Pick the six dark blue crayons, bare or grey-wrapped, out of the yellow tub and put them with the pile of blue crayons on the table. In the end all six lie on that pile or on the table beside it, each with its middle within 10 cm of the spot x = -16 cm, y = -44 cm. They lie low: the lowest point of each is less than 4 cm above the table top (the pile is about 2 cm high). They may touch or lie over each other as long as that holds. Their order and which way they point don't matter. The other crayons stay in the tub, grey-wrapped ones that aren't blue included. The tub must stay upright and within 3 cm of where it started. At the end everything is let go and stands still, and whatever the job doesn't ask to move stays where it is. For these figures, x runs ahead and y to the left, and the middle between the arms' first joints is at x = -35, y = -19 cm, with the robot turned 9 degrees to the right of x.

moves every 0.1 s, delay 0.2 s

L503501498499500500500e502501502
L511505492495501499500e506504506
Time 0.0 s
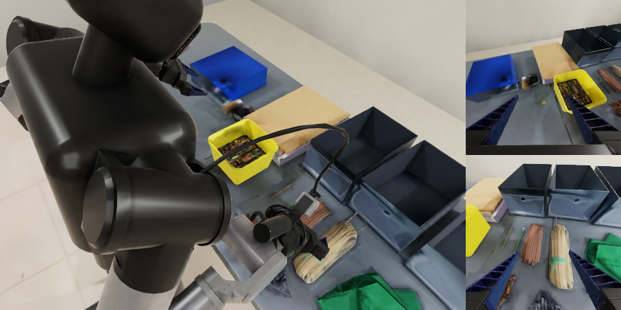C549 R547689357556559558571501429104e458644276 L473657465577556529534501406104e367632413

L522509483490502498500e513508512
L531513474485503499500e520511518
L538516465482505500500e528513524
L543517458481506502500e534513527
L544518451480506505500e539511530
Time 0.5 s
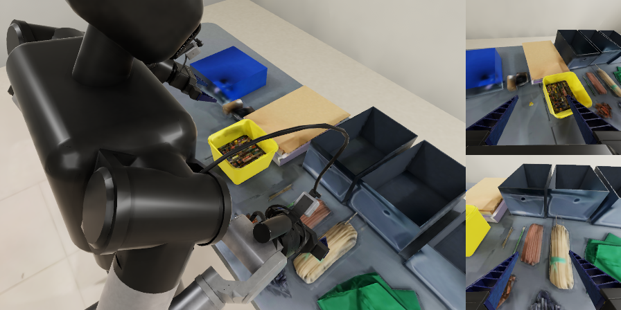C549 R547689357556559558571501429104e458644276 L485662455579560514530481407104e376636420

L542518446481507508500e544507532
L536520444483508512500e548503532
L529521447487507515500e551498532
L521521454491505518500e552493530
L511522463496504520500e552488528
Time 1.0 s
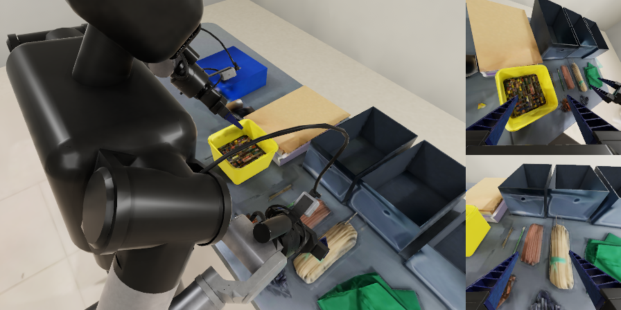C549 R547689357556559558571501429104e458644276 L503671430569571486527457414104e395639433

L504522476501501521500e550482526
L499520490505498521500e547478522
L495517503509497519500e544476519
L493513513512495517500e538475515
L493510520514493515500e534475512
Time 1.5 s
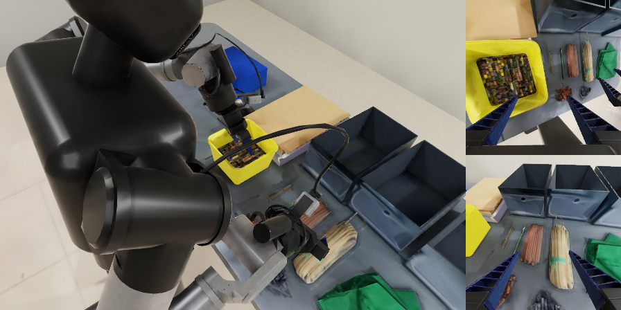C549 R547689357556559558571501429104e458644276 L506683417537592486543470415104e421631447

L494505524514493512500e528476509
L495501524512493508500e520480507
L496499521509494505500e514485505
L498499513506497503500e508491503
L499500506503499502500e504496501
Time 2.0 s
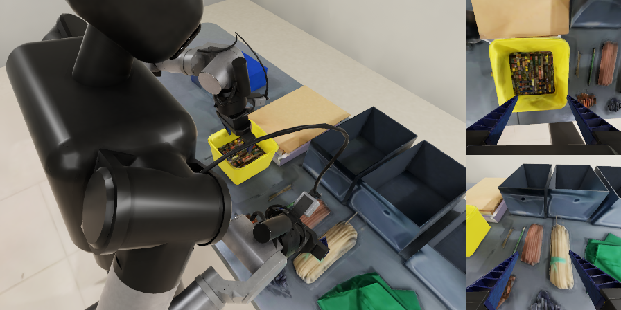C549 R547689357556559558571501429104e458644276 L503685428519598510557497418104e434621452

hold
hold
hold
hold
R505494494 L501507498500500500460
R510489487 L502515498500500500460
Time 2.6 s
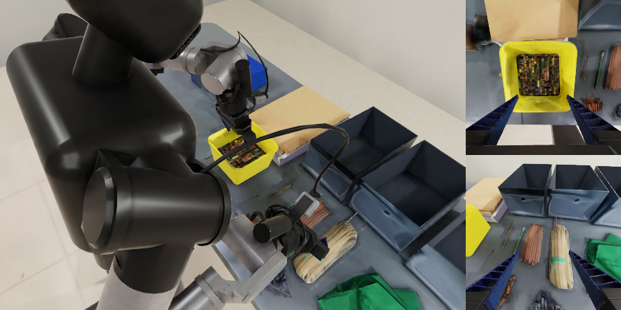C549 R547689357556559558571501429104e459644274 L502685429517598512558500418104e436619452

R517482480e524492473 L501517497499501500460
R520480478e527489470 L501514498500501500460e501498500
R521478477 L501512498500500500472e503497501
R520478477 L501511500500500500488
R521478476 L501511500
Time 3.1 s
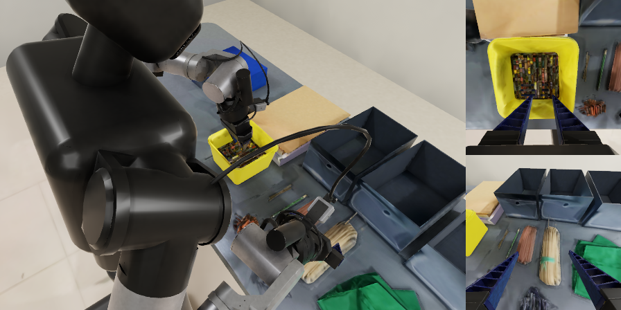C549 R555681348556560558571502430104e467640265 L504692428517598512557500418032e437620451

R521479476 L501512498
R514486483 L501509499
R512488484 L500508499500501501500
R512488484 L501508499
R514488483 L501508498
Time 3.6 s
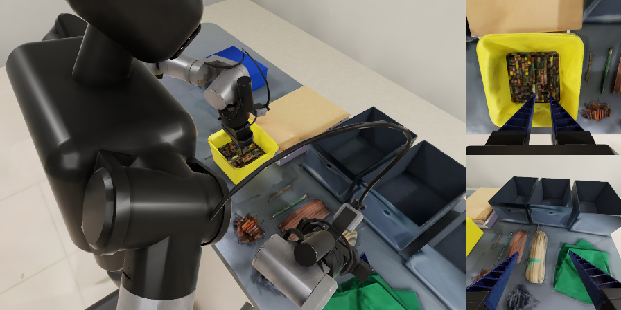C549 R562673339556559558571501430104e475634256 L504697428517598512557500418031e437621450

R511490486 L501507499
R508492489 L500506499
R506495492 L500504499
R505496494 L500505499
R504496494 L501506499
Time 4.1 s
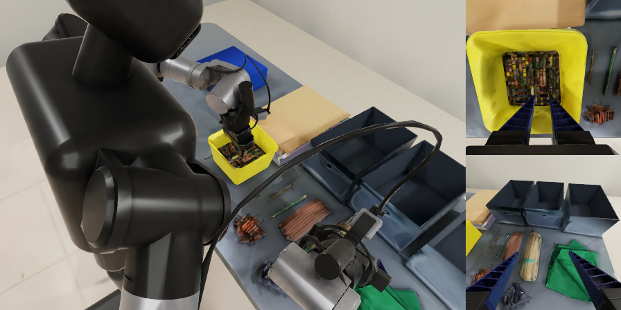C549 R567668333556559558571501429104e479629251 L505700427517598512557500418031e438623449

R504496494 L500506499500501500500
R503497495 L500505499
R503497496 L500505499
R503497496 L501505499
R503498496 L501505499
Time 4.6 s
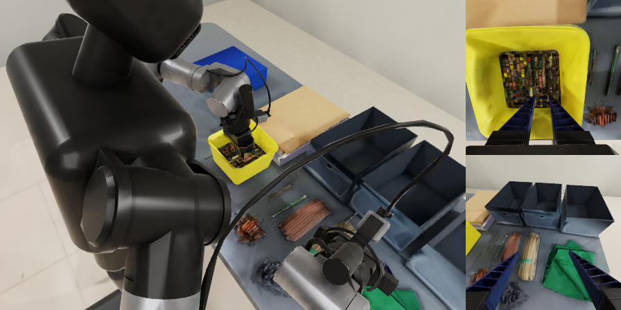C549 R569666331556559558571501429104e480627250 L505702427517598512556500417031e438624448

R503498496 L500504499
R502499497 L499502500
R501500499
hold
hold
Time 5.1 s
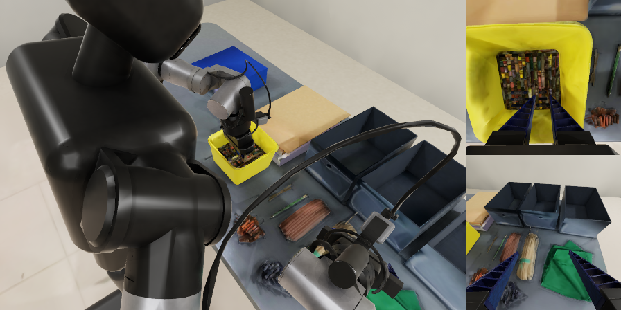C549 R570665329556559558571501429104e481626249 L505703427517598512556500417031e438624448

L500505500
L499509500
L498511499
L499511499
L500508500
L500505500
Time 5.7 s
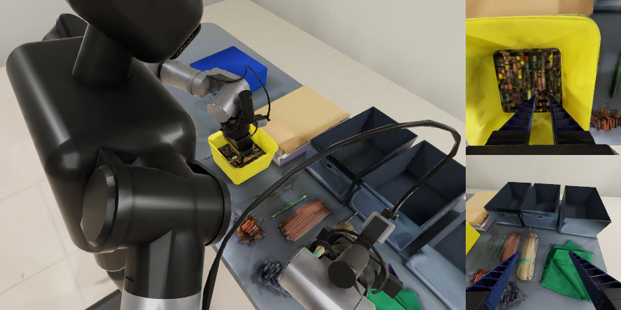C549 R570665329556559558571501429104e481626249 L505707427517598512556500417031e438625447

L500502500
hold
L500501499500499500477
L500501499500499500477
L500500499500500500488
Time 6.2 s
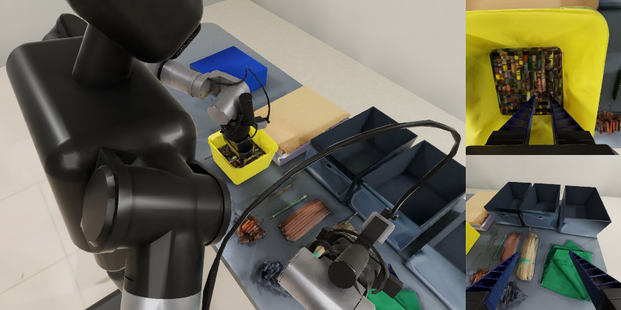C549 R570665329556559558571501429104e481626249 L505708427517598512556500417026e438626447

L500500500500500500490
L500500500500500500490
L500500500500500500490
L500488498
L500475497
L505463489500505497490
L505458482500510495490
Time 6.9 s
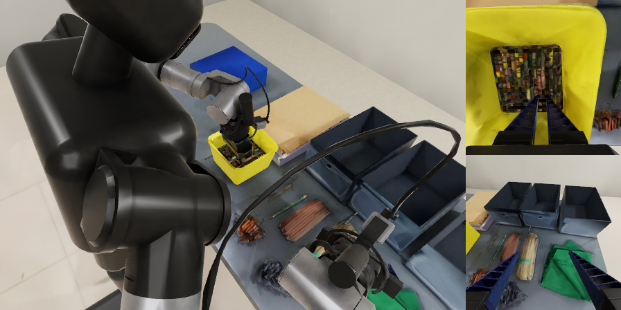C549 R570665329556559558571501429104e481626249 L504706426516598512556501417019e438625447

L505458475500512495490
L506459474500512495490
L506465476499510495490
L505470481500508496490
L502484491500505498490e507487504
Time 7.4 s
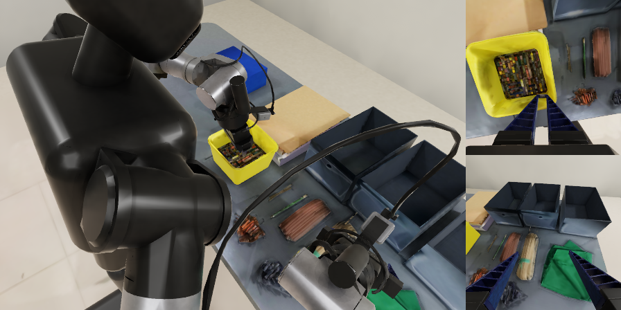C549 R570665329556559558571501429104e481626249 L506687415524597508541497409019e440620450

L502494496e503491504
L500499502
hold
hold
L503503496500501499490e502502498
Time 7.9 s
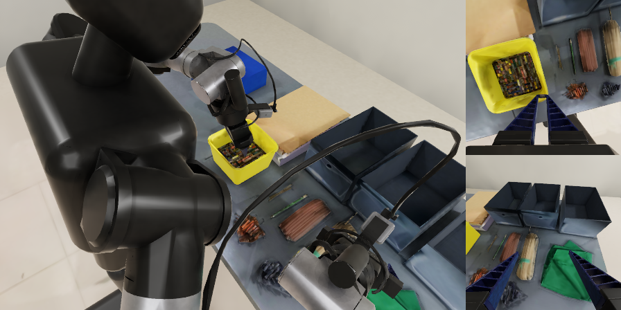C549 R570665329556559558571501429104e481626249 L506681412527596506535496407019e442617451

L509513484499507498490e506507493
L516527466498515496490e510514486
L519538450498521494490e513520480
L517544437498526493490e515524474
L513546427498531491490e515525470
L508545421499534489490e514524467
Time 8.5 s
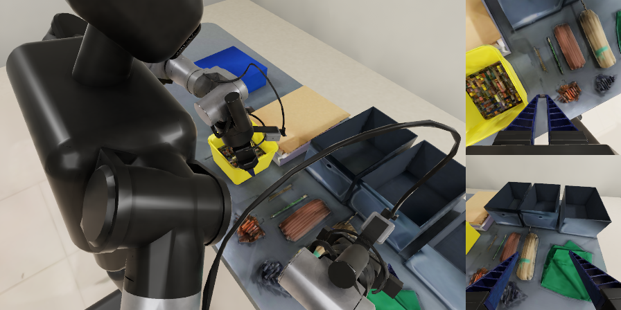C549 R570665329556559558571501429104e481626249 L514692395536593496511492401019e446622444

L500540419500535488490e513522466
L494533421501534488490e511519467
L490525431501530489490e508516470
L488517447500523491490e505511478
L491510469500514494490e502506487
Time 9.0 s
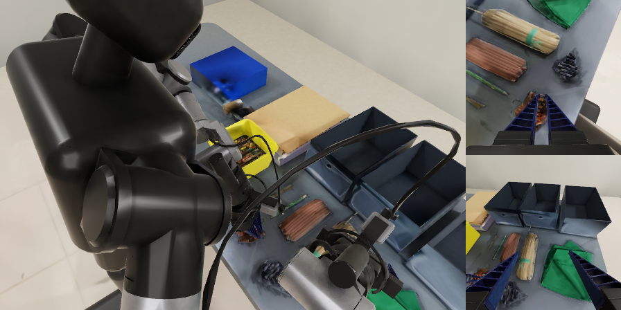C549 R570665329556559558571501429104e481626249 L517711355545584470450496414019e453633429

L496504488500505498490e501503494
L500501497
hold
hold
hold
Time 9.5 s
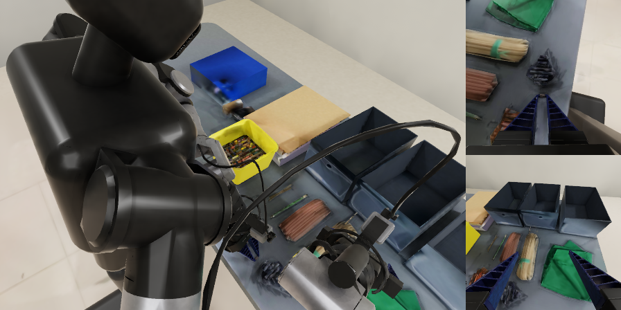C549 R570665329556559558571501429104e481626249 L514715343545581462435500424019e454636423

L502505498
L504510497
L503511497
L502509498
L501506499
L500503500
L499502500501501499514
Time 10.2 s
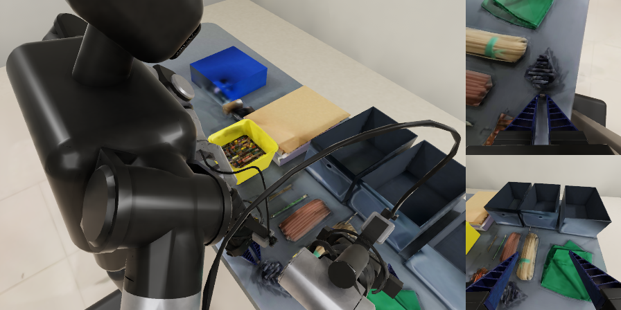C549 R570665329556559558571501429104e481626249 L515718342545581462436499423019e454637421

L500501499500501499511
L499500499500500500507
hold
hold
hold
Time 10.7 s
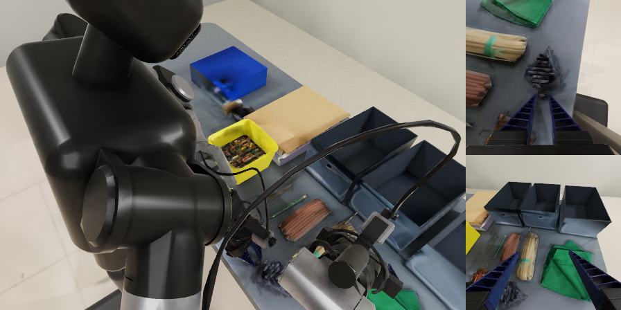C549 R570665329556559558571501429104e481626249 L515719342545581462436500424029e454637421

L500485504500498501500
L499471509500496502500
L499468521500490503500
L497472529500485504500
L495474532500483505500
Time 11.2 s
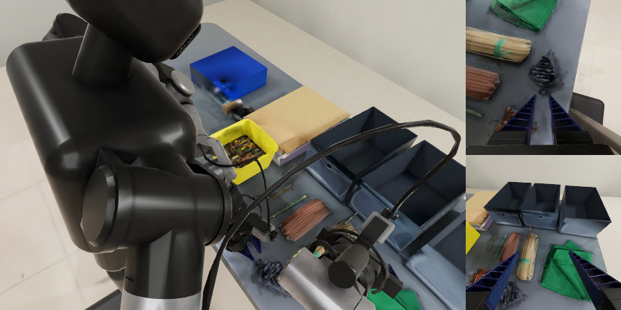C549 R570665329556559558571501429104e481626249 L514712345545582465440499420029e454635424

L495474532500483506500
L495475533500483506500
L496475534500483505500
L496475534500483505500
L496474534500483505500
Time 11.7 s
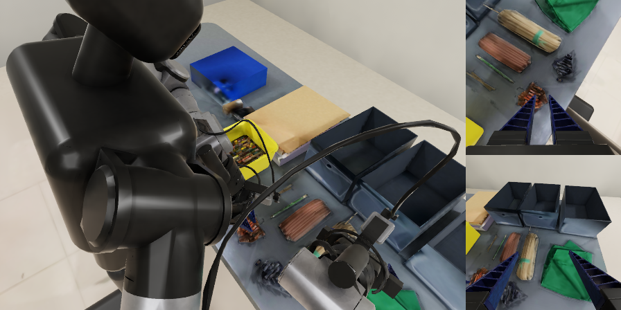C549 R570665329556559558571501429104e481626249 L511698363544588481471494405029e451632433

L497474534501483505500
L497474534501483506500
L496474534500482506500
L497475535501482505500
L496475535501483505500
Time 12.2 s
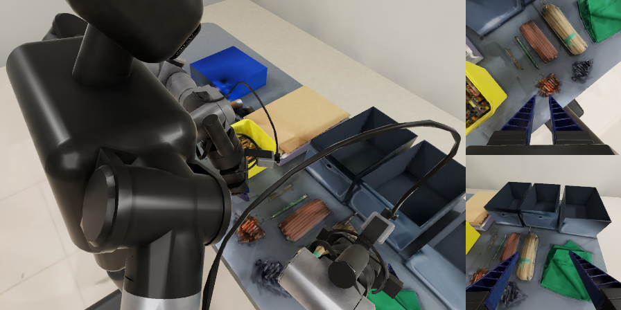C549 R570665329556559558571501429104e481626249 L508686381538592494503492400029e450626439

L497474535501483505500e504473518
L497474536501483505500e505467520
L498473537501483504500
L496475536501482505500
L496475536501482506500e500468515
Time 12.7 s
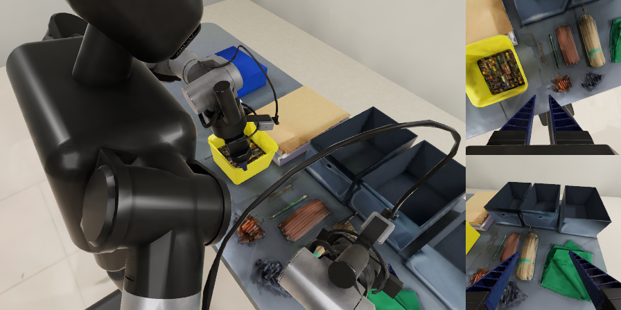C549 R570665329556559558571501429104e481626249 L506675396529596504532495405029e451617445

L497477532501485505500e500463516
L499479531502487503500
L499489517501493502500
L501496507e499492503
Le499494502
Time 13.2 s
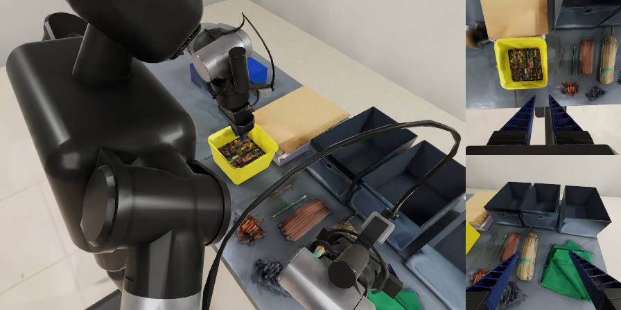C549 R570665329556559558571501429104e481626249 L503663412518598512556500417029e451604451

L500499502
hold
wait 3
L502508502499499500500e496506500
L507529507498499499500e489522499
L508556513497498499500e480540495
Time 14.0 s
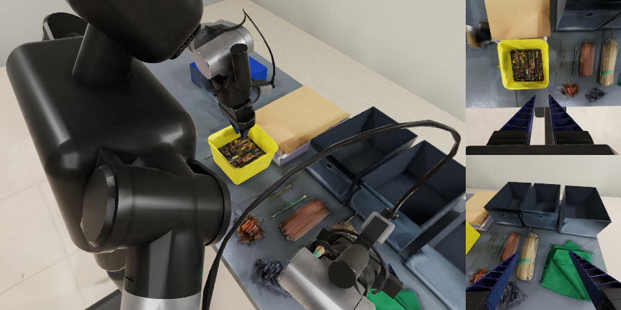C549 R570665329556559558571501429104e481626249 L504664413518598512557499418029e448606451

L501576519497497501500e472551491
L489583523500498503500e468551487
L481574520502499503500e469542486
L482550511e478527490
L490522503e490511495
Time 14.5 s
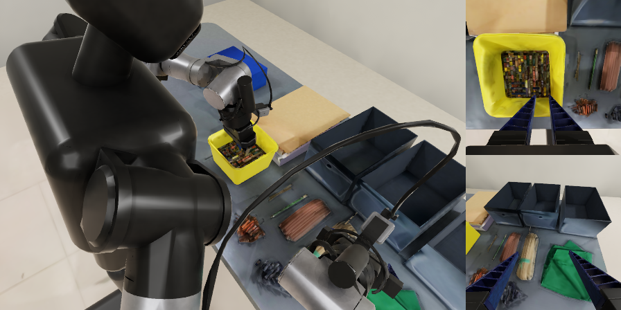C549 R570665329556559558571501429104e481626249 L504698424518598512559499419029e439623448

L498504499
L501499498
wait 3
L501504499500500500507
L500509500500500500507
L499511500
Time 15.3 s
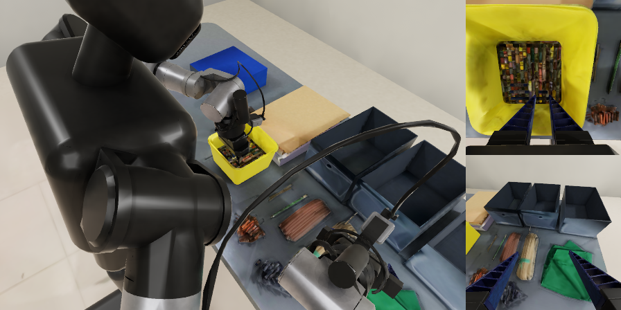C549 R570665329556559558571501429104e481626249 L501704424517598512559500419030e434628446

L499512500
L500508499
L499506500
L499503499
L499502499
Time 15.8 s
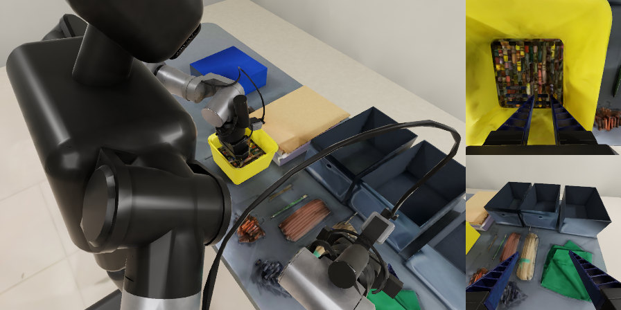C549 R570665329556559558571501429104e481626249 L502708425517598512559500419035e434630445

L500501499500501501473
L500501499500501501473
L500500500500500500485
L499500500500500500488
L499500500500500500488
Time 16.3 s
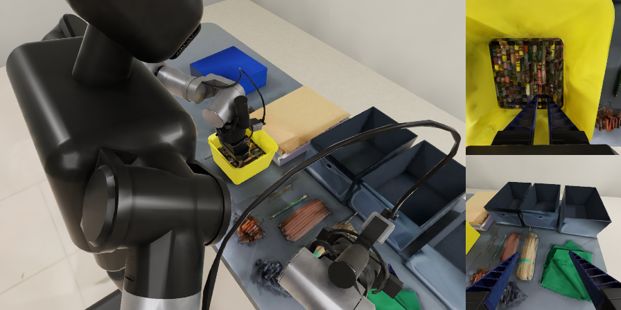C549 R570665329556559558571501429104e481626249 L502708424517598512559500419021e434630445

L499501501500500500488
L500488499
L500475497
L505463488500506497490
L506459480500511495490
L506458474500513495490
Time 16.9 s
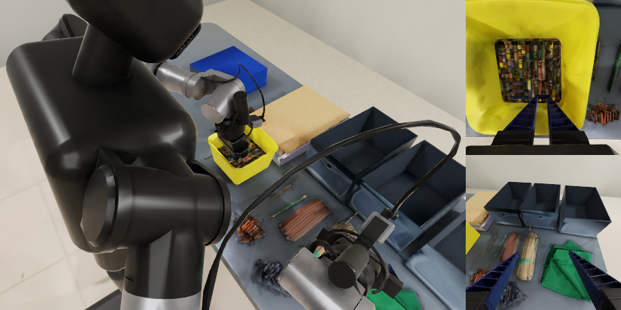C549 R570665329556559558571501429104e481626249 L501702423517598512558500418021e435628446

L505460474500513495490e513480509
L505465477500512495490e513479509
L504471481500510496490
L502485489500505498490
L502495497
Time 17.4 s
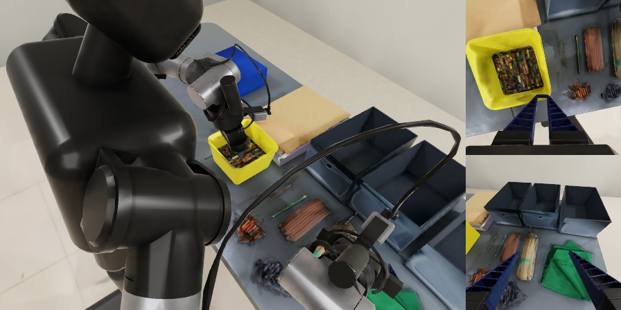C549 R570665329556559558571501429104e481626249 L503683411526596507539496408021e439620450

hold
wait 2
L503503495499502499490e502502498
L509512483499507498490e505506494
L515526467498515497490e510512488
L519536452497522495490e512517482
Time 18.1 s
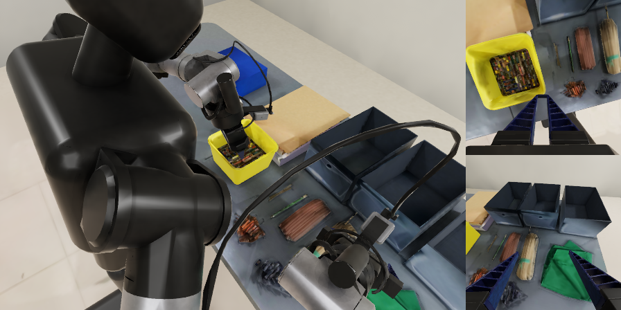C549 R570665329556559558571501429104e481626249 L505682408529596505534495406021e441620449

L519542442498526492490e513519478
L514546432499531491490e514521474
L507545427500534490490e513520472
L502540426500535488490e511519471
L494534429501534488490e509516473
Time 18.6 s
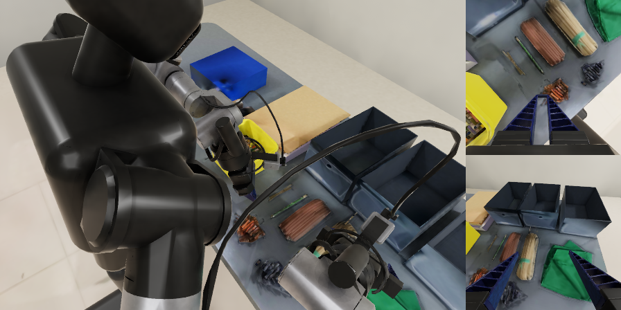C549 R570665329556559558571501429104e481626249 L515700378541590485486490401021e447629439

L489527438501530489490e508513476
L488520452501524491490e505509481
L491512473501514494490e503505489
L496506490500505498490e501502496
L499502499
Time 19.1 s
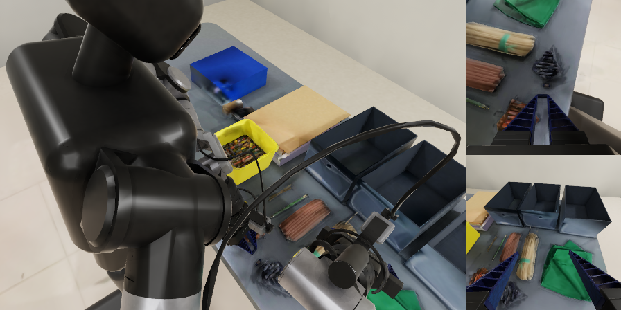C549 R570665329556559558571501429104e481626249 L512714347545581463437499422021e452636427

hold
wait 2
L502505498
L504510497
L503511497
L501510498
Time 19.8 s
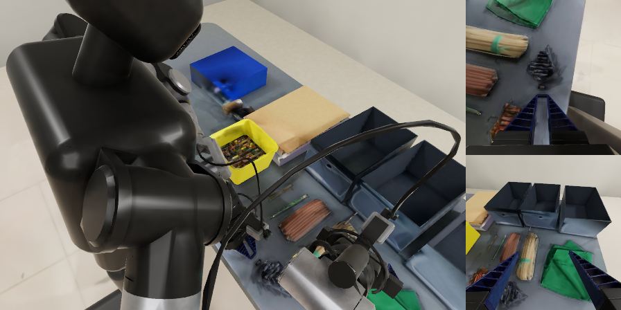C549 R570665329556559558571501429104e481626249 L512716345545581462435500424021e452636425

L500507499
L500504500
L500502500501500500514
L499501499500500500511
L499501500500500500507
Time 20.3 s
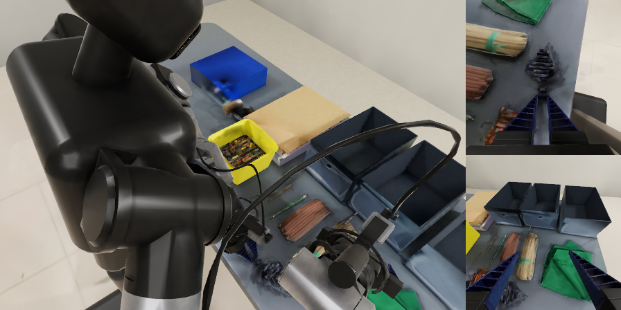C549 R570665329556559558571501429104e481626249 L513719344545581462436500424023e452637424

hold
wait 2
L499486506500498501500
L498471511500495502500
L499465518500489504512
L496470525500485506512
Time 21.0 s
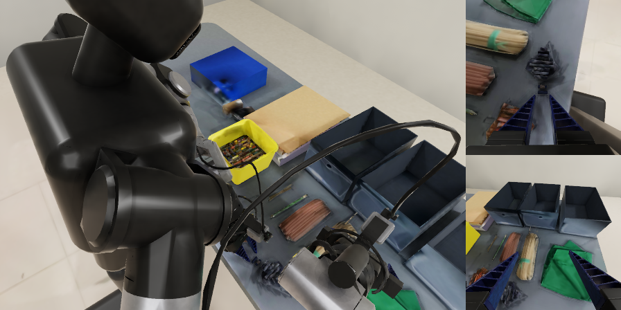C549 R570665329556559558571501429104e481626249 L512714347545582464439499421031e452636426

L496473530500484507507
L496473531499483507500
L497473531499483507500
L496474531500483507500
L496473531500483507500
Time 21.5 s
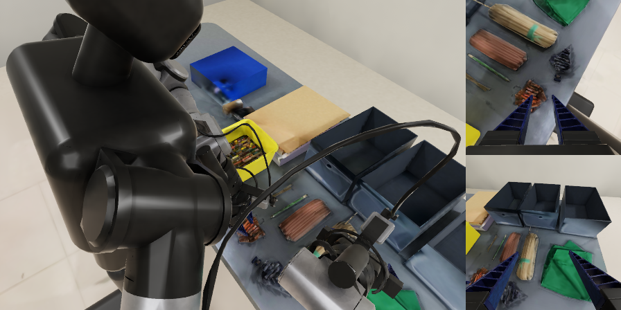C549 R570665329556559558571501429104e481626249 L509702361542588477463493407042e450632433

L496473532500483507500
L497473533500483507500
L497474532500483507500
L497474532500483507500
L497474532500484507500
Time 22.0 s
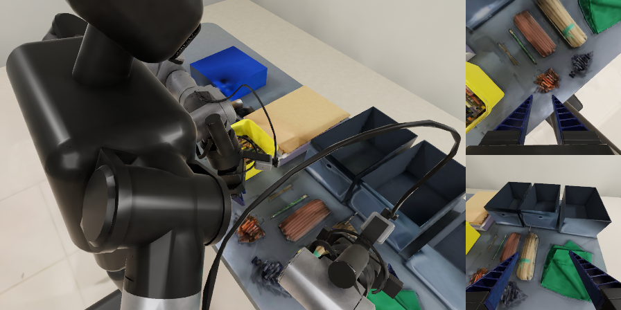C549 R570665329556559558571501429104e481626249 L506690378533594489495490401042e449626440

L497474533501483507500
L497474533501483507500e504471517
L497474533500483507500e504465519
L498474535501483506500
L497474533501483507500
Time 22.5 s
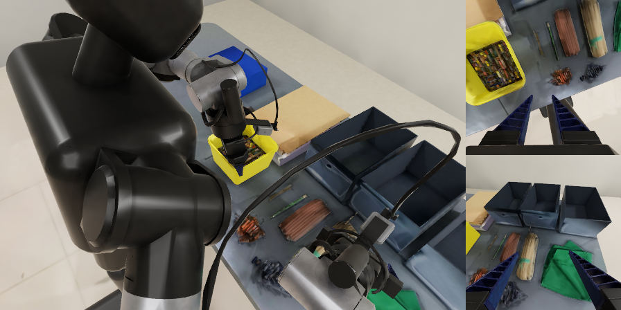C549 R570665329556559558571501429104e481626249 L502676397519598499531493405042e450615447

L496474533501482507500e499467514
L497477531500484506500e497464514
L498479529501487505500
L499489515501493503500
L502495505
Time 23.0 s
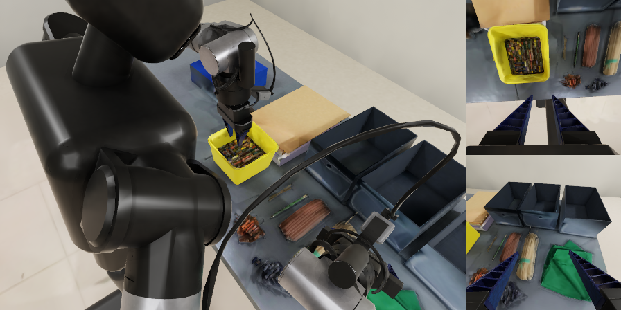C549 R570665329556559558571501429104e481626249 L499665412507600504555499417042e449602453

Le500495501
hold
hold
hold
hold
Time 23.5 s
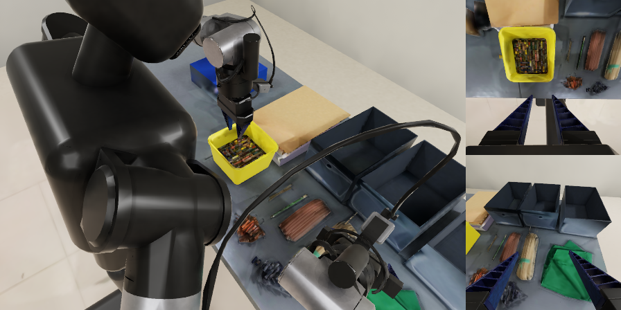C549 R570665329556559558571501429104e481626249 L499663414505600505559501419042e449600454

L503508500499500499500e498506500
L508530504498499499500e494523497
L508557509497499499500e488543493
L501576512e480554488
L491581513500499502500e476555484
L484572510501500503500e477546483
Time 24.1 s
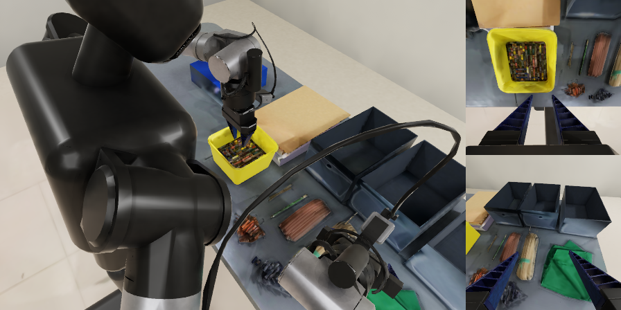C549 R570665329556559558571501429104e481626249 L503679418508600503559498419042e446610452

L484547505e483528488
L492519501e492511495
L500504499
L502500499
hold
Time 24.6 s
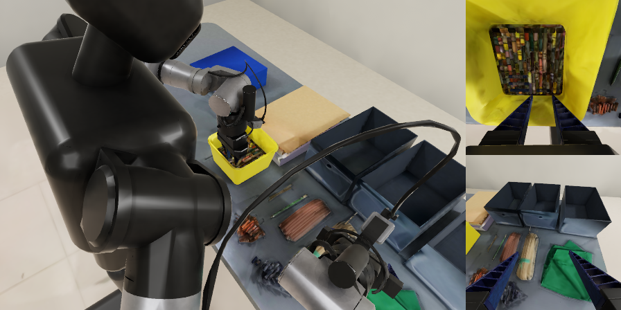C549 R570665329556559558571501429104e481626249 L497704422505600504559500419042e437627446

hold
L501504500
L500508500500502500500
L499511500
L499512499
L499509499
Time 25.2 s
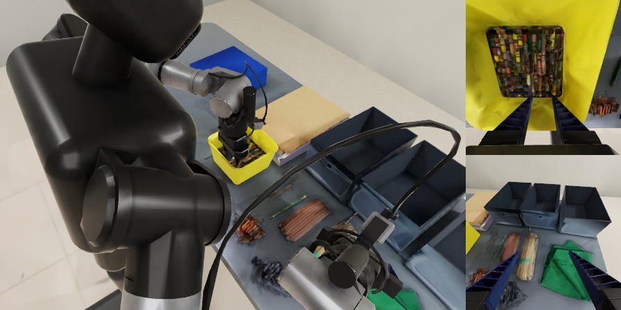C549 R570665329556559558571501429104e481626249 L498706422506600504558500418042e437627446

L499505499
L500502500
L499502499
L499501499500500500476
L499501499500500500476
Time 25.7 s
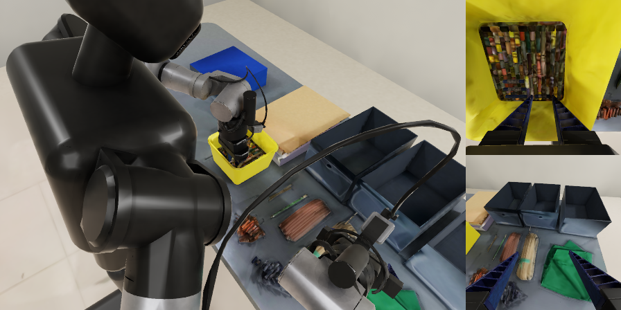C549 R570665329556559558571501429104e481626249 L498708422506600504558500418042e437628445

L500500499500500500486
L500500499500500500488
L500500499500500500488
L500500499500500500488
L501486498
L502472497
L508458492500505497490
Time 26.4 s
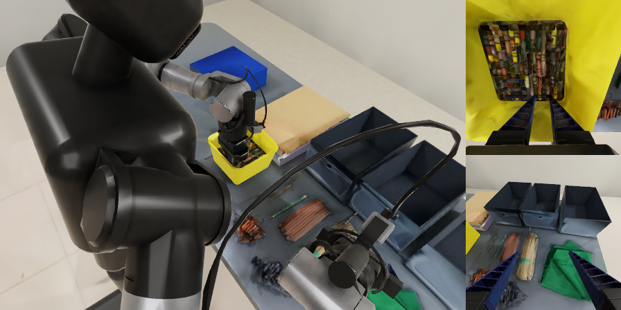C549 R570665329556559558571501429104e481626249 L498708421505600504558500419031e438627445

L510453486500510495490e510476513
L513452482500511494490e513472512
L513453483501511494490
L511459483501510495490
L510465486500508495490
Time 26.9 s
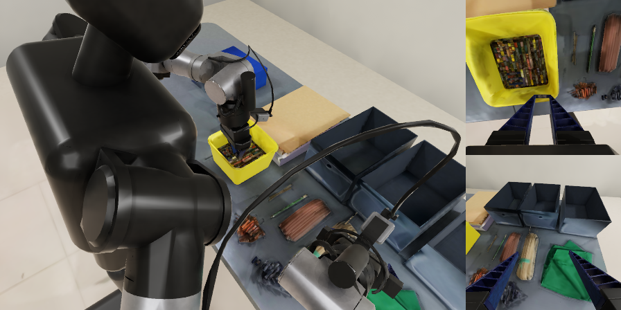C549 R570665329556559558571501429104e481626249 L502685413512599502545496411031e443618450

L506481492500504497490e507482505
L502493498e503486505
L499499503
hold
hold
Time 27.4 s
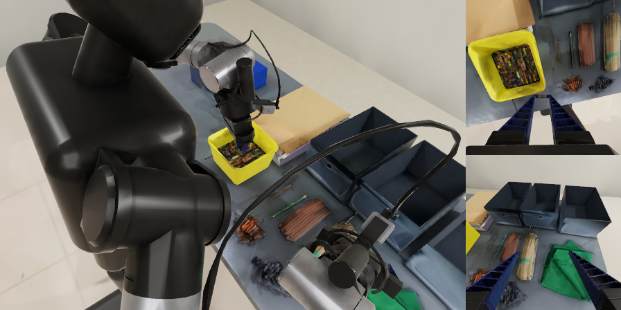C549 R570665329556559558571501429104e481626249 L504676409517599501539495408031e447612451

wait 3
L503505497500502499490e500502499
L509517488499507497490e502508495
L515533475499514494490e504517489
L517546462499520492490e506524483
L515553449500526490490e506528478
L511555438500531488490e505531475
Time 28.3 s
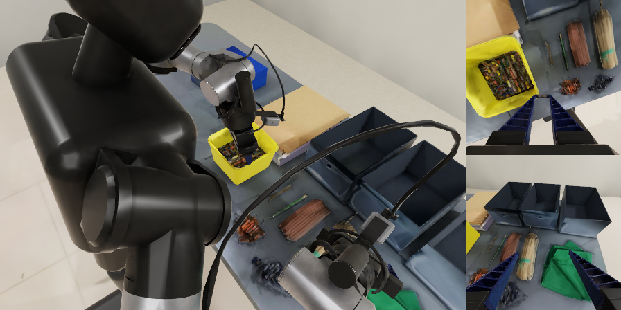C549 R570665329556559558571501429104e481626249 L510685403524597498524492403031e448616448

L504552428500535486490e503531473
L496545423500536485490e501528472
L487536422499536485490e500525473
L482526428499532486490e499521476
L482517444499525489490e499515481
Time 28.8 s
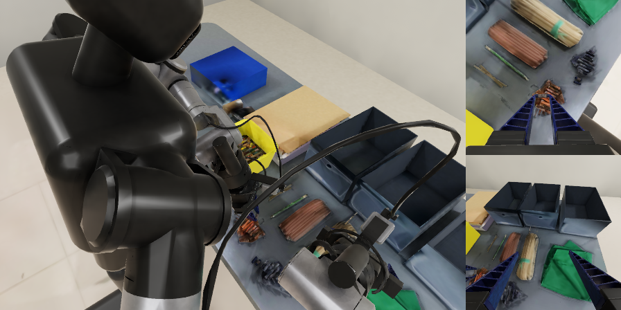C549 R570665329556559558571501429104e481626249 L515709368543587477462494408031e450630435

L487509464499516494490e499509488
L494504487500505498490e500504495
L499501497
hold
hold
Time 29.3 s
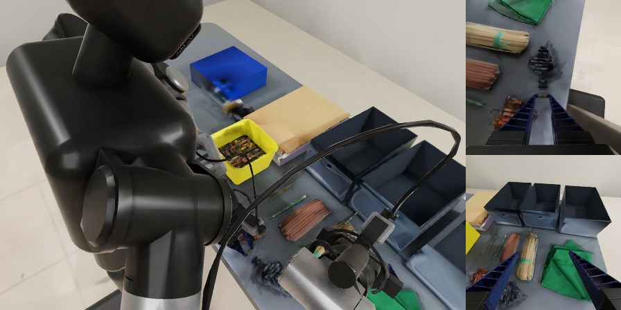C549 R570665329556559558571501429104e481626249 L509715348545581462436500423031e450636428

hold
L501505497
L503510496
L503512497
L502510498
L501506499
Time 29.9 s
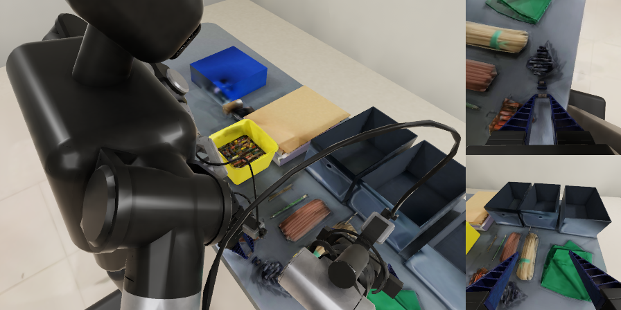C549 R570665329556559558571501429104e481626249 L510717347545581462436500423031e450637427

L500503500
L500502500500500500514
L499501500500501500511
L499501500500501500507
hold
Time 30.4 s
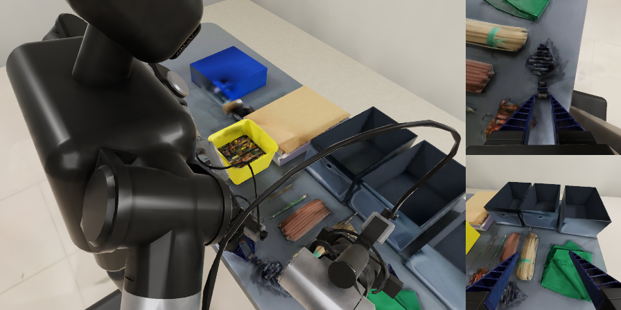C549 R570665329556559558571501429104e481626249 L510719346545581462435500424041e450638426

hold
hold
L499486506500498501500
L499471510500496501500
L500464520500490502509
L497467529500484505509
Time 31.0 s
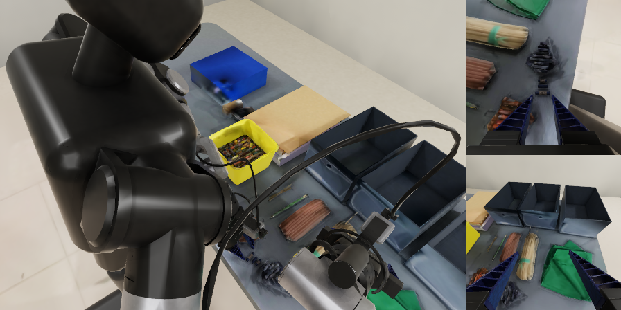C549 R570665329556559558571501429104e481626249 L509716348544582463437500422041e449636428

L496470535500482506506
L496469534499483505500
L496470536499483505500
L496470536500483505500
L497470536500483505500
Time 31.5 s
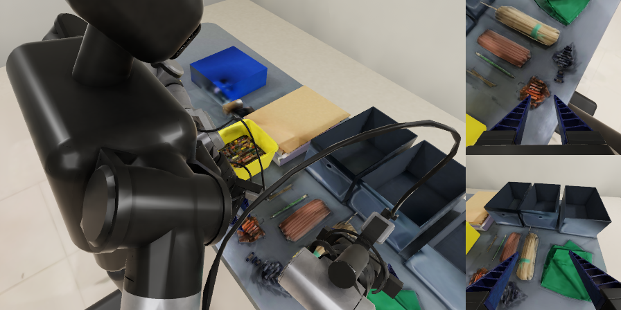C549 R570665329556559558571501429104e481626249 L507699367545587478465494406050e446631438

L497469536500483505500
L497469537500483505500
L497470536500483505500
L498470537500483505500
L498470537500483504500
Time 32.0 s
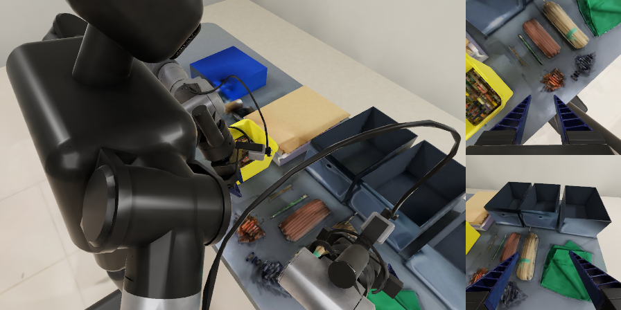C549 R570665329556559558571501429104e481626249 L504686385540591491494493400050e444624445

L499473534501484503500
L498476529500487504500
L500486516500493502500e501481510
L502495506e502487506
hold
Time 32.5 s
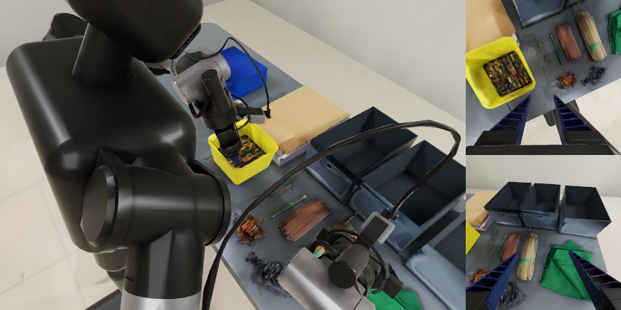C549 R570665329556559558571501429104e481626249 L502674401533594501521494402050e442616451

hold
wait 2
L502505506499498500500e496502501
L507520524498491502500e487509501
L508540549498482505500e478517500
L499556568499477508500e471521499
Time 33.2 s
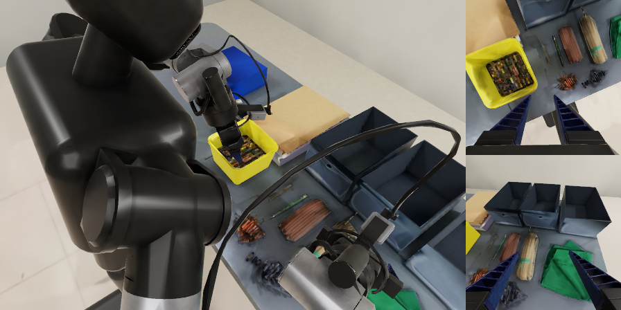C549 R570665329556559558571501429104e481626249 L503675404533594501524493403050e441615452

L485563576501476509500e468521498
L475557569502480509500e471517497
L476539546502487507500e481511498
L489516520501494503500e492504499
L498503504
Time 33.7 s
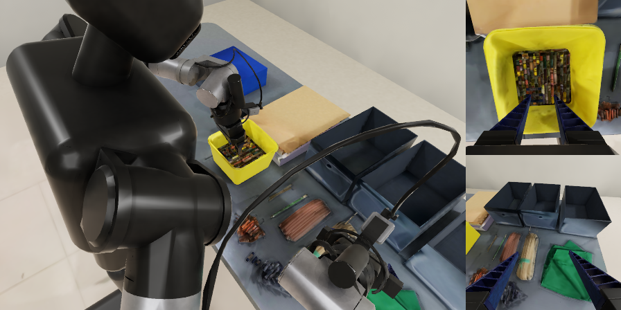C549 R570665329556559558571501429104e481626249 L498701435518598511556499417050e428623452

hold
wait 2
L501504501
L501508500500501500500
L500511499
L499511498
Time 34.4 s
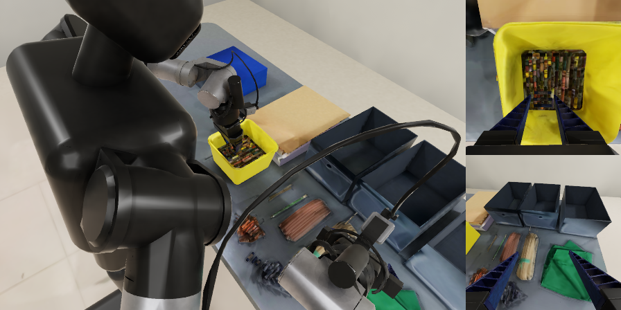C549 R570665329556559558571501429104e481626249 L497704439517598512559500419050e427624451

L499508499
L499506499
L500504499
L500502499
L500501499500501500476
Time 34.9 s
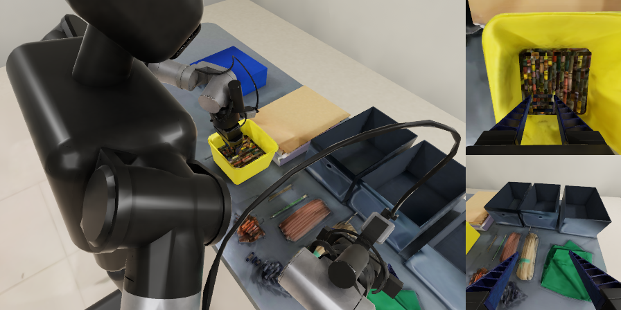C549 R570665329556559558571501429104e481626249 L497708439517598512558500419050e427625451

L500501498500501500476
L500501499500500500486
L499501499500500500488
L499501499500500500488
L499501499500500500488
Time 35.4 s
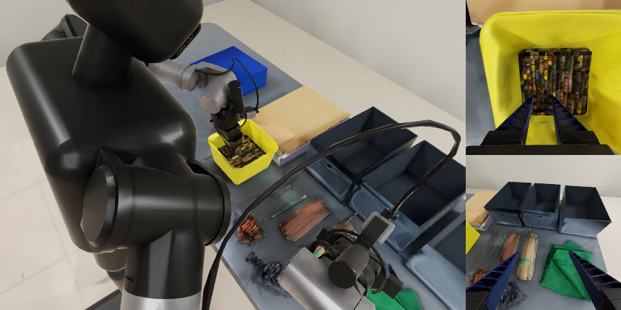C549 R570665329556559558571501429104e481626249 L497708439517598512558500418039e427625450

L501487496
L502474493500501500490
L510466484500508496490
L513466475500514494490
L514469467500516494490
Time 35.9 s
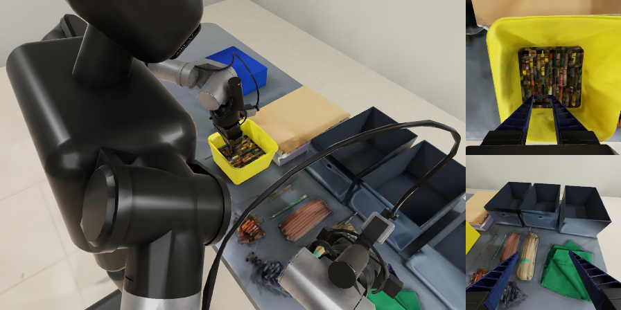C549 R570665329556559558571501429104e481626249 L497702435517598511556500417039e428624451

L516470466500516494490
L516471463500516494490
L515471463500516494490
L513475467500514495490
L511479473500512495490
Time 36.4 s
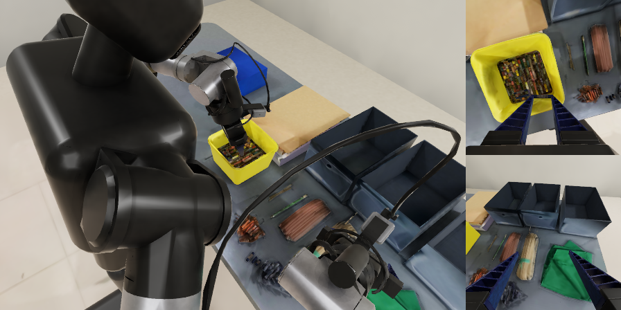C549 R570665329556559558571501429104e481626249 L505686417530595504528495404039e433621452

L506488485500507497490
L502496496
hold
hold
L504502496499501500490e503501499
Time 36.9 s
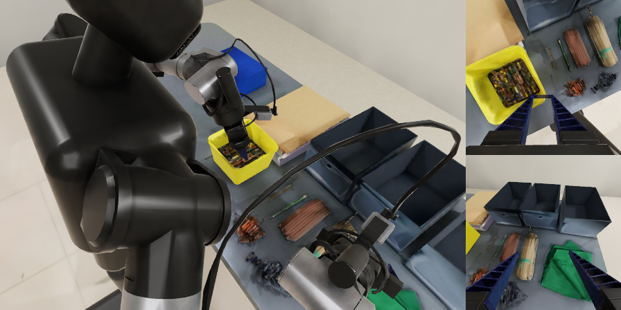C549 R570665329556559558571501429104e481626249 L508681410534594500518494402039e438621450

L511509485498505499490e508503495
L520519469497511497490e515507489
L525528456496516496490e520510484
L528534447496519495490e524511479
L528538442497522493490e526511475
L525539439499525491490e527510472
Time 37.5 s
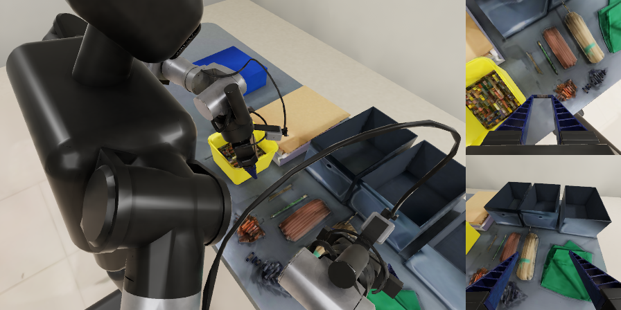C549 R570665329556559558571501429104e481626249 L516690394538592488499488401039e444623445

L520539440501526490490e526508471
L515535444502525489490e524507470
L510531452503524489490e520505473
L507525461504521490490e517503476
L505518472504516492490e513502481
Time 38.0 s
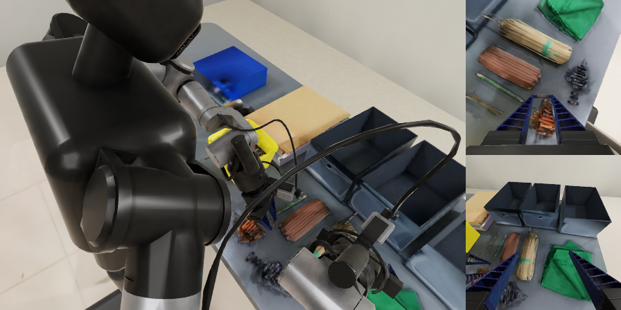C549 R570665329556559558571501429104e481626249 L528710360544583466448493415039e457628431

L503510484502510495490e507501489
L502504495501504498490e503500496
hold
hold
hold
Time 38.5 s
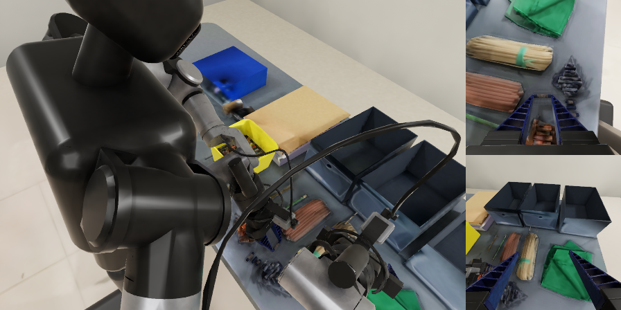C549 R570665329556559558571501429104e481626249 L529715352545581462435500424039e461629424

hold
L502504499
L503510497
L503511497
L502510498
L501506499
L499503500
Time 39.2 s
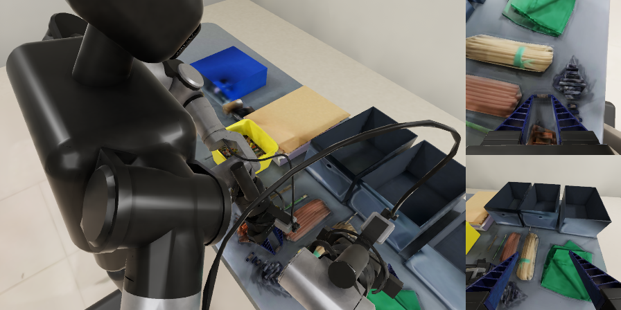C549 R570665329556559558571501429104e481626249 L530718351545581462435500424039e462630422

L499501500500500500514
L500501500500500500511
L500501500500500500507
hold
hold
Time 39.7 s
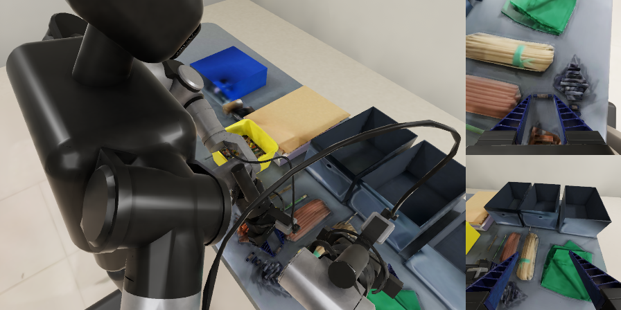C549 R570665329556559558571501429104e481626249 L530719351545581462435500424049e461630422

hold
L498485504500498501500
L496470510500495502500
L494464521500489504507
L489468529500485506507
L487470533500484507500
L487470534500483507500
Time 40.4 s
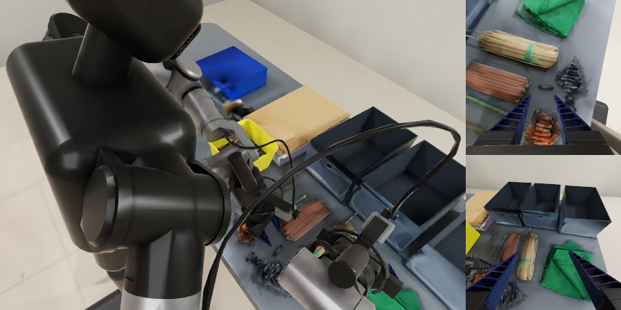C549 R570665329556559558571501429104e481626249 L527709357544584468445497417053e460627428

L487469534500483507500
L487470534500483507500
L488470534500483507500
L487470534500483507500
L488470535500483507500
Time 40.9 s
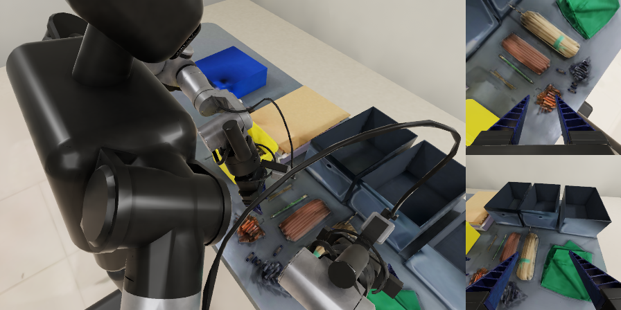C549 R570665329556559558571501429104e481626249 L519695375539590482475492404055e456620439

L488470535500483507500
L488470536501483507500
L487470536501483507500
L489473532501485506500
L491476529501487505500
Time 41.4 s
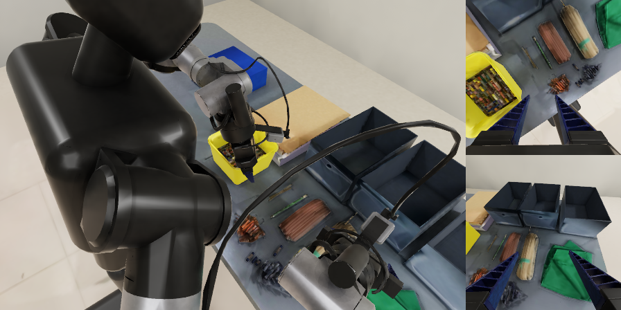C549 R570665329556559558571501429104e481626249 L511681393529595493507490401055e452611448

L496486516500493502500
L501494506
hold
hold
hold
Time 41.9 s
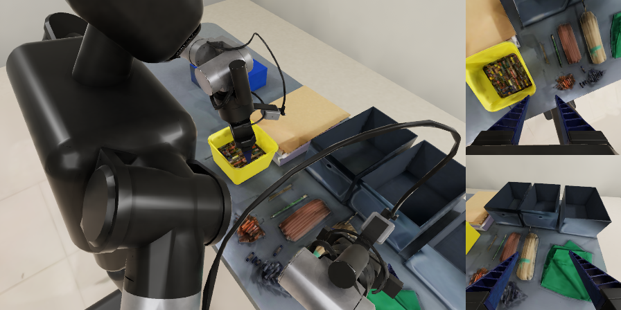C549 R570665329556559558571501429104e481626249 L508673402524597497522492403055e449607452

L501505507500497501500e497504501
L501520524499491503500e487515502
L495540547499483506500e474527503
L482556564499478509500e464533502
L466563568500477511500e461533500
L458557560501480512500e465526498
L466538539501487509500e477516497
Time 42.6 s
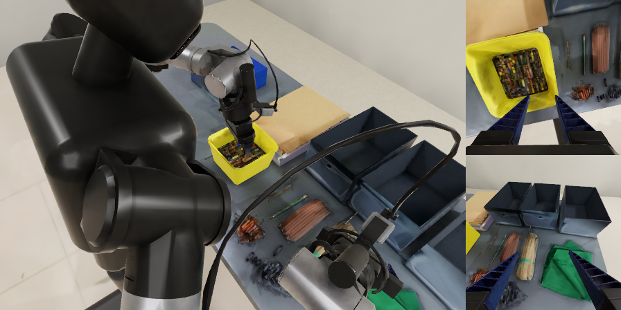C549 R570665329556559558571501429104e481626249 L502694426514599502549495413055e438617452

L485516516501495504500e490507499
L497503503
hold
hold
hold
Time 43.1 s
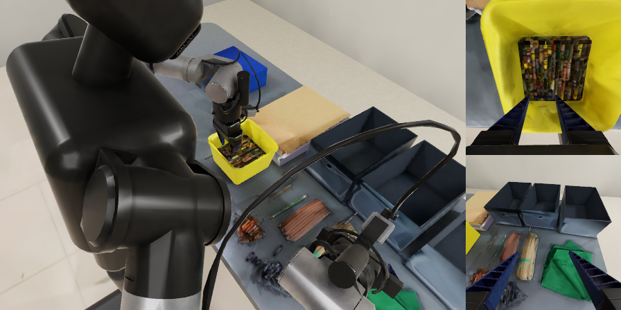C549 R570665329556559558571501429104e481626249 L493703436505600504558500418055e431623451

L500504500
L500509500
L499512499
L499512499
L499508500
L499505500
L499503499
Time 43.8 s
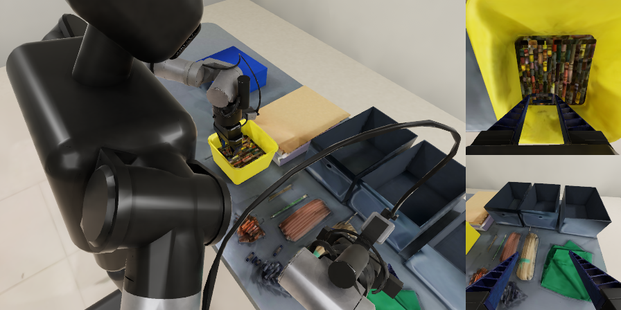C549 R570665329556559558571501429104e481626249 L494707436506600504558500418055e431624450

L499503499
L499502499500500500478
L499501499500500500478
L499501499500500500487
L499501500500500500489
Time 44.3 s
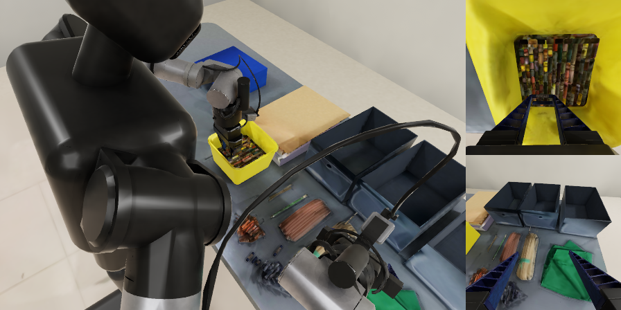C549 R570665329556559558571501429104e481626249 L493708436506600504558500418045e431624450

L500501500500500500489
L500501500500500500489
L501486496
L503472493499501499490
L510465483500508495490
L513468475500514492490
L515471467500517492490
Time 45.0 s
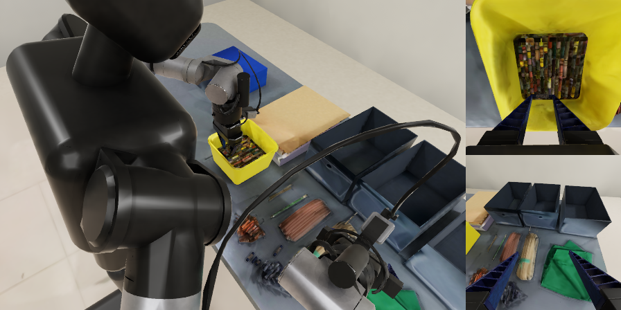C549 R570665329556559558571501429104e481626249 L494700432508600504554499416045e432622451

L515472467500516492490
L516472464500517492490
L515472464500517492490
L514475468500514493490
L512479473500512494490e516489500
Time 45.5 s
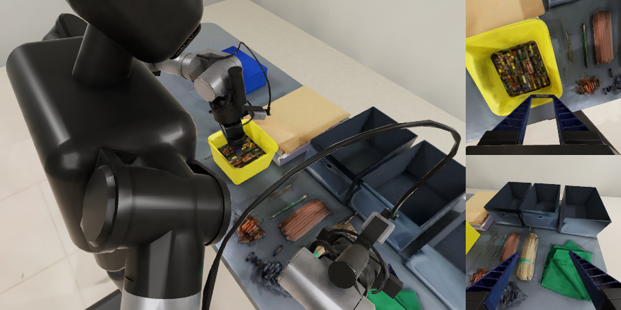C549 R570665329556559558571501429104e481626249 L502686414522598499527492404045e435620452

L507488486500507497490e510491501
L502496497
hold
hold
hold
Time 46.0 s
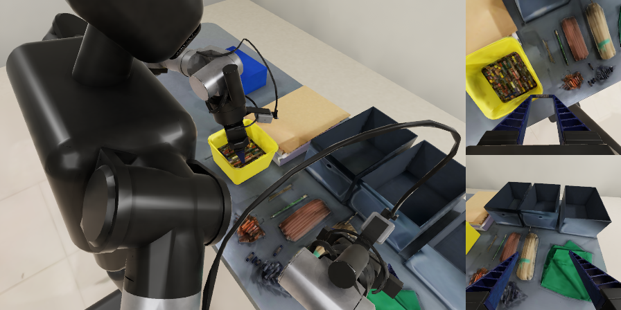C549 R570665329556559558571501429104e481626249 L505681407527596496516491402045e440618451

hold
L503502498500501499490e502501499
L511509487499505498490e506504495
L519520473497510496490e513508489
L526529461496514494490e517511485
L528535454497517492490e520513481
L528538447498521491490e522513477
L524540444499524489490e523513474
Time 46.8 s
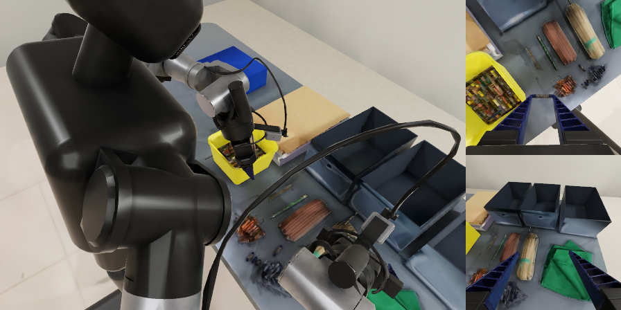C549 R570665329556559558571501429104e481626249 L514690395533593487499486401045e445621446

L520539444501525488490e521512473
L514537447502525488490e520510473
L510531451502525488490e517508474
L505525460503522489490e513506478
L501518470503516491490e510504483
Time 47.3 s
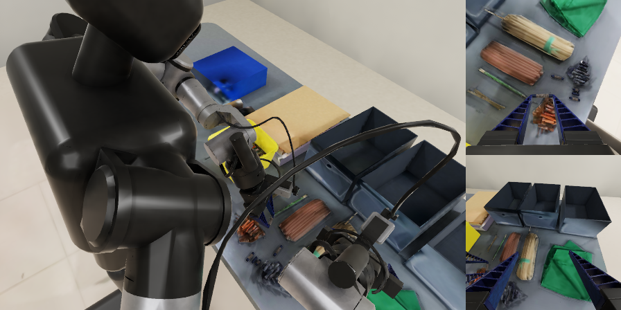C549 R570665329556559558571501429104e481626249 L526708365543585469453491412045e455627434

L500511482502510495490e506502490
L500505494501504498490e502501496
hold
hold
hold
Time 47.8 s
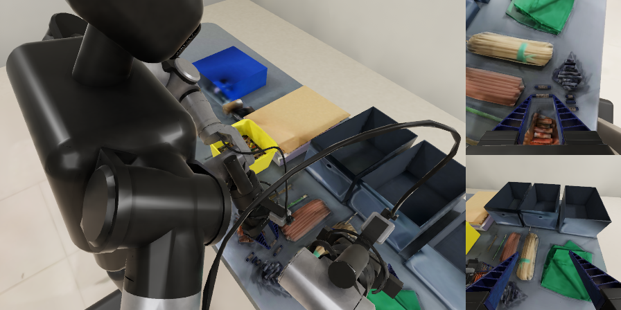C549 R570665329556559558571501429104e481626249 L527715354545581462436500424045e459629427

hold
L501505498
L503510497
L502511497
L502509498
L501506498
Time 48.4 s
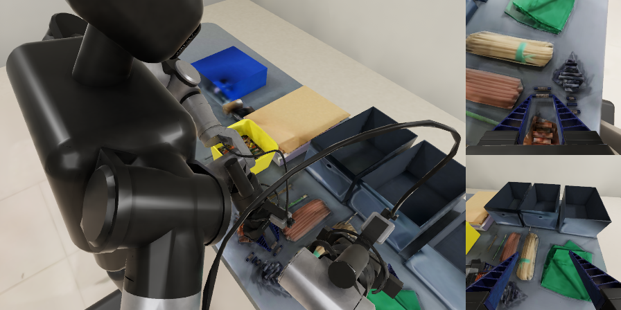C549 R570665329556559558571501429104e481626249 L527717354545581462436500423045e459630425

L500503499
L499502500500500500514
L500501500500501500511
L500501500500501500507
hold
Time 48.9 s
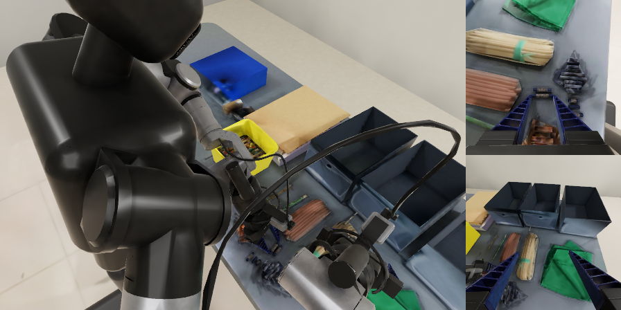C549 R570665329556559558571501429104e481626249 L528719353545581462436500424051e459631424

hold
hold
L498486504500498501500
L496472508500496502500
L494467517500491504500
L490470523500486506500
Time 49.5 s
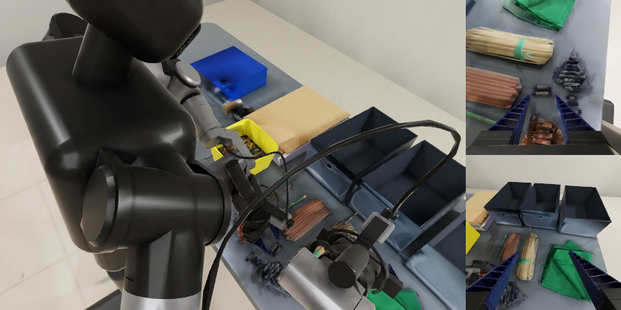C549 R570665329556559558571501429104e481626249 L527716354545582463437500422054e459630426

L488473528500485507500
L487473528499485506500
L488474530500484506500
L487474528500484507500
L487473529500485507500
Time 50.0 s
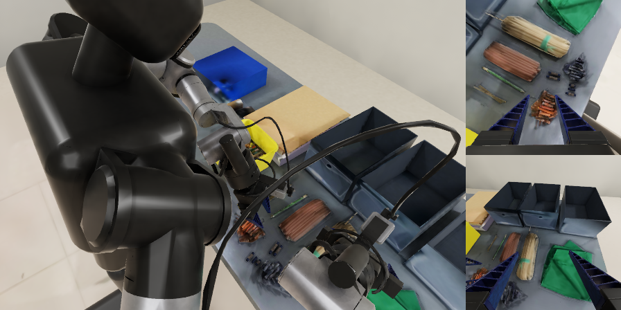C549 R570665329556559558571501429104e481626249 L521702368543587475459494409054e456624436

L488473530500485507500
L488474530500484506500
L488474530500484506500
L487474530500485507500
L488473530500485507500
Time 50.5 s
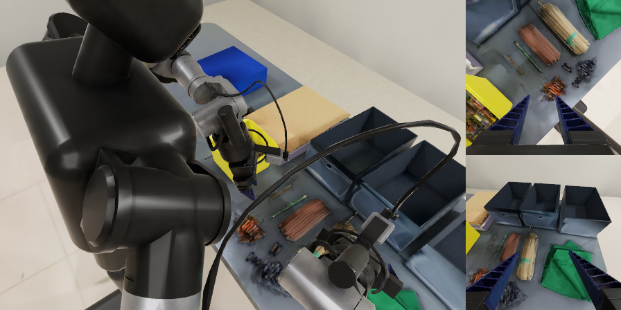C549 R570665329556559558571501429104e481626249 L513690384536593487489490401054e452617444

L488474530501484506500
L489474531501484506500
L490477527500487506500
L492479525500488504500
L495488514500493502500
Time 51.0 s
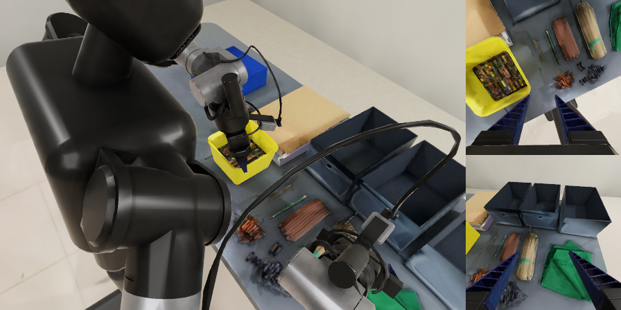C549 R570665329556559558571501429104e481626249 L505676400524597497521492403054e449609451

L500495504
hold
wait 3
L501505506500498500500e496504500
L500520521499492502500e487516501
L494541540498485505500e474528501
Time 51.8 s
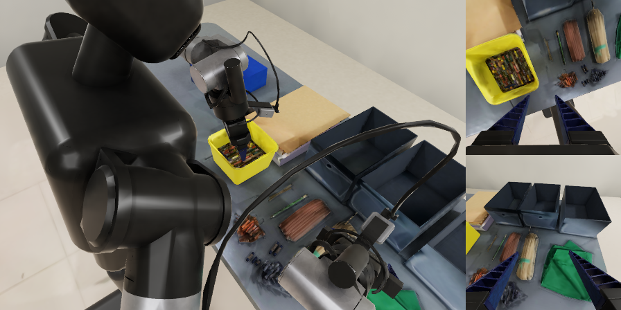C549 R570665329556559558571501429104e481626249 L504674404522597499527492404054e446607453

L482557555499480509500e464534500
L467563560500480511500e461534497
L460557553501483511500e463527496
L467538535501488508500e475516497
L485516514501495503500e489506499
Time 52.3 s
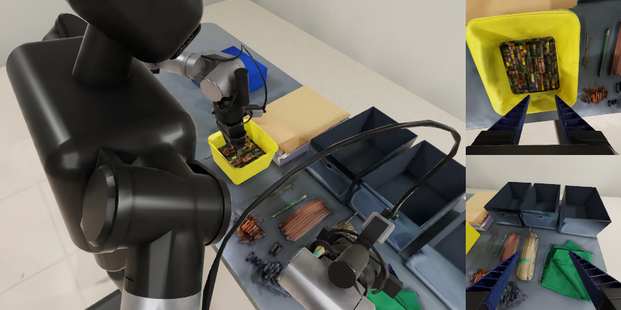C549 R570665329556559558571501429104e481626249 L496697427511599503552497415054e434619453

L497503504
hold
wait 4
L499505500
L499509500
L499511500
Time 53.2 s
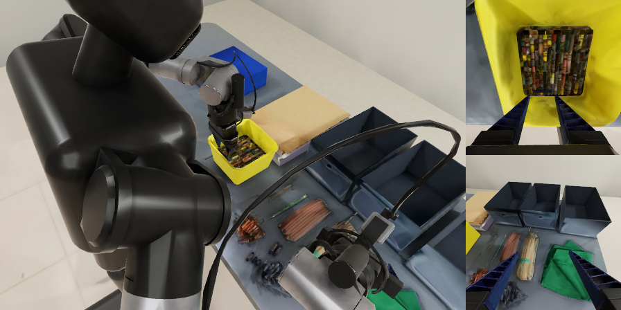C549 R570665329556559558571501429104e481626249 L490704433506600504558500419054e428623452

L500511499
L500508499
L499505499
L499503499
L499503499
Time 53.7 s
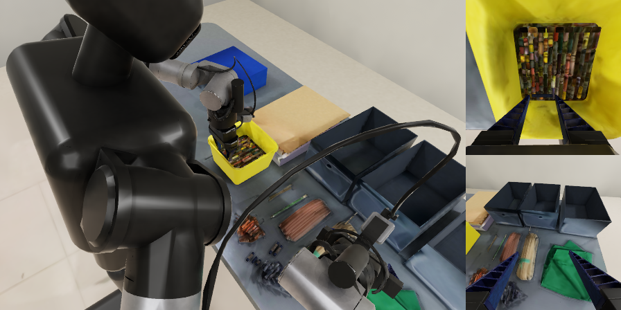C549 R570665329556559558571501429104e481626249 L490708433506600504559500419054e428625451

L499502499500501500477
L499501499500501500477
L499500499499500500487
L499500500500500501489
L500500501500500500489
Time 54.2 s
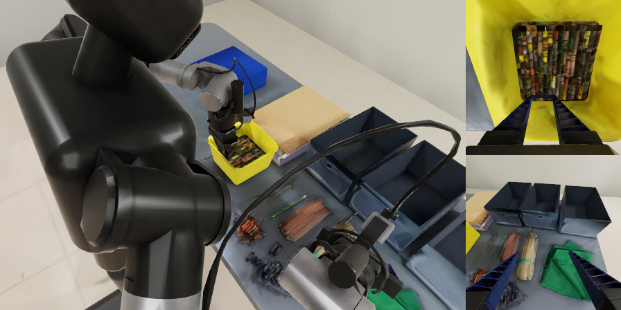C549 R570665329556559558571501429104e481626249 L490708433506600504558500419044e428625451

L501500500500500500489
L502486496500501500490
L504471493500502499490
L514466485500509495490
L518469477500514493490
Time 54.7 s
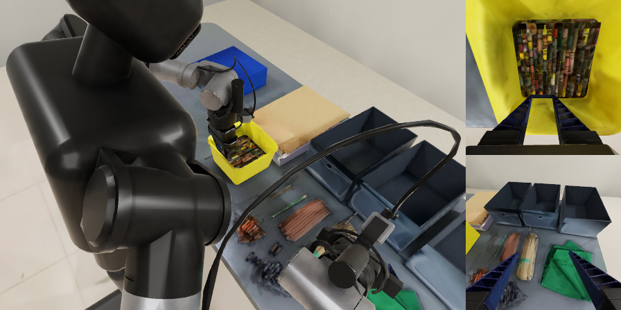C549 R570665329556559558571501429104e481626249 L490705432505600504558500418044e428624451

L520471470499516492490
L522472468499517492490
L522472468500517492490
L522473468500516492490
L519477471500514493490
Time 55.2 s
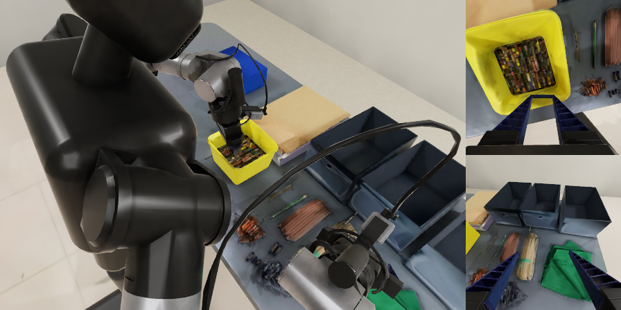C549 R570665329556559558571501429104e481626249 L499690419518598501535494407044e433620452

L516479475500512495490e517489500
L508488486500507497490e510490501
L503496496
hold
hold
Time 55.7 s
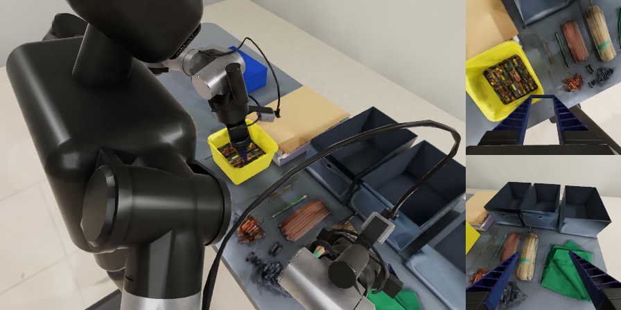C549 R570665329556559558571501429104e481626249 L507681408527596496516491402044e440617451

hold
L502503497499501500490e502501499
L509510488498505498490e506504495
L518520475498509496490e511508490
L523529463497514494490e516511485
L525535455497518492490e518513482
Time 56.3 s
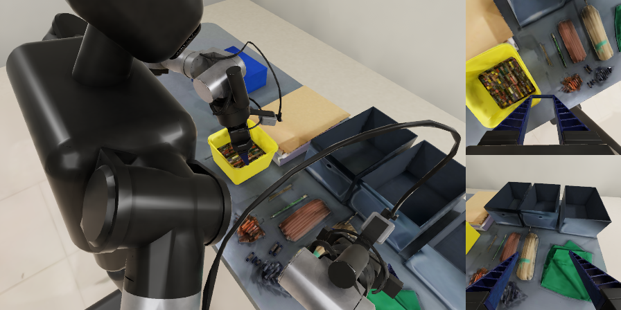C549 R570665329556559558571501429104e481626249 L509684405529595493510490401044e441618450

L524539450499520491490e519514479
L521540445500523489490e521514476
L517538444501526488490e519513475
L510536447502526488490e517511476
L505531451502524489490e515509477
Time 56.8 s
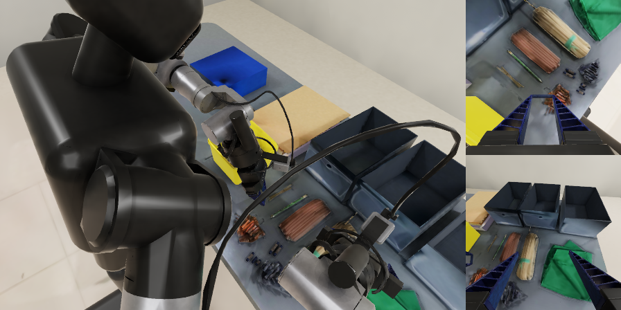C549 R570665329556559558571501429104e481626249 L522701379541588477471488405044e450625440

L500525459502522490490e512507480
L499518469502517492490e508505485
L499511482501510495490e505503490
L500504493500504498490e502501496
hold
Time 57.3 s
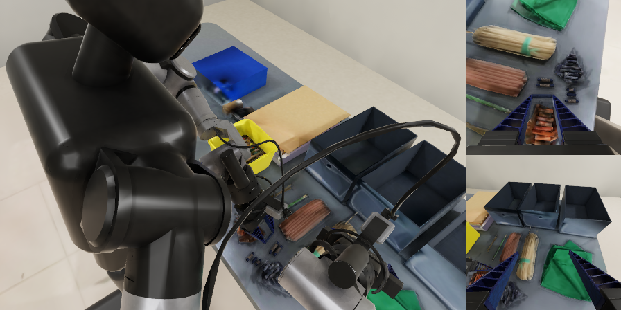C549 R570665329556559558571501429104e481626249 L524714357545581462436499423044e456629430

hold
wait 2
L502505497
L503510496
L502511497
L502510499
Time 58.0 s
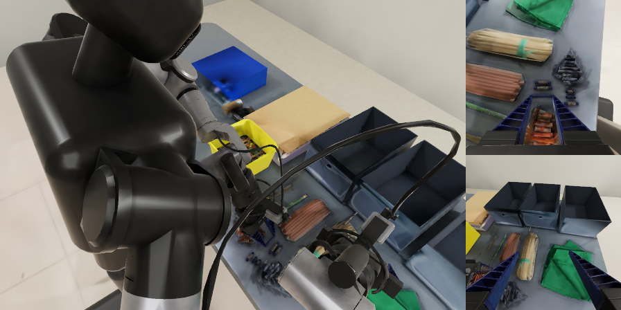C549 R570665329556559558571501429104e481626249 L525716356545581462435500424044e457630429

L501506499
L499504500
L499502500500500500514
L499501500501500500511
L500500500500500500507
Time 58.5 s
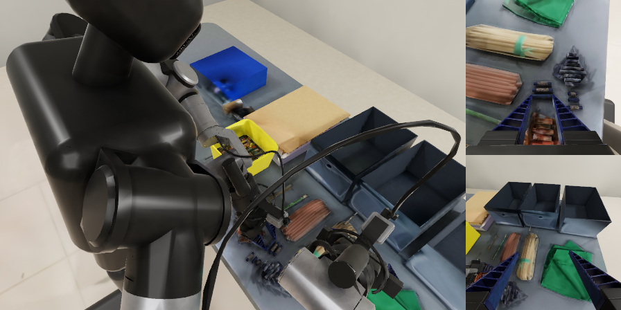C549 R570665329556559558571501429104e481626249 L525719355545581462435500424046e457631427

hold
hold
hold
L499487502
L498474502
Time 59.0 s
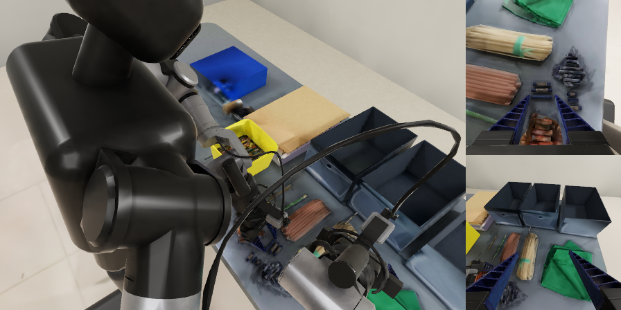C549 R570665329556559558571501429104e481626249 L525719355545581461435500424054e457630427

L496457504
L491450508
L492457508
L493467505
L496483503
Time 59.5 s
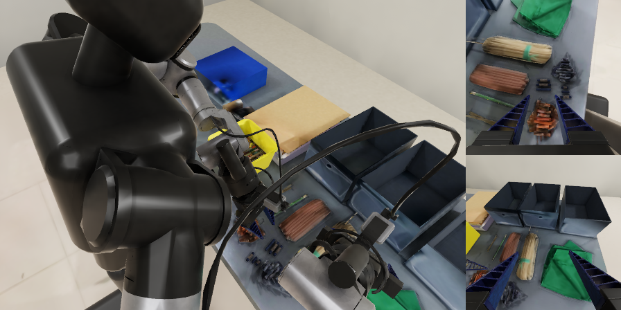C549 R570665329556559558571501429104e481626249 L522703359545581462436500423054e457624435

L500493500
hold
hold
hold
hold
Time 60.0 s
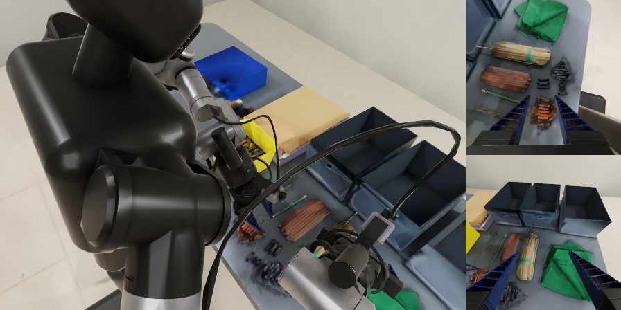C549 R570665329556559558571501429104e481626249 L521697360545581462435500424054e456621439

hold
hold
hold
hold
hold
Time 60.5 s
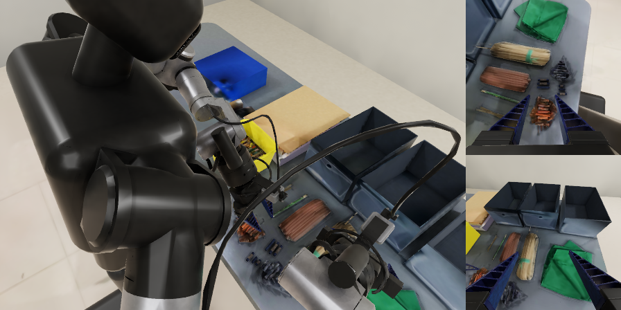C549 R570665329556559558571501429104e481626249 L521697360545581462435500424054e456621439

hold
hold
hold
hold
hold
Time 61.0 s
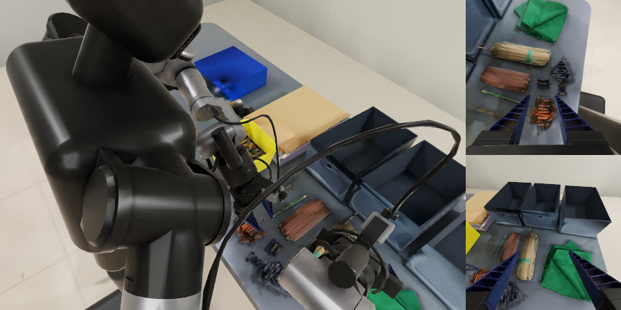C549 R570665329556559558571501429104e481626249 L521697360545581462435500424054e456621439

done
